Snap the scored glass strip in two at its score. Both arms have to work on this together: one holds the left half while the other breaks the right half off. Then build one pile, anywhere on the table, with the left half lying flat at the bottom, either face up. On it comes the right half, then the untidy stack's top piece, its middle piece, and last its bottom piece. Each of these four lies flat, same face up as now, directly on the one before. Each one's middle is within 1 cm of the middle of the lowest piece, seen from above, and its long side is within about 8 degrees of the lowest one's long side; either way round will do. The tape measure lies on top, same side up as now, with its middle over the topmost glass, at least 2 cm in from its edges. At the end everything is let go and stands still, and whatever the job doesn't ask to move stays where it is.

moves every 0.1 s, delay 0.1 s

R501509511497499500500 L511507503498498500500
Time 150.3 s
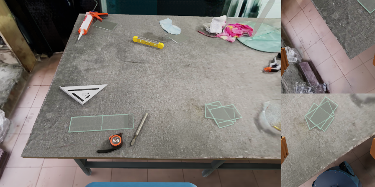C552 R626621315502582557576536445069 L379623319503582557579533448068

R502520522494498499500 L521515507495496499500
R503534536490497498500 L535525511492493499500
R504544546488497498500 L547533513490490499500
R505549547488497497500 L550537512489491500500
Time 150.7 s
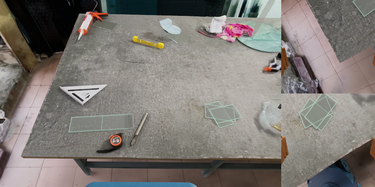C552 R627631327501588548578529445069 L391630323499586551584528454068

R505550546489496497500 L549539511490491499500
R505550546490496497500 L549540509491490498500
R505551545491496497500 L549540508492490499500
R504552543492497497500 L549539507493490498500
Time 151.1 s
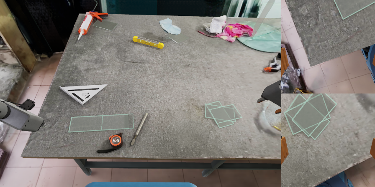C552 R629651348502594534583517446069 L413646327495592538591520465068

R504553543493497497500 L550540506493491497500
R503553542495496496500 L550539505494491497500
R503554541496496496500 L551539504495490497500
R502555540497497496500 L551539503495490497500
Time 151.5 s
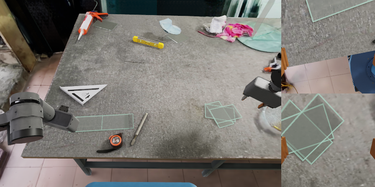C552 R631673367505597526586509450069 L435663330494595529597513478068

R502556539498497495500 L551539503496490497500
R502556536499496495500 L551539502496490497500
R501555533499497495500 L551539500497490496500
R500537516499499497500 L551540499498489496500
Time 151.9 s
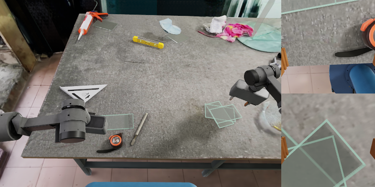C552 R633696384510597524588502453069 L458679332495597523600506494068

R498520502 L550541499498489496500
R502509499 L538532498498492497500
R502504498 L526523498498494498500
R503502499 L513513499499496499500
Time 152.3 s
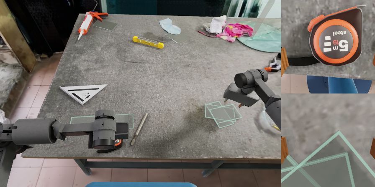C552 R631703387511597523589501455069 L477693331498598521600500508068

R503502499 L503504499
R503502499 L499502500
R503502499 L498502499
R502501500 L498501499
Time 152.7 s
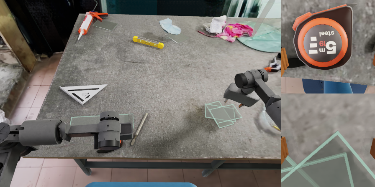C552 R631703387511597523589501454069 L479695331498598521600500510068

L499501500
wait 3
R500501500
R500502500
R500502500
hold
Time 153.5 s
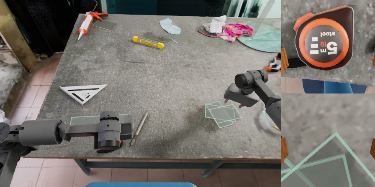C552 R632704387511597523589501454069 L479695331498598521599500510068

R500502500
R500502500
R500502500
hold
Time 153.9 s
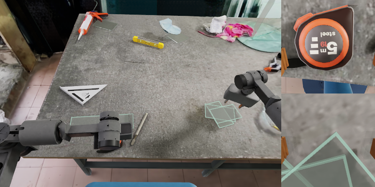C552 R632705387511597523589501454069 L479695331498598521599500510068

R500502500
R500503500
R500503500
hold
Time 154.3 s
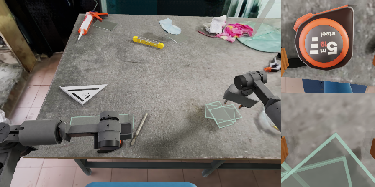C552 R632706387511597523589501454069 L479695331498598521599500510068

R500501500
R500502500
R500502500
hold
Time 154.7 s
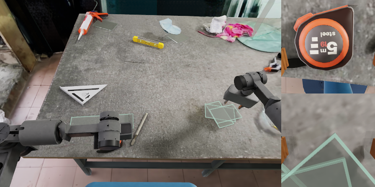C552 R632706387511597523589501454069 L479695331498598521599500510068

R500502500
R500503500
R500503499
hold
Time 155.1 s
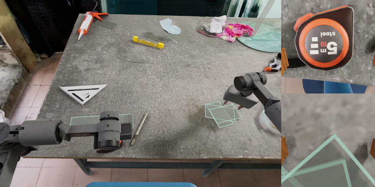C552 R632707387512597523589500454069 L479695331498598521599500510068

R500501500
R500502501
R500502500
R500502500
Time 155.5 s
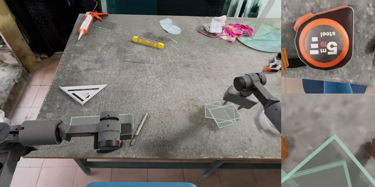C552 R632708387512597523589500454069 L479695331498598521599500510068

R500503500
R499503500
hold
hold
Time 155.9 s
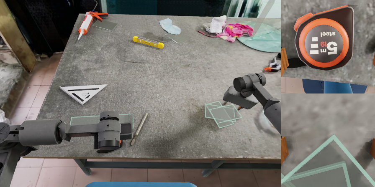C552 R632709386512597523589500454069 L479695331498598521599500510068

hold
R500499500
R500498499
hold
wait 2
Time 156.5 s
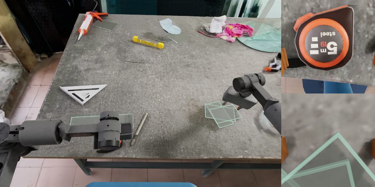C552 R631709386512597523589500455069 L479695331498598521599500510068

hold
R500495501 L498504501
R501490501 L497508501
R500494500 L497507501
L497506501
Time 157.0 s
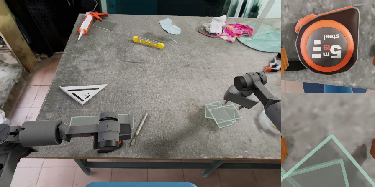C552 R633707386512597523589500454069 L478697332498598520599500511068

R497500495 L498505501
R494501491 L500504501
R487501489499500500500 L500503501
R481500487498500501500 L500503500
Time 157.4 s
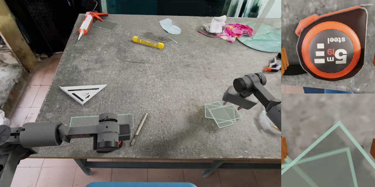C552 R629706384512597523589500454069 L477699332498598520599500511068

R475500485497499501500 L500504500
R471500483497500501500 L500504501
R470500483497500502500 L500503501
R470501483497499502500 L500503500
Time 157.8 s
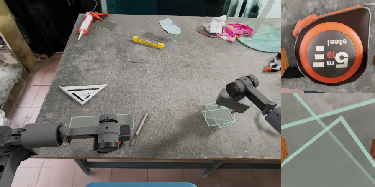C552 R618707377510598519589500454069 L477701332498598520599500511068

R470501483497499501500 L500504501
R470500483497500501500 L500506501
R477500489497500501487 L499509502
R484500495498499501487 L499511502
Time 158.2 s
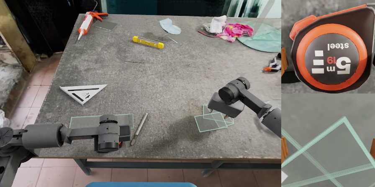C552 R608707371508599515588500453069 L477702332498598520599500511068

R487500497498500501482 L500509502
R488500497498500501484 L500506501
R488500497498500501480 L500503500
R489500498498500501484
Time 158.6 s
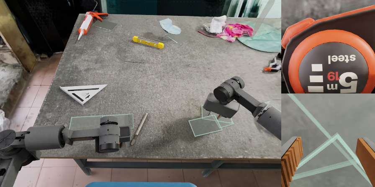C552 R600707369507599511589499454039 L477706333498598520599500511068

R488500497499499501488
R488500496499500501491
R493500496
R496501496
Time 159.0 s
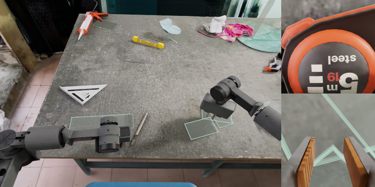C552 R596707368505599510589500454023 L477706333498598520599500511068

R498500497
hold
hold
hold
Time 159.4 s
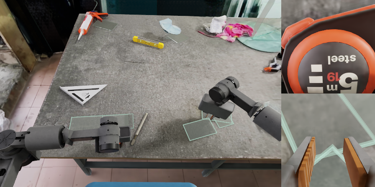C552 R594707367505599509589500454023 L477706333498598520599500511068

R501496501 L500500500500499500481
R501492503 L500500500500499500481
R491487503500489500532 L500500500500500500489
R480484503499478500532 L500500500500500500489
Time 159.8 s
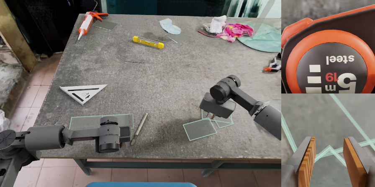C552 R595705368505599510590500457035 L477706333498598520599500511061

R469489501499470500522 L500493500500500500489
R462495498500464500514 L499485500
R462507497500465500500 L478484503
R465516497500466500500 L458485505
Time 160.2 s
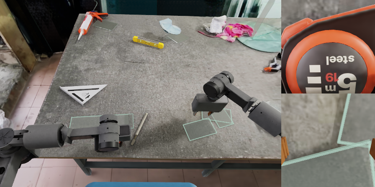C552 R582701368500599510600499504068 L475703333498598520599500511061

R480515498500481500500 L447492506
R495511499 L442498507
R499505500 L440500508
L441501507
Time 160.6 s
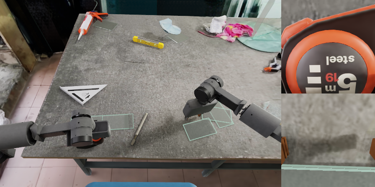C552 R573706367497600510596500528068 L452700336498598520599500511061

L440501506
L440500506
L441500506
L441500507
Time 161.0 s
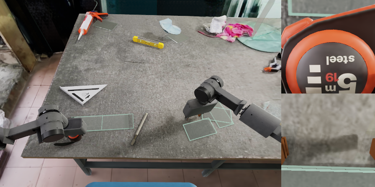C552 R573706367497600510596500528068 L427700339498598520599500510061

L441500506
L440501506
L443503506
L446504505
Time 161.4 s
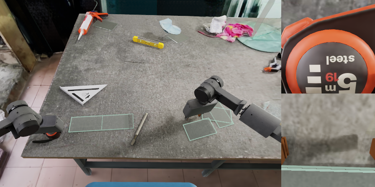C552 R573706367497600510596500528068 L402700343497598521600500510061

L469509502
L491513500
L498511500
L499508500
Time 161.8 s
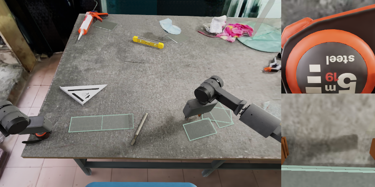C552 R573706367497600510596500528068 L391704343498598520599500511061

L500504500
hold
hold
hold
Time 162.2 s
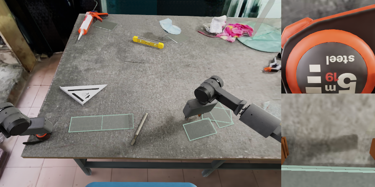C552 R573706367497600510596500528068 L391706343498598520599500511061

R501504500 L500500500500501500514
R502508500500501500500 L500500500500501500507
R501507499
R501504499
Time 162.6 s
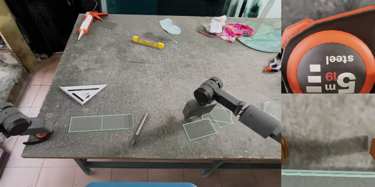C552 R573708367498600510596500527068 L391706343498598520599500510068

R503502494 L500496499
R504501488499501500500 L500493499
R508500482499505500500 L500487498
R510500477500509500500 L501482496
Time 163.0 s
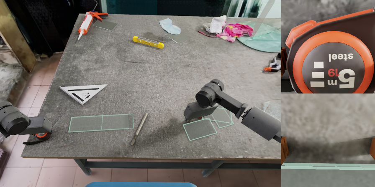C552 R575709363498600509597500525068 L390704343498598520599500511068

R512500472500511500500 L501480496
R513500468500512500500 L500480496
R511500468500511500500 L526490509500506500500
R510500470500511500500 L552499521500512499500
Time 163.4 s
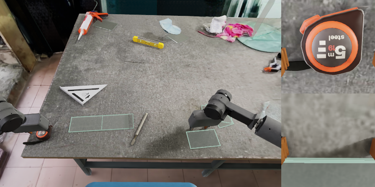C552 R579709351499600509600500508068 L392696343498598520600500509068

R507500476500508500500 L560501523500514499500
R505500481500506500500 L560500522501514499500
R503500487500505500500 L562500521501515499500
R501501492 L561499521501514500500
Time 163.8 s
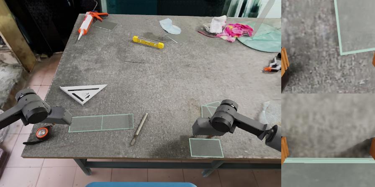C552 R582709341500600509600500496068 L417695352503598521599499489068

R501500496 L561499520502514500500
L562500519503514499500
L562501519503513499500
L562502518503513499500
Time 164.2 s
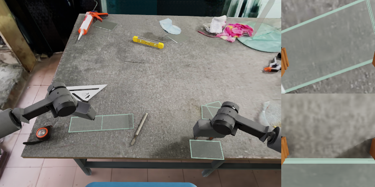C552 R582709339500600509600500494068 L444695361509597523595499469067

L563503516504512499500
L563505515504512499500
L564508514505512498500
L562510513505511497500
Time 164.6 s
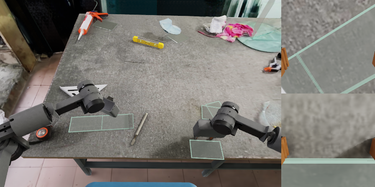C552 R582709339500600509600500494068 L471697368515595527588500452067

L559514511505511497500
L556518510505510498500
L531515504503506499500
L508511497
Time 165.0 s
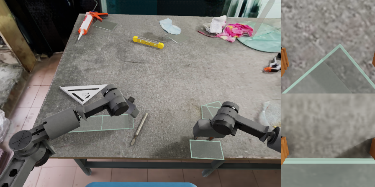C552 R582709339500600509600500494068 L494703373523592531580501439068

L499506500
hold
hold
hold
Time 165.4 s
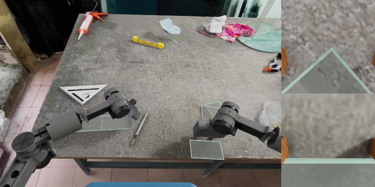C552 R582709339500600509600500494068 L495705372523592531579501439067

L500501499
L500502500
L500502500
hold
L500502500
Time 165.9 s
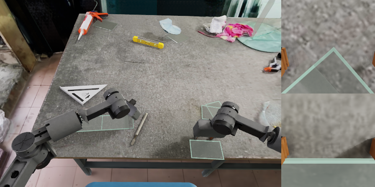C552 R582709339500600509600500494068 L494706372523592531579501439067

L500502500
L500502500
L500503500
L500503500
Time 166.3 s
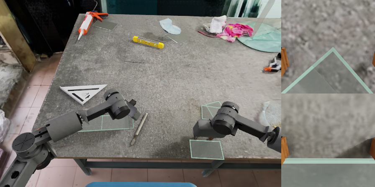C552 R582709339500600509600500494068 L495707372523592531579501439067

L500502500
hold
L500502500
L500502500
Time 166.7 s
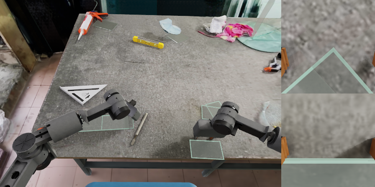C552 R582709339500600509600500494068 L495708372523592531579500439067

L500502500
hold
L500502499
L500502500
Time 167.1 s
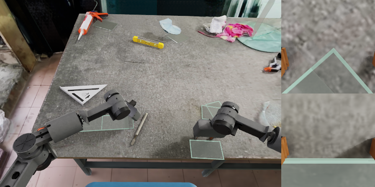C552 R582709339500600509600500494068 L495708372523592531579501439067

L500500500
L500500500
L499500500
L499499499
hold
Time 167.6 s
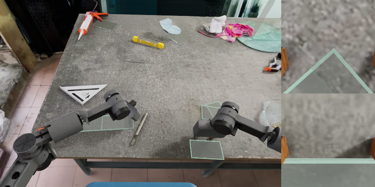C552 R582709339500600509600500494068 L495708372523592531579501439067

hold
hold
R500501497500502500500 L500499500
R500501494 L499499501
R501500491500503500500 L496500497
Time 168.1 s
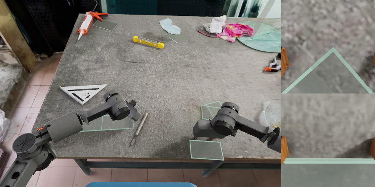C552 R582709339500600509600500493068 L494708372523592531579501439067

R502500488500505500500 L493500493
R501500491500503500500 L485500494498500501500
R501500495500502500500 L479501497496500503500
L480501498496500503500
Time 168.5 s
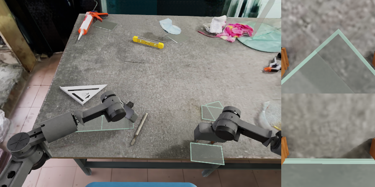C552 R582709335501600509599500487068 L490709370522593529579500439067

L482500498497500502500
L487500499
L492500499499500501500
L496500499
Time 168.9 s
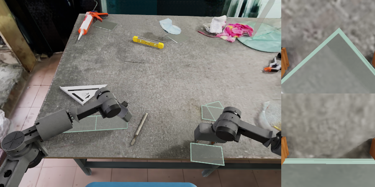C552 R582709334501600509599500487068 L483709370520595526579500439067

hold
hold
hold
R500495502 L501496501
R500490503 L501492502
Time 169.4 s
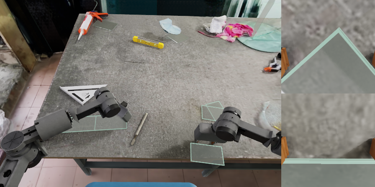C552 R583709334501600509599500487068 L483709370519595525579500439067

R503483513501513501500 L491483505498493501500
R505478522501526502500 L482474508497487502500
R505481526501534504500 L465476510496479503500
R505484528502539505500 L452482511494472503500
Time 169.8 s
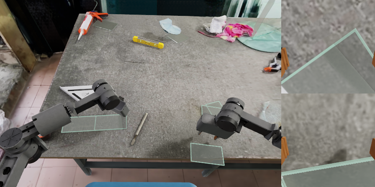C552 R585703339502600510594501466068 L479702372515596524585500447067

R505489528501539506500 L447497510493471502500
R504492527501539507500 L447510507493470501500
R503495527501539507500 L456519505494475501500
R503497528500539508500 L466523505496481501500
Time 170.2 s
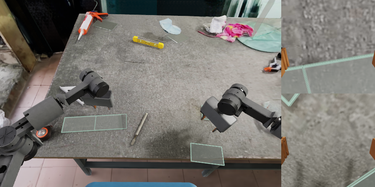C552 R587698353499599511549510414068 L455701376501598518600500494067

R504500528500540508500 L482518502498490500500
R504503528500539508500 L496511500
R504504528500539509500 L500505500
R506505528500540509500
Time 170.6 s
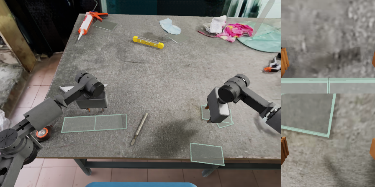C552 R590697366494599515487514402068 L448707377499599514600500507067

R506507528500539508500
R506507528500539508500
R507506528500539508500
R506506527501539508500
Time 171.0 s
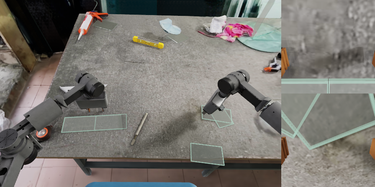C552 R593700378492598519430508429068 L448707377499599514600500507067

R504507525501536507500
R504509522501532506500
R502510512500518503500
R500510503500503501500
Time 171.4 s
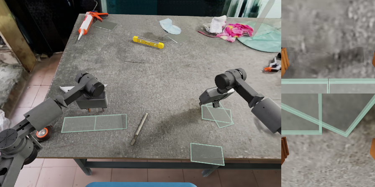C552 R595703388493597524404500473068 L448707377499599514600500507067

R499506500
R501502500
hold
hold
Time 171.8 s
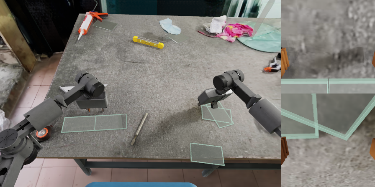C552 R594705388493597525403499474068 L448707377499599514600500507067

R500502500 L500501500
R500504500 L501503500
R500504499 L501504499
R501503499 L500504498
R505502494 L500502493
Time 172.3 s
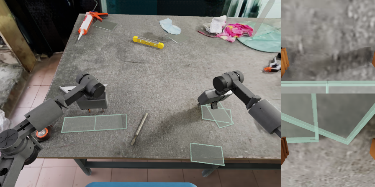C552 R594707388493597525403499474068 L448709377499599514600500507067

R508500489 L501501488500501500500
R516500484498500499500 L502501481500504500500
R521500480497500499500 L503500476499505500500
R525500476497500499500 L501500471499505500500
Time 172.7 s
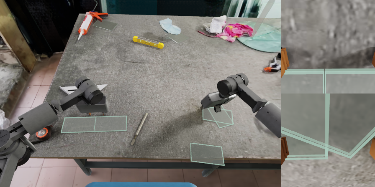C552 R598707384493597523404499473068 L449709372499599515600500504067

R528501474496500499500 L501500467499504500500
R529501473496501499500 L500501465
R529500473496501499500 L499501465
R523500478497500499500 L499500467
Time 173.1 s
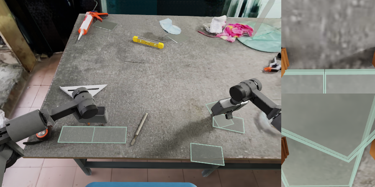C552 R609708372495598518404500473068 L450709358500599514600500499067

R517500484498500499500 L499500469499501500500
R512500487498500499480 L499501474
R509500489498500499480 L499501479
R508500490498500500477 L500500487499500500500
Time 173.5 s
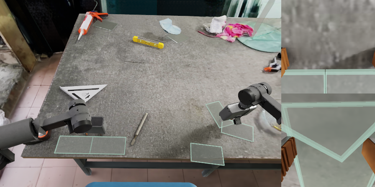C552 R617708364497599514404500474052 L449709343500599513600500498067

R508500491498500500481 L500500492
R508500491498500499483 L500500496
R508501490498500499487
R507500492498500500495
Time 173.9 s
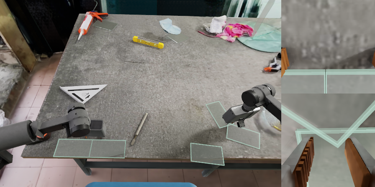C552 R620708359497599510404500474024 L449709340500599512600500498067

R506500494
R502500497
hold
hold
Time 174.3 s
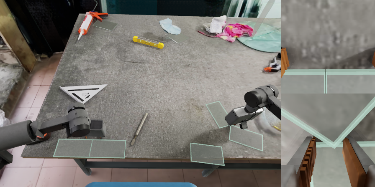C552 R622708357497600509404500474022 L449709340500599512600500498067

hold
R500496501 L500500496
R499492503 L499500493
R509483502500510500535 L499501489500499500500
R520476501500520500535 L500501485
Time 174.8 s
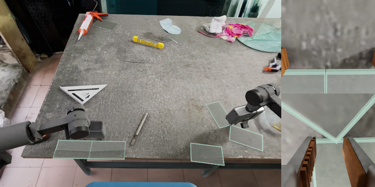C552 R623705358497600509403500477034 L449709338500599512600500498067

R531485499501528500522 L500500489
R538496496501535499512 L500500493
R534511495500531500500 L500500496
R529522495500525500500
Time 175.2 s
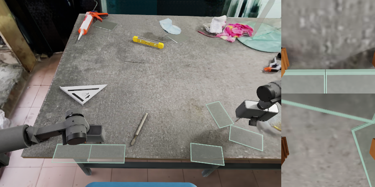C552 R635701357501599510402499521068 L449709334500599512600500499067

R516518497500514500500
R503511499
R500505500
hold
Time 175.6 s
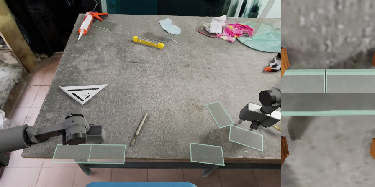C552 R641707356503599510408499538068 L449709334500599512600500499067

hold
hold
R500502500
R501503500500499500500
R500503500
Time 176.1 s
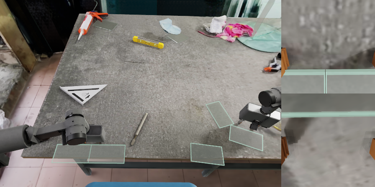C552 R641708356503599510408499538068 L449709334500599512600500499067

R499504499
R498502494
R497500489
R498500483
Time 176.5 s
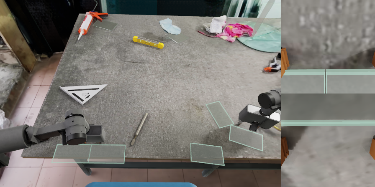C552 R640709354503599510407499538068 L449709334500599512600500499067

R498500478
R498500473
R498500469
R499500473
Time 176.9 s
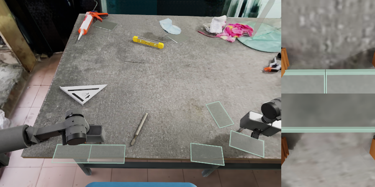C552 R639709344503599510407499537068 L449709334500599512600500499067

R499500478
R500501485
R500500491
R500500496
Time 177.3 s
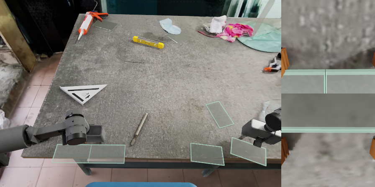C552 R638709336503599510407499537068 L449709334500599512600500499067

hold
hold
hold
R500495501 L500495501
R501490503 L500490503
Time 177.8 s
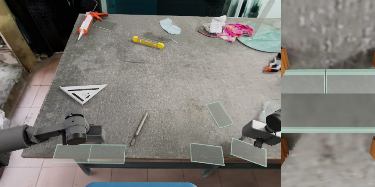C552 R638709335503600509407499538068 L449709334500599512600500499067

R487480494493508507468 L500476519507499499463
R471472483486515515468 L500463534515498498463
R456470481485516519479 L504466546520496490482
R447470481485518521486 L508472553523496482491
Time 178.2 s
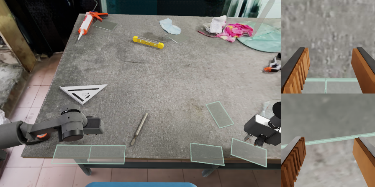C552 R630700330489599496415492552034 L450698344504596526600495501030

R443471486487517520495 L505481546520497478500
R441474490488515519500 L502488537516498475500
R439477491489515518500 L495491528514499475500
R438480491489515516500 L490491521514500477500
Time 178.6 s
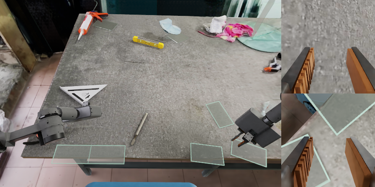C552 R605688324457589485436482575026 L453690362535578552592460499025

R437483490488514516500 L485492511514500479500
R437485490487514516500 L481493504513501481500
R438488488485514515500 L477493495512502483500
R438489486484514515500 L475492488512502484500
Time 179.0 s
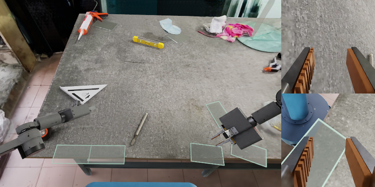C552 R578681321433572482460486591026 L447686366557552564574434487025

R438489483482514515500 L475493479511502487500
R439490480480513515500 L475493474510503489500
R440490478478512515500 L476493470508504489500
R441489477475513516500 L479494465507504491500
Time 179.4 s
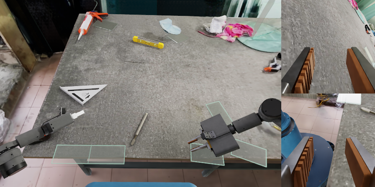C552 R550676314415549481482506598026 L437682357569527567558423472025

R442489475471513517500 L480493461507505492500
R442489474468513517500 L480493458505505490500
R446492476466513517500 L480494455504505491500
R451495477464512517500 L481494453503506491500
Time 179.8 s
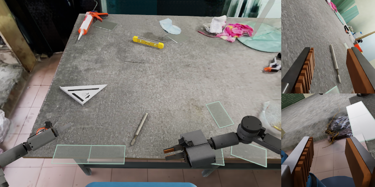C552 R525671304402516485494546588026 L429679339577511563543418462025

R454501481463512516500 L480494447501507490500
R458507485463513514500 L479495443498507489500
R462515489466513512500 L475504443492506486500
R466521494469513511500 L472512444488505484500
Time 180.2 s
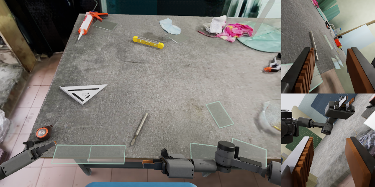C552 R505672297401489504492584554026 L419677316583497555524412459025

R470527501473515509500 L479532463484501485500
R472532504475516507500 L485551481480498487500
R478535505480516504500 L495548494484497491500
R483536506484515501500 L502541501489497495500
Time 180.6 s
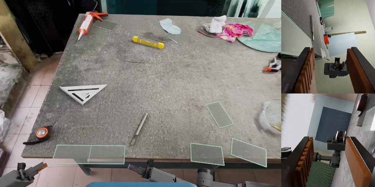C552 R493685299407483533490597522026 L410692303583494556505402483025

R488537506487514498500 L505538504490497497500
R491536506490514497500 L507537506490497497500
R491536507491513496500 L511522515494498498500
R490534509491513496500 L516509522
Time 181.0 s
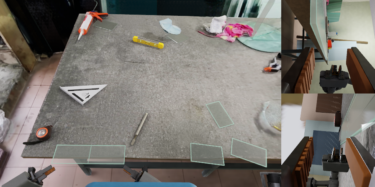C552 R488701302417494555497600507026 L413708305580499560500400498025

R487520515494508498500 L516502519500500499495
R483507521497502500500 L515500514500500499495
R484501519500500500495 L511500509
R485499513500500500495 L507499506
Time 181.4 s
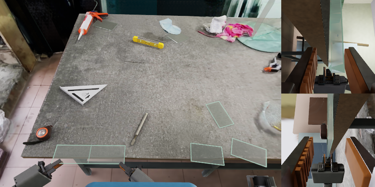C552 R483709309422500563500600500025 L419710312580499560500400500021

R489499509500500501495 L503499503
R493499506
R497500503
hold
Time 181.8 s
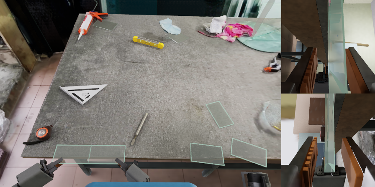C552 R479709313422500563500600500020 L420709313580499560499400500021

hold
hold
R500500500500500500481 L501500500500500500479
R500500500500500500481 L500500500500500500479
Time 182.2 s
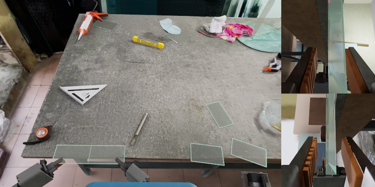C552 R479709313422500563500600500011 L420709313580499560499400500012

hold
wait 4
R500491500 L500492500
R500483500 L500484500
R500483500500500503497 L500479500
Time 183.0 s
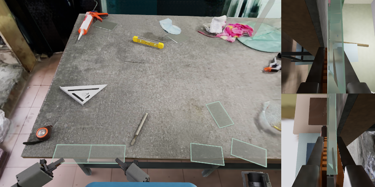C552 R479707313422500563500600500004 L420707313580500560500400500004

R500484500500500506497 L500477500
R499492500500500509497 L499482500
R499501500500500512497 L499487500
R498507500500500513497 L500494500
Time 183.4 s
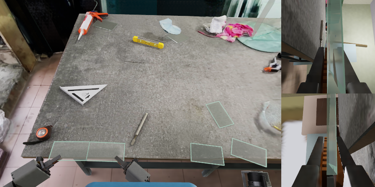C552 R479702313423491563489599500004 L420699314580500561499400500004

R497512499501500513497
R497506499501500507497
R498500499
hold
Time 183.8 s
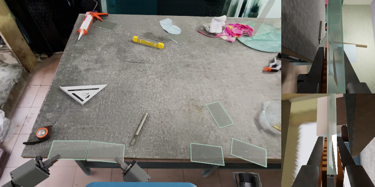C552 R478706313425481563475597500004 L420698314579500561499400500004

hold
R507494500501501493497 L500502500
R514488500501501485497 L500504500
R517489500499500484497 L500505500
R517488500498499484497 L499505500
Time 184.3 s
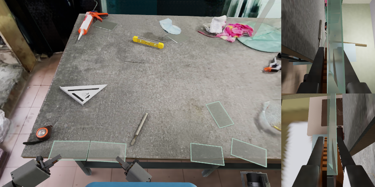C552 R481702313423491563489599501004 L420699314580499560499400500004

R540495500499502491497 L511501500
R562502499499505499497 L523498500
R568504499500506499497 L540498500
R569504499500506499497 L553500500
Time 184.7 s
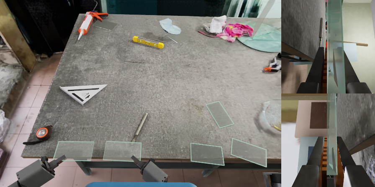C552 R500699312425499566499600500004 L428700313580500560500400500004

R569505499500506499497 L558500499
R568503499501506499497 L558501500
R568503498501506498497 L558502500
R568503498500506498497 L558501500
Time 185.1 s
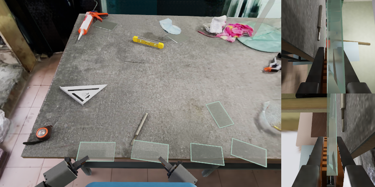C552 R529700311432499573499600500004 L452700313580500560501400499004

R568503498500505499497 L559501499
R568503498501505499497 L559501499
R568502498501506499497 L559501499
R568502498500506499497 L560500499
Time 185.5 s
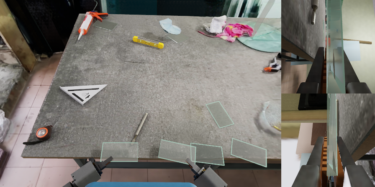C552 R559700310438499579498600500004 L478701312580500560500400499004

R552502498500504499497 L559501500
R537501499500503499497 L559501499
R518500500 L554502499
R505500500 L550502499
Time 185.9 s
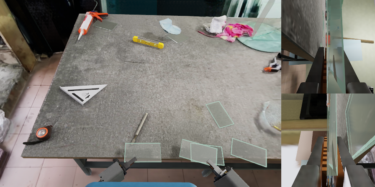C552 R579701309443500582499600500004 L503702312580499560500400499004

L532507499
L517510499
L507513500
L502512500
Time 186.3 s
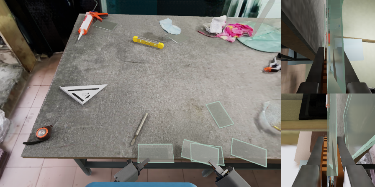C552 R580701309443500582500600500004 L514705312580499561500400499004

L500509500
L500506500
L500503500
hold
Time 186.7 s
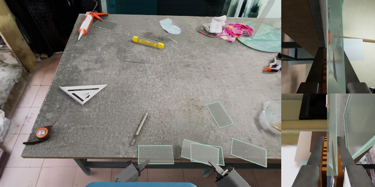C552 R580701309443500582500600500004 L515709312580499560500400499004

hold
hold
L500501500500500500519
L500502500500500500519
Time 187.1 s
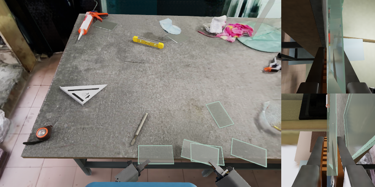C552 R580701309443500582500600500004 L515709312580499560500400499010

L500502499500500500505
L500501498
L500500494
L500501490
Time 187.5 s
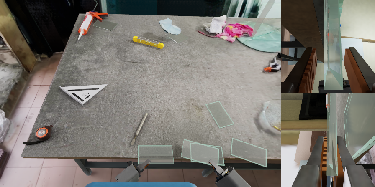C552 R580701309443500582500600500004 L515709311580499560499400499022

L500500483
L500500478
L510499487500500500489
L520498497500499501489
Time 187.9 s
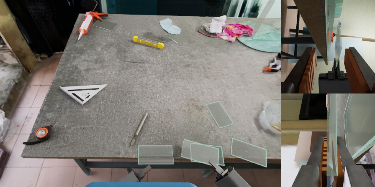C552 R580701309443500582500600500004 L516709304580499560499400499018

L524497500500498500485
L524497500499498499488
L514498507
L503499514
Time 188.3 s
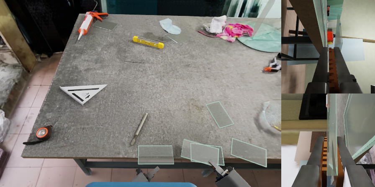C552 R580701309443500582500600500004 L525708304578499562499400499000

L500500516
L500500516
L500500513
L500500509
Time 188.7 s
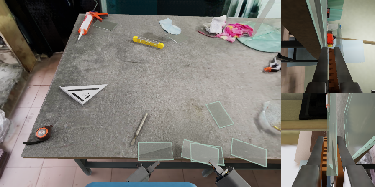C552 R580701309443500582500600500004 L525708310578499563499400499000

L500500505
hold
hold
hold
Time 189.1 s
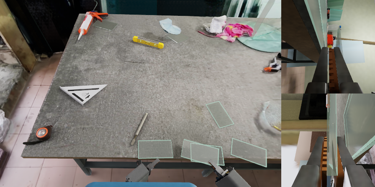C552 R580701309443500582500600500004 L525708312578499563499400499000

R487499497500497500497 L500501495
R475498494500495500497 L500500491
R458499496501492500497 L500500485
R443501500501489500497 L500500481
R438502501500488500497 L489499488
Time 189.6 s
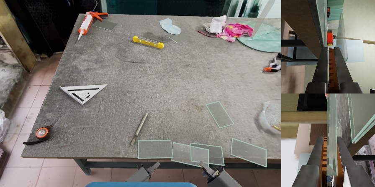C552 R566702308435501576500600499004 L525708307578499562499400500000

R439502502500488500497 L478498497
R445504505500490501497 L461497499
R450505506500491501497 L448494498
R467507506501494500497 L443495497
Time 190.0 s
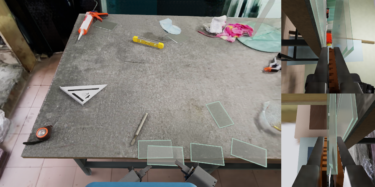C552 R541703309424500564499600499004 L513706305578499562499400500000

R483511505501497500497 L442495497
R494511502 L443494498
R498505500 L443495498
R499503500 L457497498
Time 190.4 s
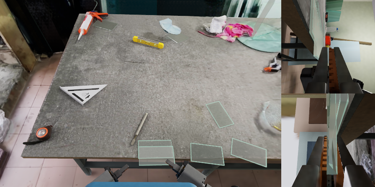C552 R534707311421500561500600500004 L488703304578499562498400500000

L471498498
L486499499
L497500500
hold
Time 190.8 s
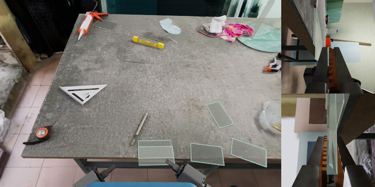C552 R534708311421500561500600500004 L478702304578499563499400500000

hold
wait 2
R500500500500500500519
R500501500500500500519
R500502499500500500505
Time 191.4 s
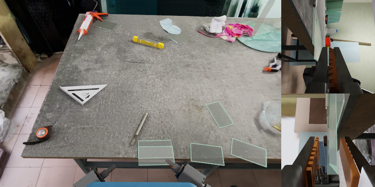C552 R534708311421500561500600500019 L478702304578499563499400500000

R500501499
R501501494
R501500489
R500500482
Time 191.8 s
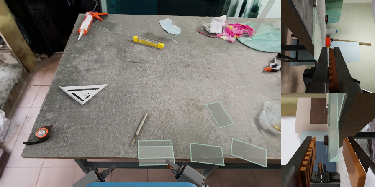C552 R534708310421499561499600500022 L478702304578499563499400500000

R501500477
R489500486499505500489
R476499497500511500489
R471496499499512501485
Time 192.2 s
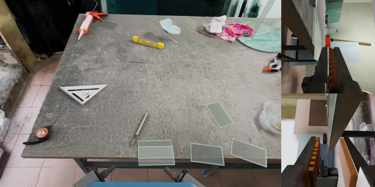C552 R531708303424500565501600502014 L478702304578499563499400500000

R471496499498512501487
R484498505499506501500
R495499512
R499501515
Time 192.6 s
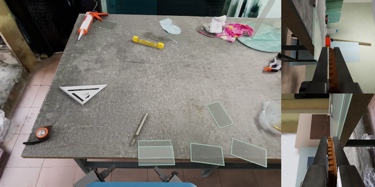C552 R521706304433499574499600500000 L478702304578499563499400500000

R499500515
R500500515
R500500515
R499500511
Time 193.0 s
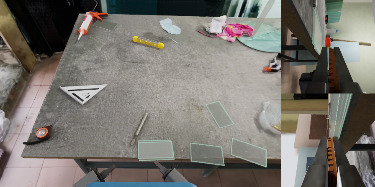C552 R522707311433500574500600500000 L478702304578499563499400500000

R499500507
R500500503
hold
hold
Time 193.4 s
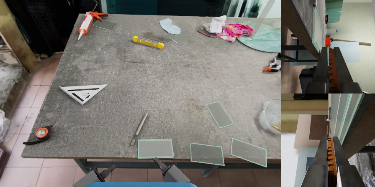C552 R522706314433500574500600500000 L478702304578499563499400500000

hold
R500500496
R500500491
R500501486
R501501482
R526501488500505500524
R551502495500511500524
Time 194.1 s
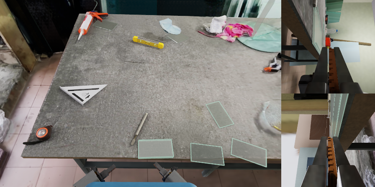C552 R524706308434499575499600500009 L478702304578499563499400500000

R559503496499512500507
R560504496499511500500
R559503497500511499500
R559503497500511499500
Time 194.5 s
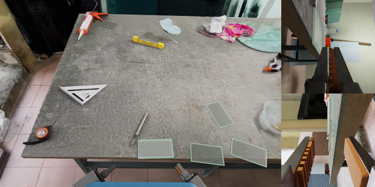C552 R549707306448499586499600500024 L478702304578499563499400500000

R559502496500511500500
R559502496500512499500
R559502497500512499500
R559502497500511500500
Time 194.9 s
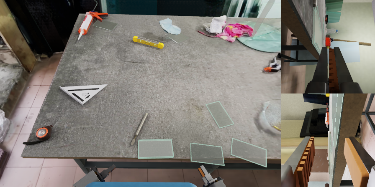C552 R574707304464499593499600501024 L478702304578499563499400500000

R553502497500510499500
R547502497500509499500
R527502509500505500500
R509501520500502499500
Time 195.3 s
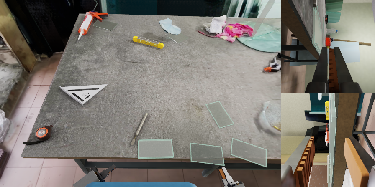C552 R595709304478499597499600500024 L478702304578499563499400500000

R501499520
R497499517
R497500512500500500494
R498500508500500500494
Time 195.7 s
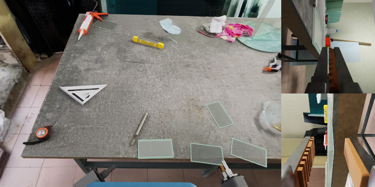C552 R596709311479500598500600500024 L478702304578499563499400500000

R499500504
hold
hold
hold
R500500500500500500481
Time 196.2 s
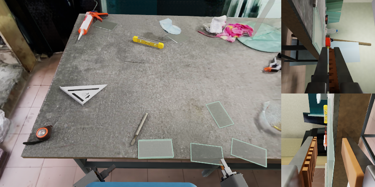C552 R596709313479500598500600500020 L478702304578499563499400500000

R500500500500500500481
hold
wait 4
R500494500
R500489500
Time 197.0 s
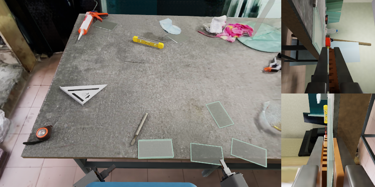C552 R596709313479500598500600500004 L478702304578499563499400500000

R484484500
R468481499500498501497
R454489499500496502497
R445497500500496501497
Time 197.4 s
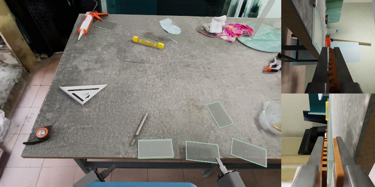C552 R590703313478501598501600500004 L478702304578499563499400500000

R441499500500495501497
R441499500500495501497
R442499500500496502497
R441498500500496502497
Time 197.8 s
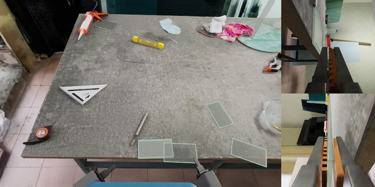C552 R562703313470501595502600500004 L478702304578499563499400500000

R448500500500496501497
R453502499499496502497
R470507500
R486510500
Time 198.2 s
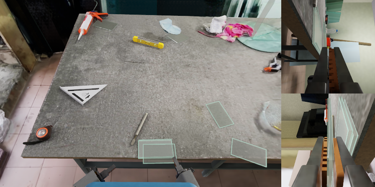C552 R541704313465501594501600499004 L478702304578499563499400500000

R495508500
R499505500
R500503500
hold
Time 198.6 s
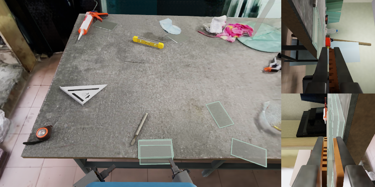C552 R538707313465501594500600499004 L478702304578499563499400500000

hold
hold
R500500500500500500519
R500501500500500500519
R500502499500500500506
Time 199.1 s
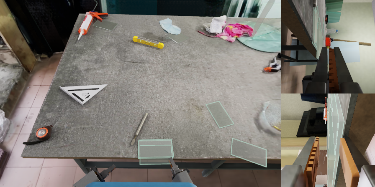C552 R538707313465501594500600499019 L478702304578499563499400500000

R500501498
R500500497
R500500495
R500500490
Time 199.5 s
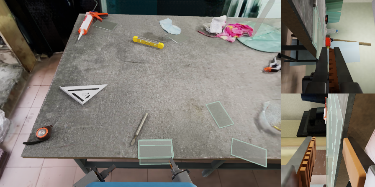C552 R538707313465500594500600500022 L478702304578499563499400500000

R500500485
R501500483
R501501483
R483500490500500500489
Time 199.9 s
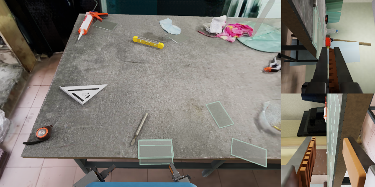C552 R538707307465500594500600500022 L478702304578499563499400500000

R465498497500500500489
R460496499500500501485
R460495499500500501487
R477497505
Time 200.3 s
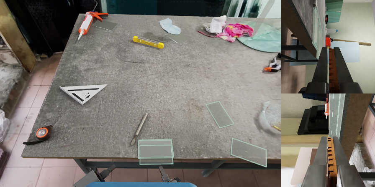C552 R527706305465500594500600500000 L478702304578499563499400500000

R494499512
R499500514
R499500514
R500500513
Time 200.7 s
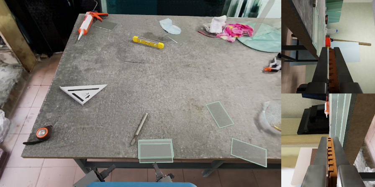C552 R521705309465500594499600500000 L478702304578499563499400500000

R500500513
R500500510
R500500507
R500500503
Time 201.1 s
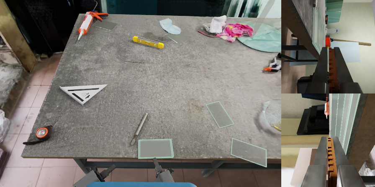C552 R521705314465500594500600500000 L478702304578499563499400500000

hold
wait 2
R500500496
R500500491
R500501486
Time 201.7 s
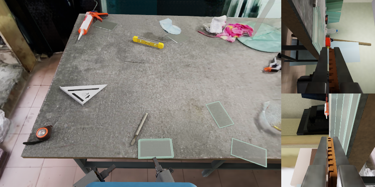C552 R521705313465500594499600500000 L478702304578499563499400500000

R501501482
R527501488500503500524
R553502496500505500524
R561503498500505499507
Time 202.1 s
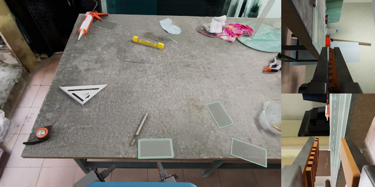C552 R528706308467500595499600500021 L478702304578499563499400500000

R562503497500506499500
R562503497500506499500
R561502498500506499500
R561502498500506499500
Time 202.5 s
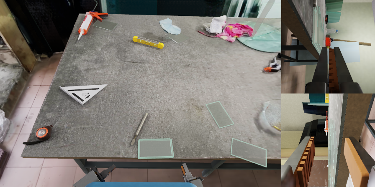C552 R555707307476500597499600500024 L478702304578499563499400500000

R561502498500505499500
R562502498500505499500
R562502498500506499500
R561502497500506499500
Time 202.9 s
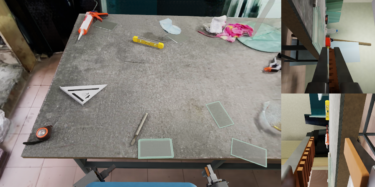C552 R582707305484499599499600500024 L478702304578499563499400500000

R561502497500506498500
R562502498500506498500
R561502498500506499500
R561501498500506499500
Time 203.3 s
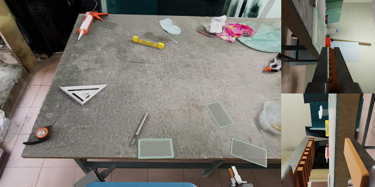C552 R608708304494500600498600500024 L478702304578499563499400500000

R561501498500505499500
R556501498500505499500
R551501498500505499500
R532500510500503499500
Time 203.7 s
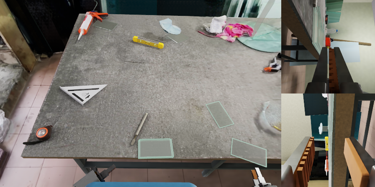C552 R633709303502500600499600500024 L478702304578499563499400500000

R516500521
R507500521
R502499517
R501499512501501500494
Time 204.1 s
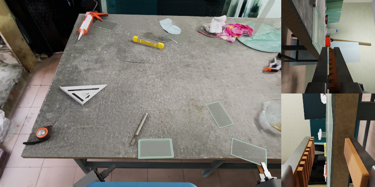C552 R640709309503500600500600500024 L478702304578499563499400500000

R500499508501501500494
R500500504
hold
hold
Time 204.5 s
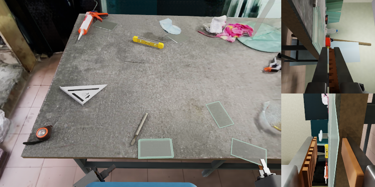C552 R641708312504499600500600501020 L478702304578499563499400500000

hold
R500500500500500500481
R500500500500500500481
hold
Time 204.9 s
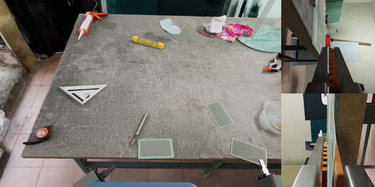C552 R641709312504500600500600500004 L478702304578499563499400500000

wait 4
R500494500
R500487500
R484482500500498500497
R468478500500496500497
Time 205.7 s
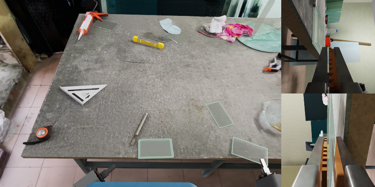C552 R639705312504499600500600501004 L478702304578499563499400500000

R452487499500494500497
R441497499500493500497
R437500499500494501497
R437500499500494501497
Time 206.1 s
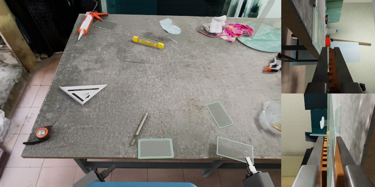C552 R618701312496500600502600500004 L478702304578499563499400500000

R437500500500493501497
R437500500500493501497
R437499499500493501497
R436499499500493502497
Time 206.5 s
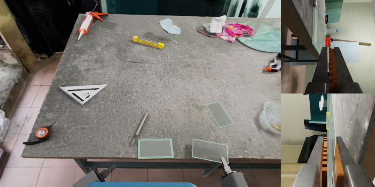C552 R591702313485500599502600500004 L478702304578499563499400500000

R436499499500493502497
R436499499500493501497
R436499499500493501497
R436499499500494501497
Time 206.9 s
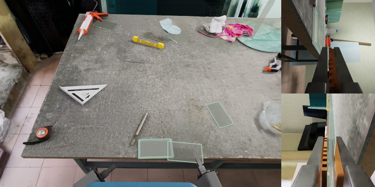C552 R563702313475501597502600500004 L478702304578499563499400500000

R441500499499494501497
R444501499499494502497
R462506499500496501497
R479510500
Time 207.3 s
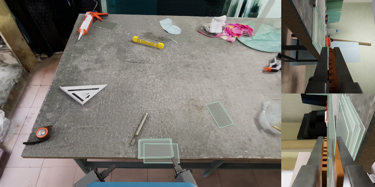C552 R539702312466501594500600499004 L478702304578499563499400500000

R492509500
R498506500
R499503500
hold
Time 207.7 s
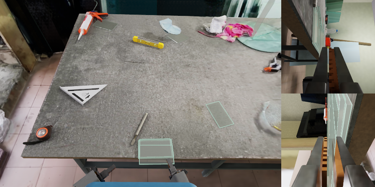C552 R536706313466501594500600499004 L478702304578499563499400500000

hold
hold
R500501500500499500519
R500501500500499500519
R500501499500500500505
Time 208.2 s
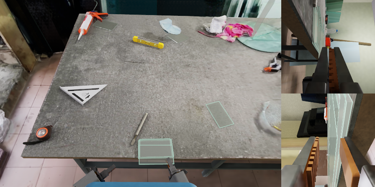C552 R535706313465501594500600499019 L478702304578499563499400500000

R500501498
R500501494
R501500489
R501500482
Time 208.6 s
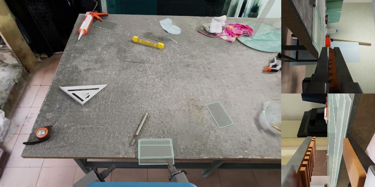C552 R535706311465500594500600500022 L478702304578499563499400500000

R500501476
R486500485500500500489
R472498496500500500489
R467496499500499501485
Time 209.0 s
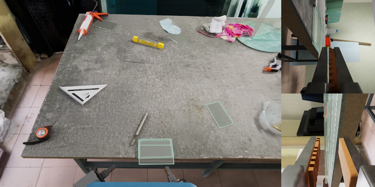C552 R532706304466500594500600500014 L478702304578499563499400500000

R466496499500499501487
R481498506
R495499512
R499500514
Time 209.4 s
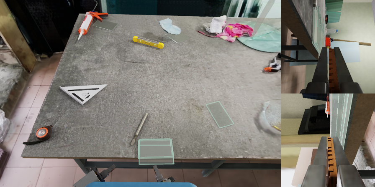C552 R521704305465500594499600500000 L478702304578499563499400500000

R499500514
R500500514
R500500513
R499500510
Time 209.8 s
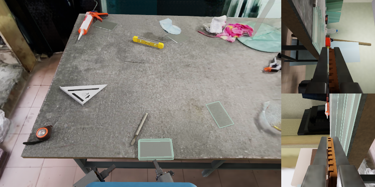C552 R521704311465500594499600500000 L478702304578499563499400500000

R500500507
R500501503
hold
hold
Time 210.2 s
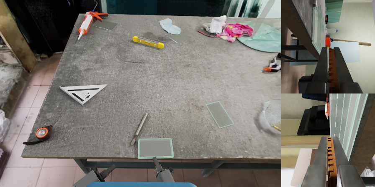C552 R521704314465500594500600500000 L478702304578499563499400500000

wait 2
R500500496 L506512495502504507533
R500500491 L512523489503507513533
R501500486 L518536479506513520540
R501500482 L524547471508520527535
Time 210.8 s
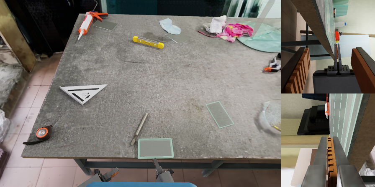C552 R521705312465500594499600500000 L482709300583509556514401494044

R514499488 L520541466509526526512
R528497496 L515532463510530522500
R547495497 L505521463512532517500
R561494497 L498511466511530514500
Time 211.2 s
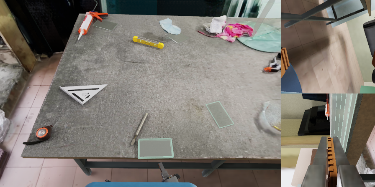C552 R529703307465500594499600500000 L489726284591535523541416465067

R537498498 L497506482508519506500
R537497498 L491497483507520502500
R556493497 L484493474510530503500
R566494497 L476486477513533502500
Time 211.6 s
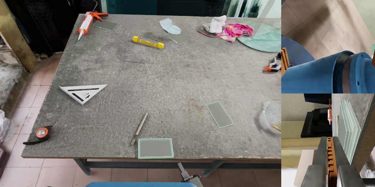C552 R550700306465499594498600500000 L486727273590543494530428437067

R566493496 L470482482514533501500
R540481502512491487540 L463478489515532499500
R514469509523481476540 L457475494516532497500
R507470510526480474534 L452472502517532496500
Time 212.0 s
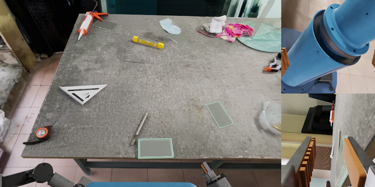C552 R571694306456494589510599512031 L472719265578549460491446416067

R507475508527481474516 L448471508518532494500
R507480507529482475500 L446473517518530495500
R509486508530484475500 L447475524518527495500
R510492510530485475500 L449478531518525495500
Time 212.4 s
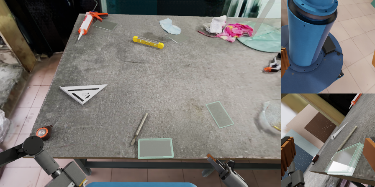C552 R573683309428483567535575556056 L449707270558557442447472420067

R510495512531486476500 L450480536518523497500
R510499516532487477500 L454483540517520498500
R511503520532487477500 L456485544517519498500
R511507525531486476500 L459487547516517499500
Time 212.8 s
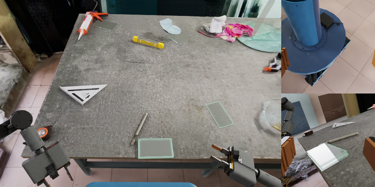C552 R578683314410489543540525588056 L427699287541570442421496439067

R511508528531486476500 L461489549515515501500
R511509534531486476500 L464492552515514502500
R510511538531486476500 L466493554514514503500
R509511543530486475500 L467496555513513504500
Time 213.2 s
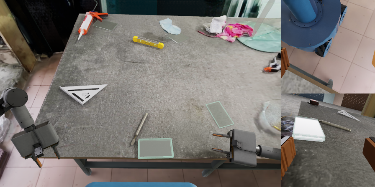C552 R583687327403510522518469593056 L411695310528583452408508461067

R509510547529485474500 L468499555513512505500
R509508550528484474500 L469503555512512507500
R508507551527485473500 L470507556511513509500
R508506551525485472500 L478507543508510507500
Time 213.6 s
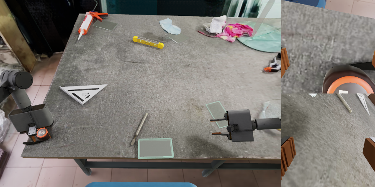C552 R589693348410542511478433571056 L397695335512593465402505481067

R510505552524484471500 L485506530505507505500
R511504551524484470500 L492503515503503503500
R512504549523484469500 L499501503
R514505546521483469500
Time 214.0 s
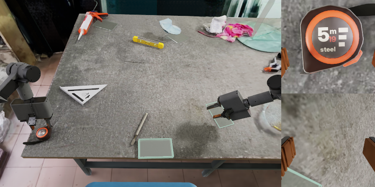C552 R594696369434574514433434534056 L391697346503596471400500490067

R516506545520482469500
R514508541519481469500
R514511538518480469500
R512515533516481472500
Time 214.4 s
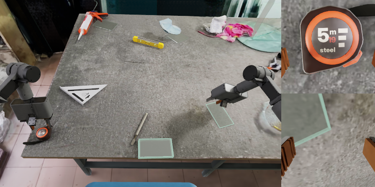C552 R601699386465591524407464500056 L391697346503596471400500490067

R508518528514482476500
R504516515507490487500
R500513503501498498500
R500506500
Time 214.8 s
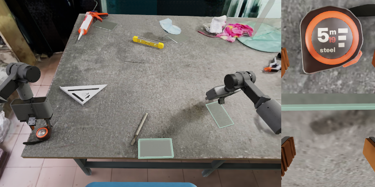C552 R605705398490593536404500473056 L391697346503596471400500490067

hold
hold
hold
R501502500
R501504500
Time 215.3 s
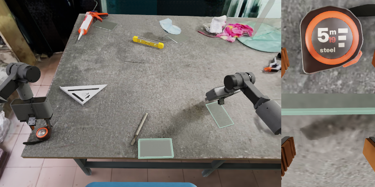C552 R605706398489593536404500473056 L391697346503596471400500490067

R501504499
R501503499
R502502494
R503501488
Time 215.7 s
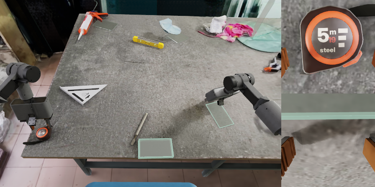C552 R605708397489593536404499473056 L391697346503596471401500490067

R505500481498501499500
R505500476496501498500
R505500471495500498500
R505501466495499499500
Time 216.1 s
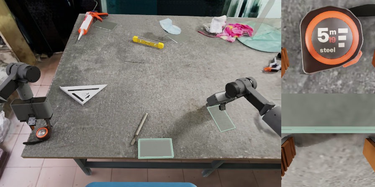C552 R606708388490594532404499473056 L391697346503596471401500490067

R506501465495500498500
R506500465495500498500
R506500466495500498500
R505501466494500498500
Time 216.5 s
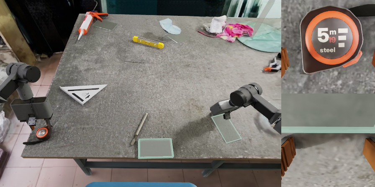C552 R607709373493597525404500473056 L391697346503596471401500490067

R505501466495500499500
R505500465495500499500
R505500466495500498500
R505501469495501498500
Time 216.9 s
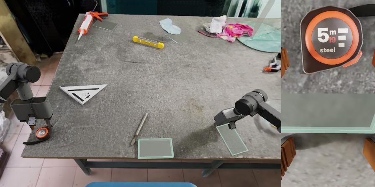C552 R609709358495598517404500472056 L391697346503596471401500490067

R503501474496500499500
R503500479497500499500
R502500486
R502500492498500500500
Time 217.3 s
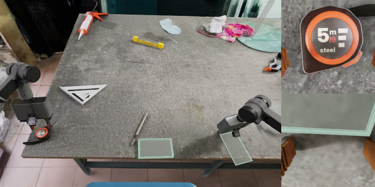C552 R610709348497599512404500473056 L391697346503596471401500490067

R501500497
hold
hold
hold
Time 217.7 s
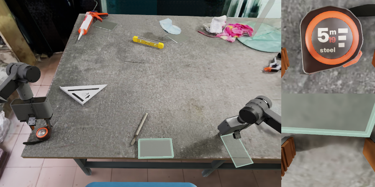C552 R611709346497599510404500473056 L391697346503596471401500490067

R500495501
R499490503
R502479498497506508479
R505471491494513517479
R504470483492517525483
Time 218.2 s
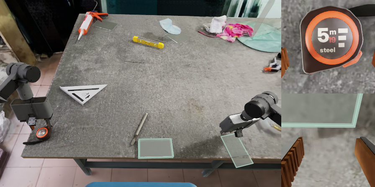C552 R610703345488599507403490479040 L391697346503596471401500490067

R501471477490519530487
R496473473487519532500
R491476470486517534500
R490480468485516534500
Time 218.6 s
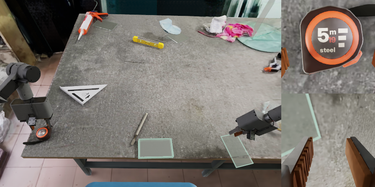C552 R609690334446584500416446510026 L391697346503596471401500490067

R491482466483516534500
R492486464480516533500
R494490464478515533500
R495494464475515532500
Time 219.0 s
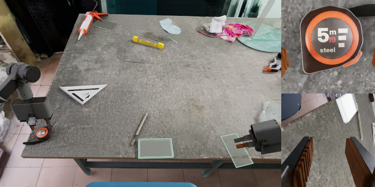C552 R604683319411545499459420544026 L391697346503596471401500490067

R497497464473515530500
R498500465472514529500
R499502468471513528500
R498504471471514529500
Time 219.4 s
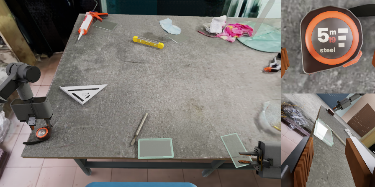C552 R603681306401506508502433574026 L391697346503596471401500490067

R499505474471514528500
R500506479471515528500
R501508483472516529500
R503510487474518529500
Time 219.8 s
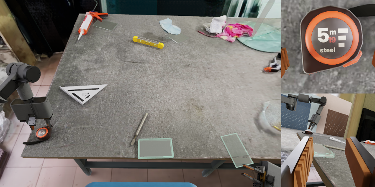C552 R603683294413470539545486588026 L391697346503596471401500490067

R504511490476519529500
R507513494478521530500
R509515496479523530500
R512517499481525529500
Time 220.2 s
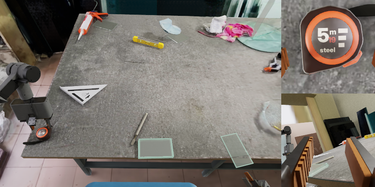C552 R606687291443457570562534571026 L391697346503596471401500490067

R513519501483526529500
R512521503486527530500
R511523504488528530500
R506524507489527531500
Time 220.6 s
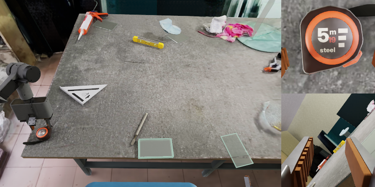C552 R612696292502465594554579529026 L391697346503596471401500490067

R501525509490527532500
R493523514492524533500
R486521519494522533500
R495512525497513520500
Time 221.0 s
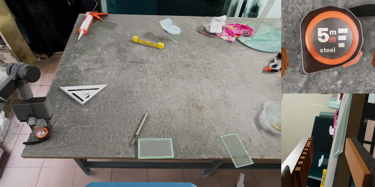C552 R611707297550491586514599502026 L391697346503596471401500490067

R505504529499504508500
R510501524500502502495
R510499518500501500495
R507499512500500500495
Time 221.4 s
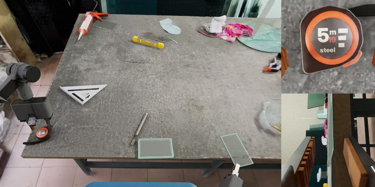C552 R613709307557500582500600500023 L391697346503596471401500490067

R505500508
R502500504
hold
hold
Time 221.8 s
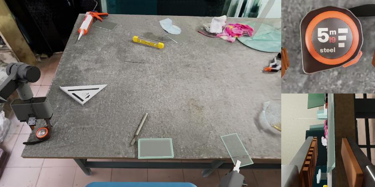C552 R615709310557500582500600500020 L391697346503596471401500490067

hold
R500500500500500500481 L500503497500501500500
R500500500500500500481 L499506495500502500500
L499506495
L499504497
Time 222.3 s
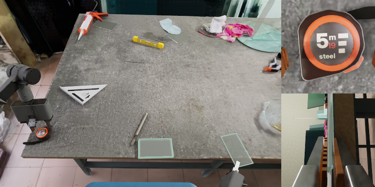C552 R615709310557500582500600500004 L391698344502596471400500491067

R500494500 L500504498
R500488500 L500504499
R491481500500495500497 L500503499
R480475501500489500497 L500503499
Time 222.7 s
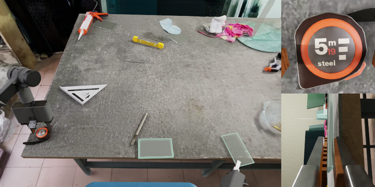C552 R614705311556500583500600499004 L391700343502596471400500492067

R464485500500481500497 L500503499
R451496500500475500497 L500503499
R448499500500473500497 L500503499
R448500500500472500497 L500503499
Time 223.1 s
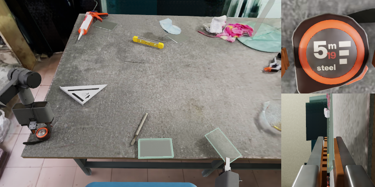C552 R600700311533500594500600500004 L391701343502596471400500492067

R448500500500473500497 L500504499
R447500500500473500497 L500506498
R448500499500473500497 L500509497
R448500499500473499497 L500511497
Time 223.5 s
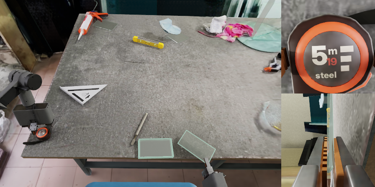C552 R573700312486501599499600499004 L391703342502596471400500492067

R448500499501472499497 L500509497
R448500499501472500497 L500506498
R450501500500474499498 L500503499
R452502500500475499497
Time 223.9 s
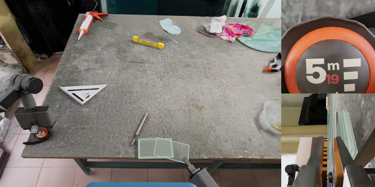C552 R550701312447500585499600499004 L391707341502596471400500492067

R468506500501483500497
R483510500502491499497
R492509500501496500497
R498506501
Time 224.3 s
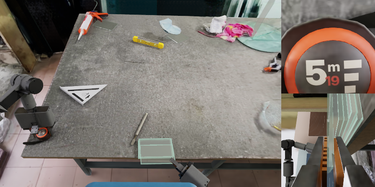C552 R538704312429501571501600500004 L391707341502596471400500492067

R500503500
hold
hold
hold
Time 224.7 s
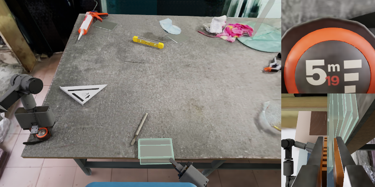C552 R538705312429500571500600500004 L391707341502596471400500492067

R500501500500500500519
R500501500500500500519
R500501499500500500506
R500501498
R500501494
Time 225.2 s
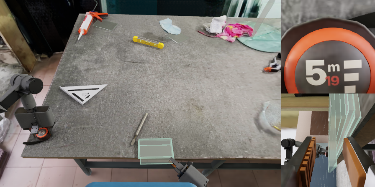C552 R538704312429499571500600500022 L391707341502596471400500492067

R500501489
R500500482
R501500477
R485499485499502500489
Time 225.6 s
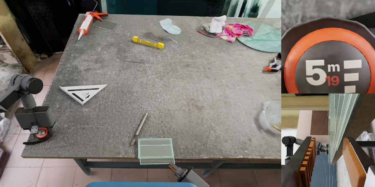C552 R537705306429499570499600500022 L391707341502596471400500492067

R469499496499503500489
R463496499500503501485
R464496499500504501487
R479498505
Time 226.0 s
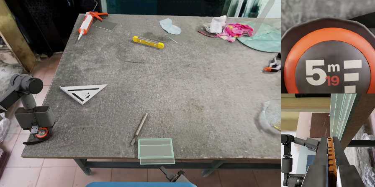C552 R527704303432499573500600501000 L391707341502596471400500492067

R494499511
R499500514
R499501514
R500501514
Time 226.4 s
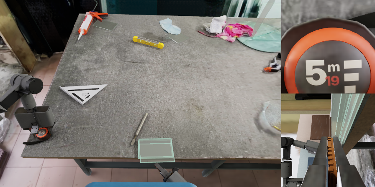C552 R522703308433499574499600500000 L391707341502596471400500492067

R500500514
R499500510
R499500507
R500500503
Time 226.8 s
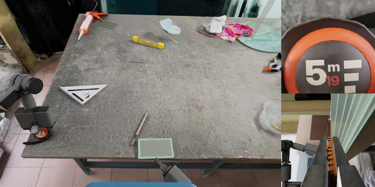C552 R522703313433499574499600500000 L391707341502596471400500492067

hold
hold
hold
R500501496 L500500500500501500482
R500500491 L500500500500501500482
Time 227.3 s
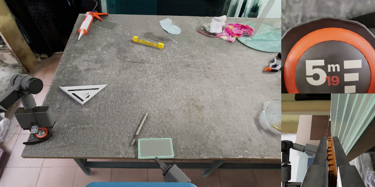C552 R522703313433499574499600500000 L391707341502596471400500492064

R500500486 L500500500500500500489
R501501482 L500500500500500500489
R523499484500500499514 L500493500500500500489
R545497489499500499510 L500486500
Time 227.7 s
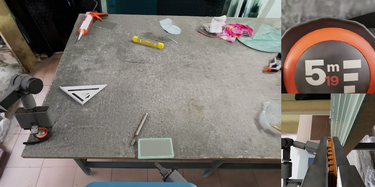C552 R524703307433499575499600500005 L391707341502596471400500492061

R551497491500500499510 L509477500500495500490
R552497491501500499508 L518470499500490500490
R540498493500500499507 L533481498500481500490
R528499495500500499505 L547494497500472500490
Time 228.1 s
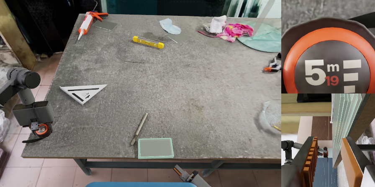C552 R542701303433499575499600500019 L395698341504596471401499483061

R514500497 L551498496500471499490
R504501499 L550498495500472499490
L550498496500472500490
L550498496500472500490
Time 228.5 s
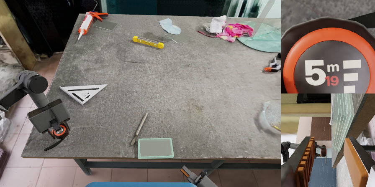C552 R550701302433500575500600500024 L416696339516596476419499441061

L550499496501471499490
L550499496501472499490
L550498496500472500490
L551498497500471500490
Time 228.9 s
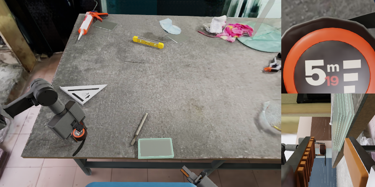C552 R550701302433500575500600500024 L441696336527596488460500408061

L550498497501472500490
L550498496501472500490
L550499496501472500490
L550499496501473500490
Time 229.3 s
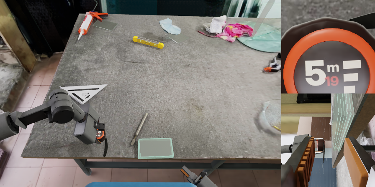C552 R550701302433500575500600500024 L463695335529596501506500400061

L551498496500472500490
L551498496500472500490
L540499496501480500490
L528500496501487501490
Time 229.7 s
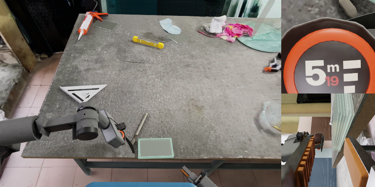C552 R550701302433500575500600500024 L484694333526595514548499412061

L514500498500493500490
L504500499
hold
hold
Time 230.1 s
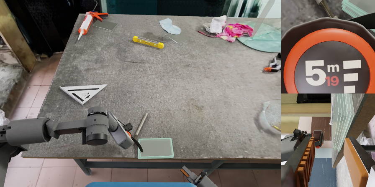C552 R550701302433500575500600500024 L489694332525595516556500417061

hold
L513500499
L525501498
L543503495
L557504494
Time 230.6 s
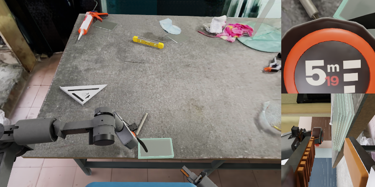C552 R550701302433500575500600500024 L494694332525595517555500417061

L559505492
L558506492
L534511495
L511515496
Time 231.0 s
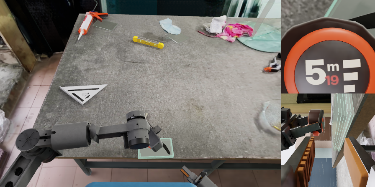C552 R550701302433500575500600500024 L520697330525595517556500417061

L502512499
L501508499
L500504500
hold
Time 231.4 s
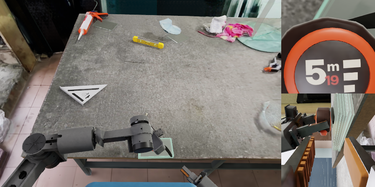C552 R550701302433500575500600500024 L521701329525595517556500417061

hold
hold
L500500500500500501514
L500500500500500501507
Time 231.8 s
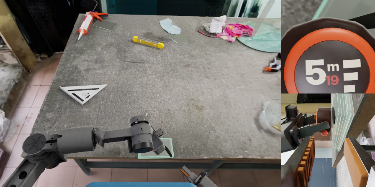C552 R550701302433500575500600500024 L521701329525595517556500417063

hold
hold
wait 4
L499495499
L497490499
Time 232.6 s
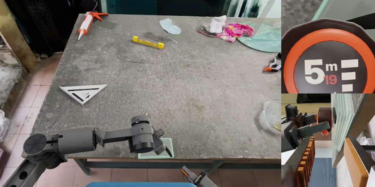C552 R550701302433500575500600500024 L521701329524596517556500417068

L496483498
L495478496
L479474497
L464471498
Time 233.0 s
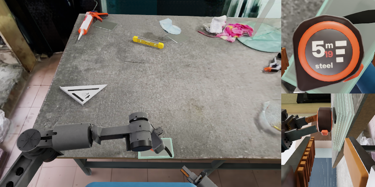C552 R550701302433500575500600500024 L518693328524596517555500417068

L452470500
L446471500
L456478501
L469485501
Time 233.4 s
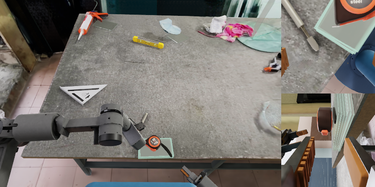C552 R550701302433500575500600500024 L499681327524596517555501417068

L484492501
L496497502
hold
hold
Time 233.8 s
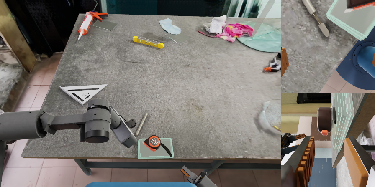C552 R550701302433500575500600500024 L492678327524596517556501417068

hold
hold
hold
hold
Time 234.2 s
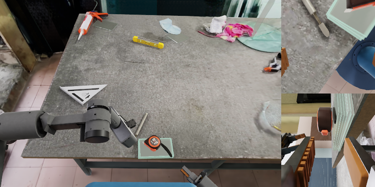C552 R550701302433500575500600500024 L492678327524596517556501417068

hold
hold
hold
hold
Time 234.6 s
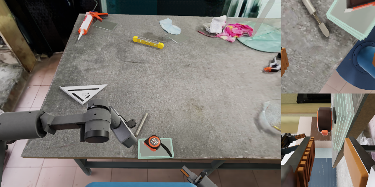C552 R550701302433500575500600500024 L492678327524596517556501417068

hold
hold
hold
hold
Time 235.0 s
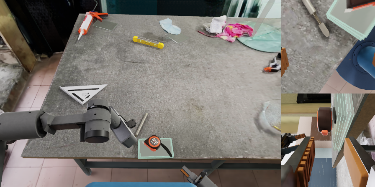C552 R550701302433500575500600500024 L492678327524596517556501417068

done
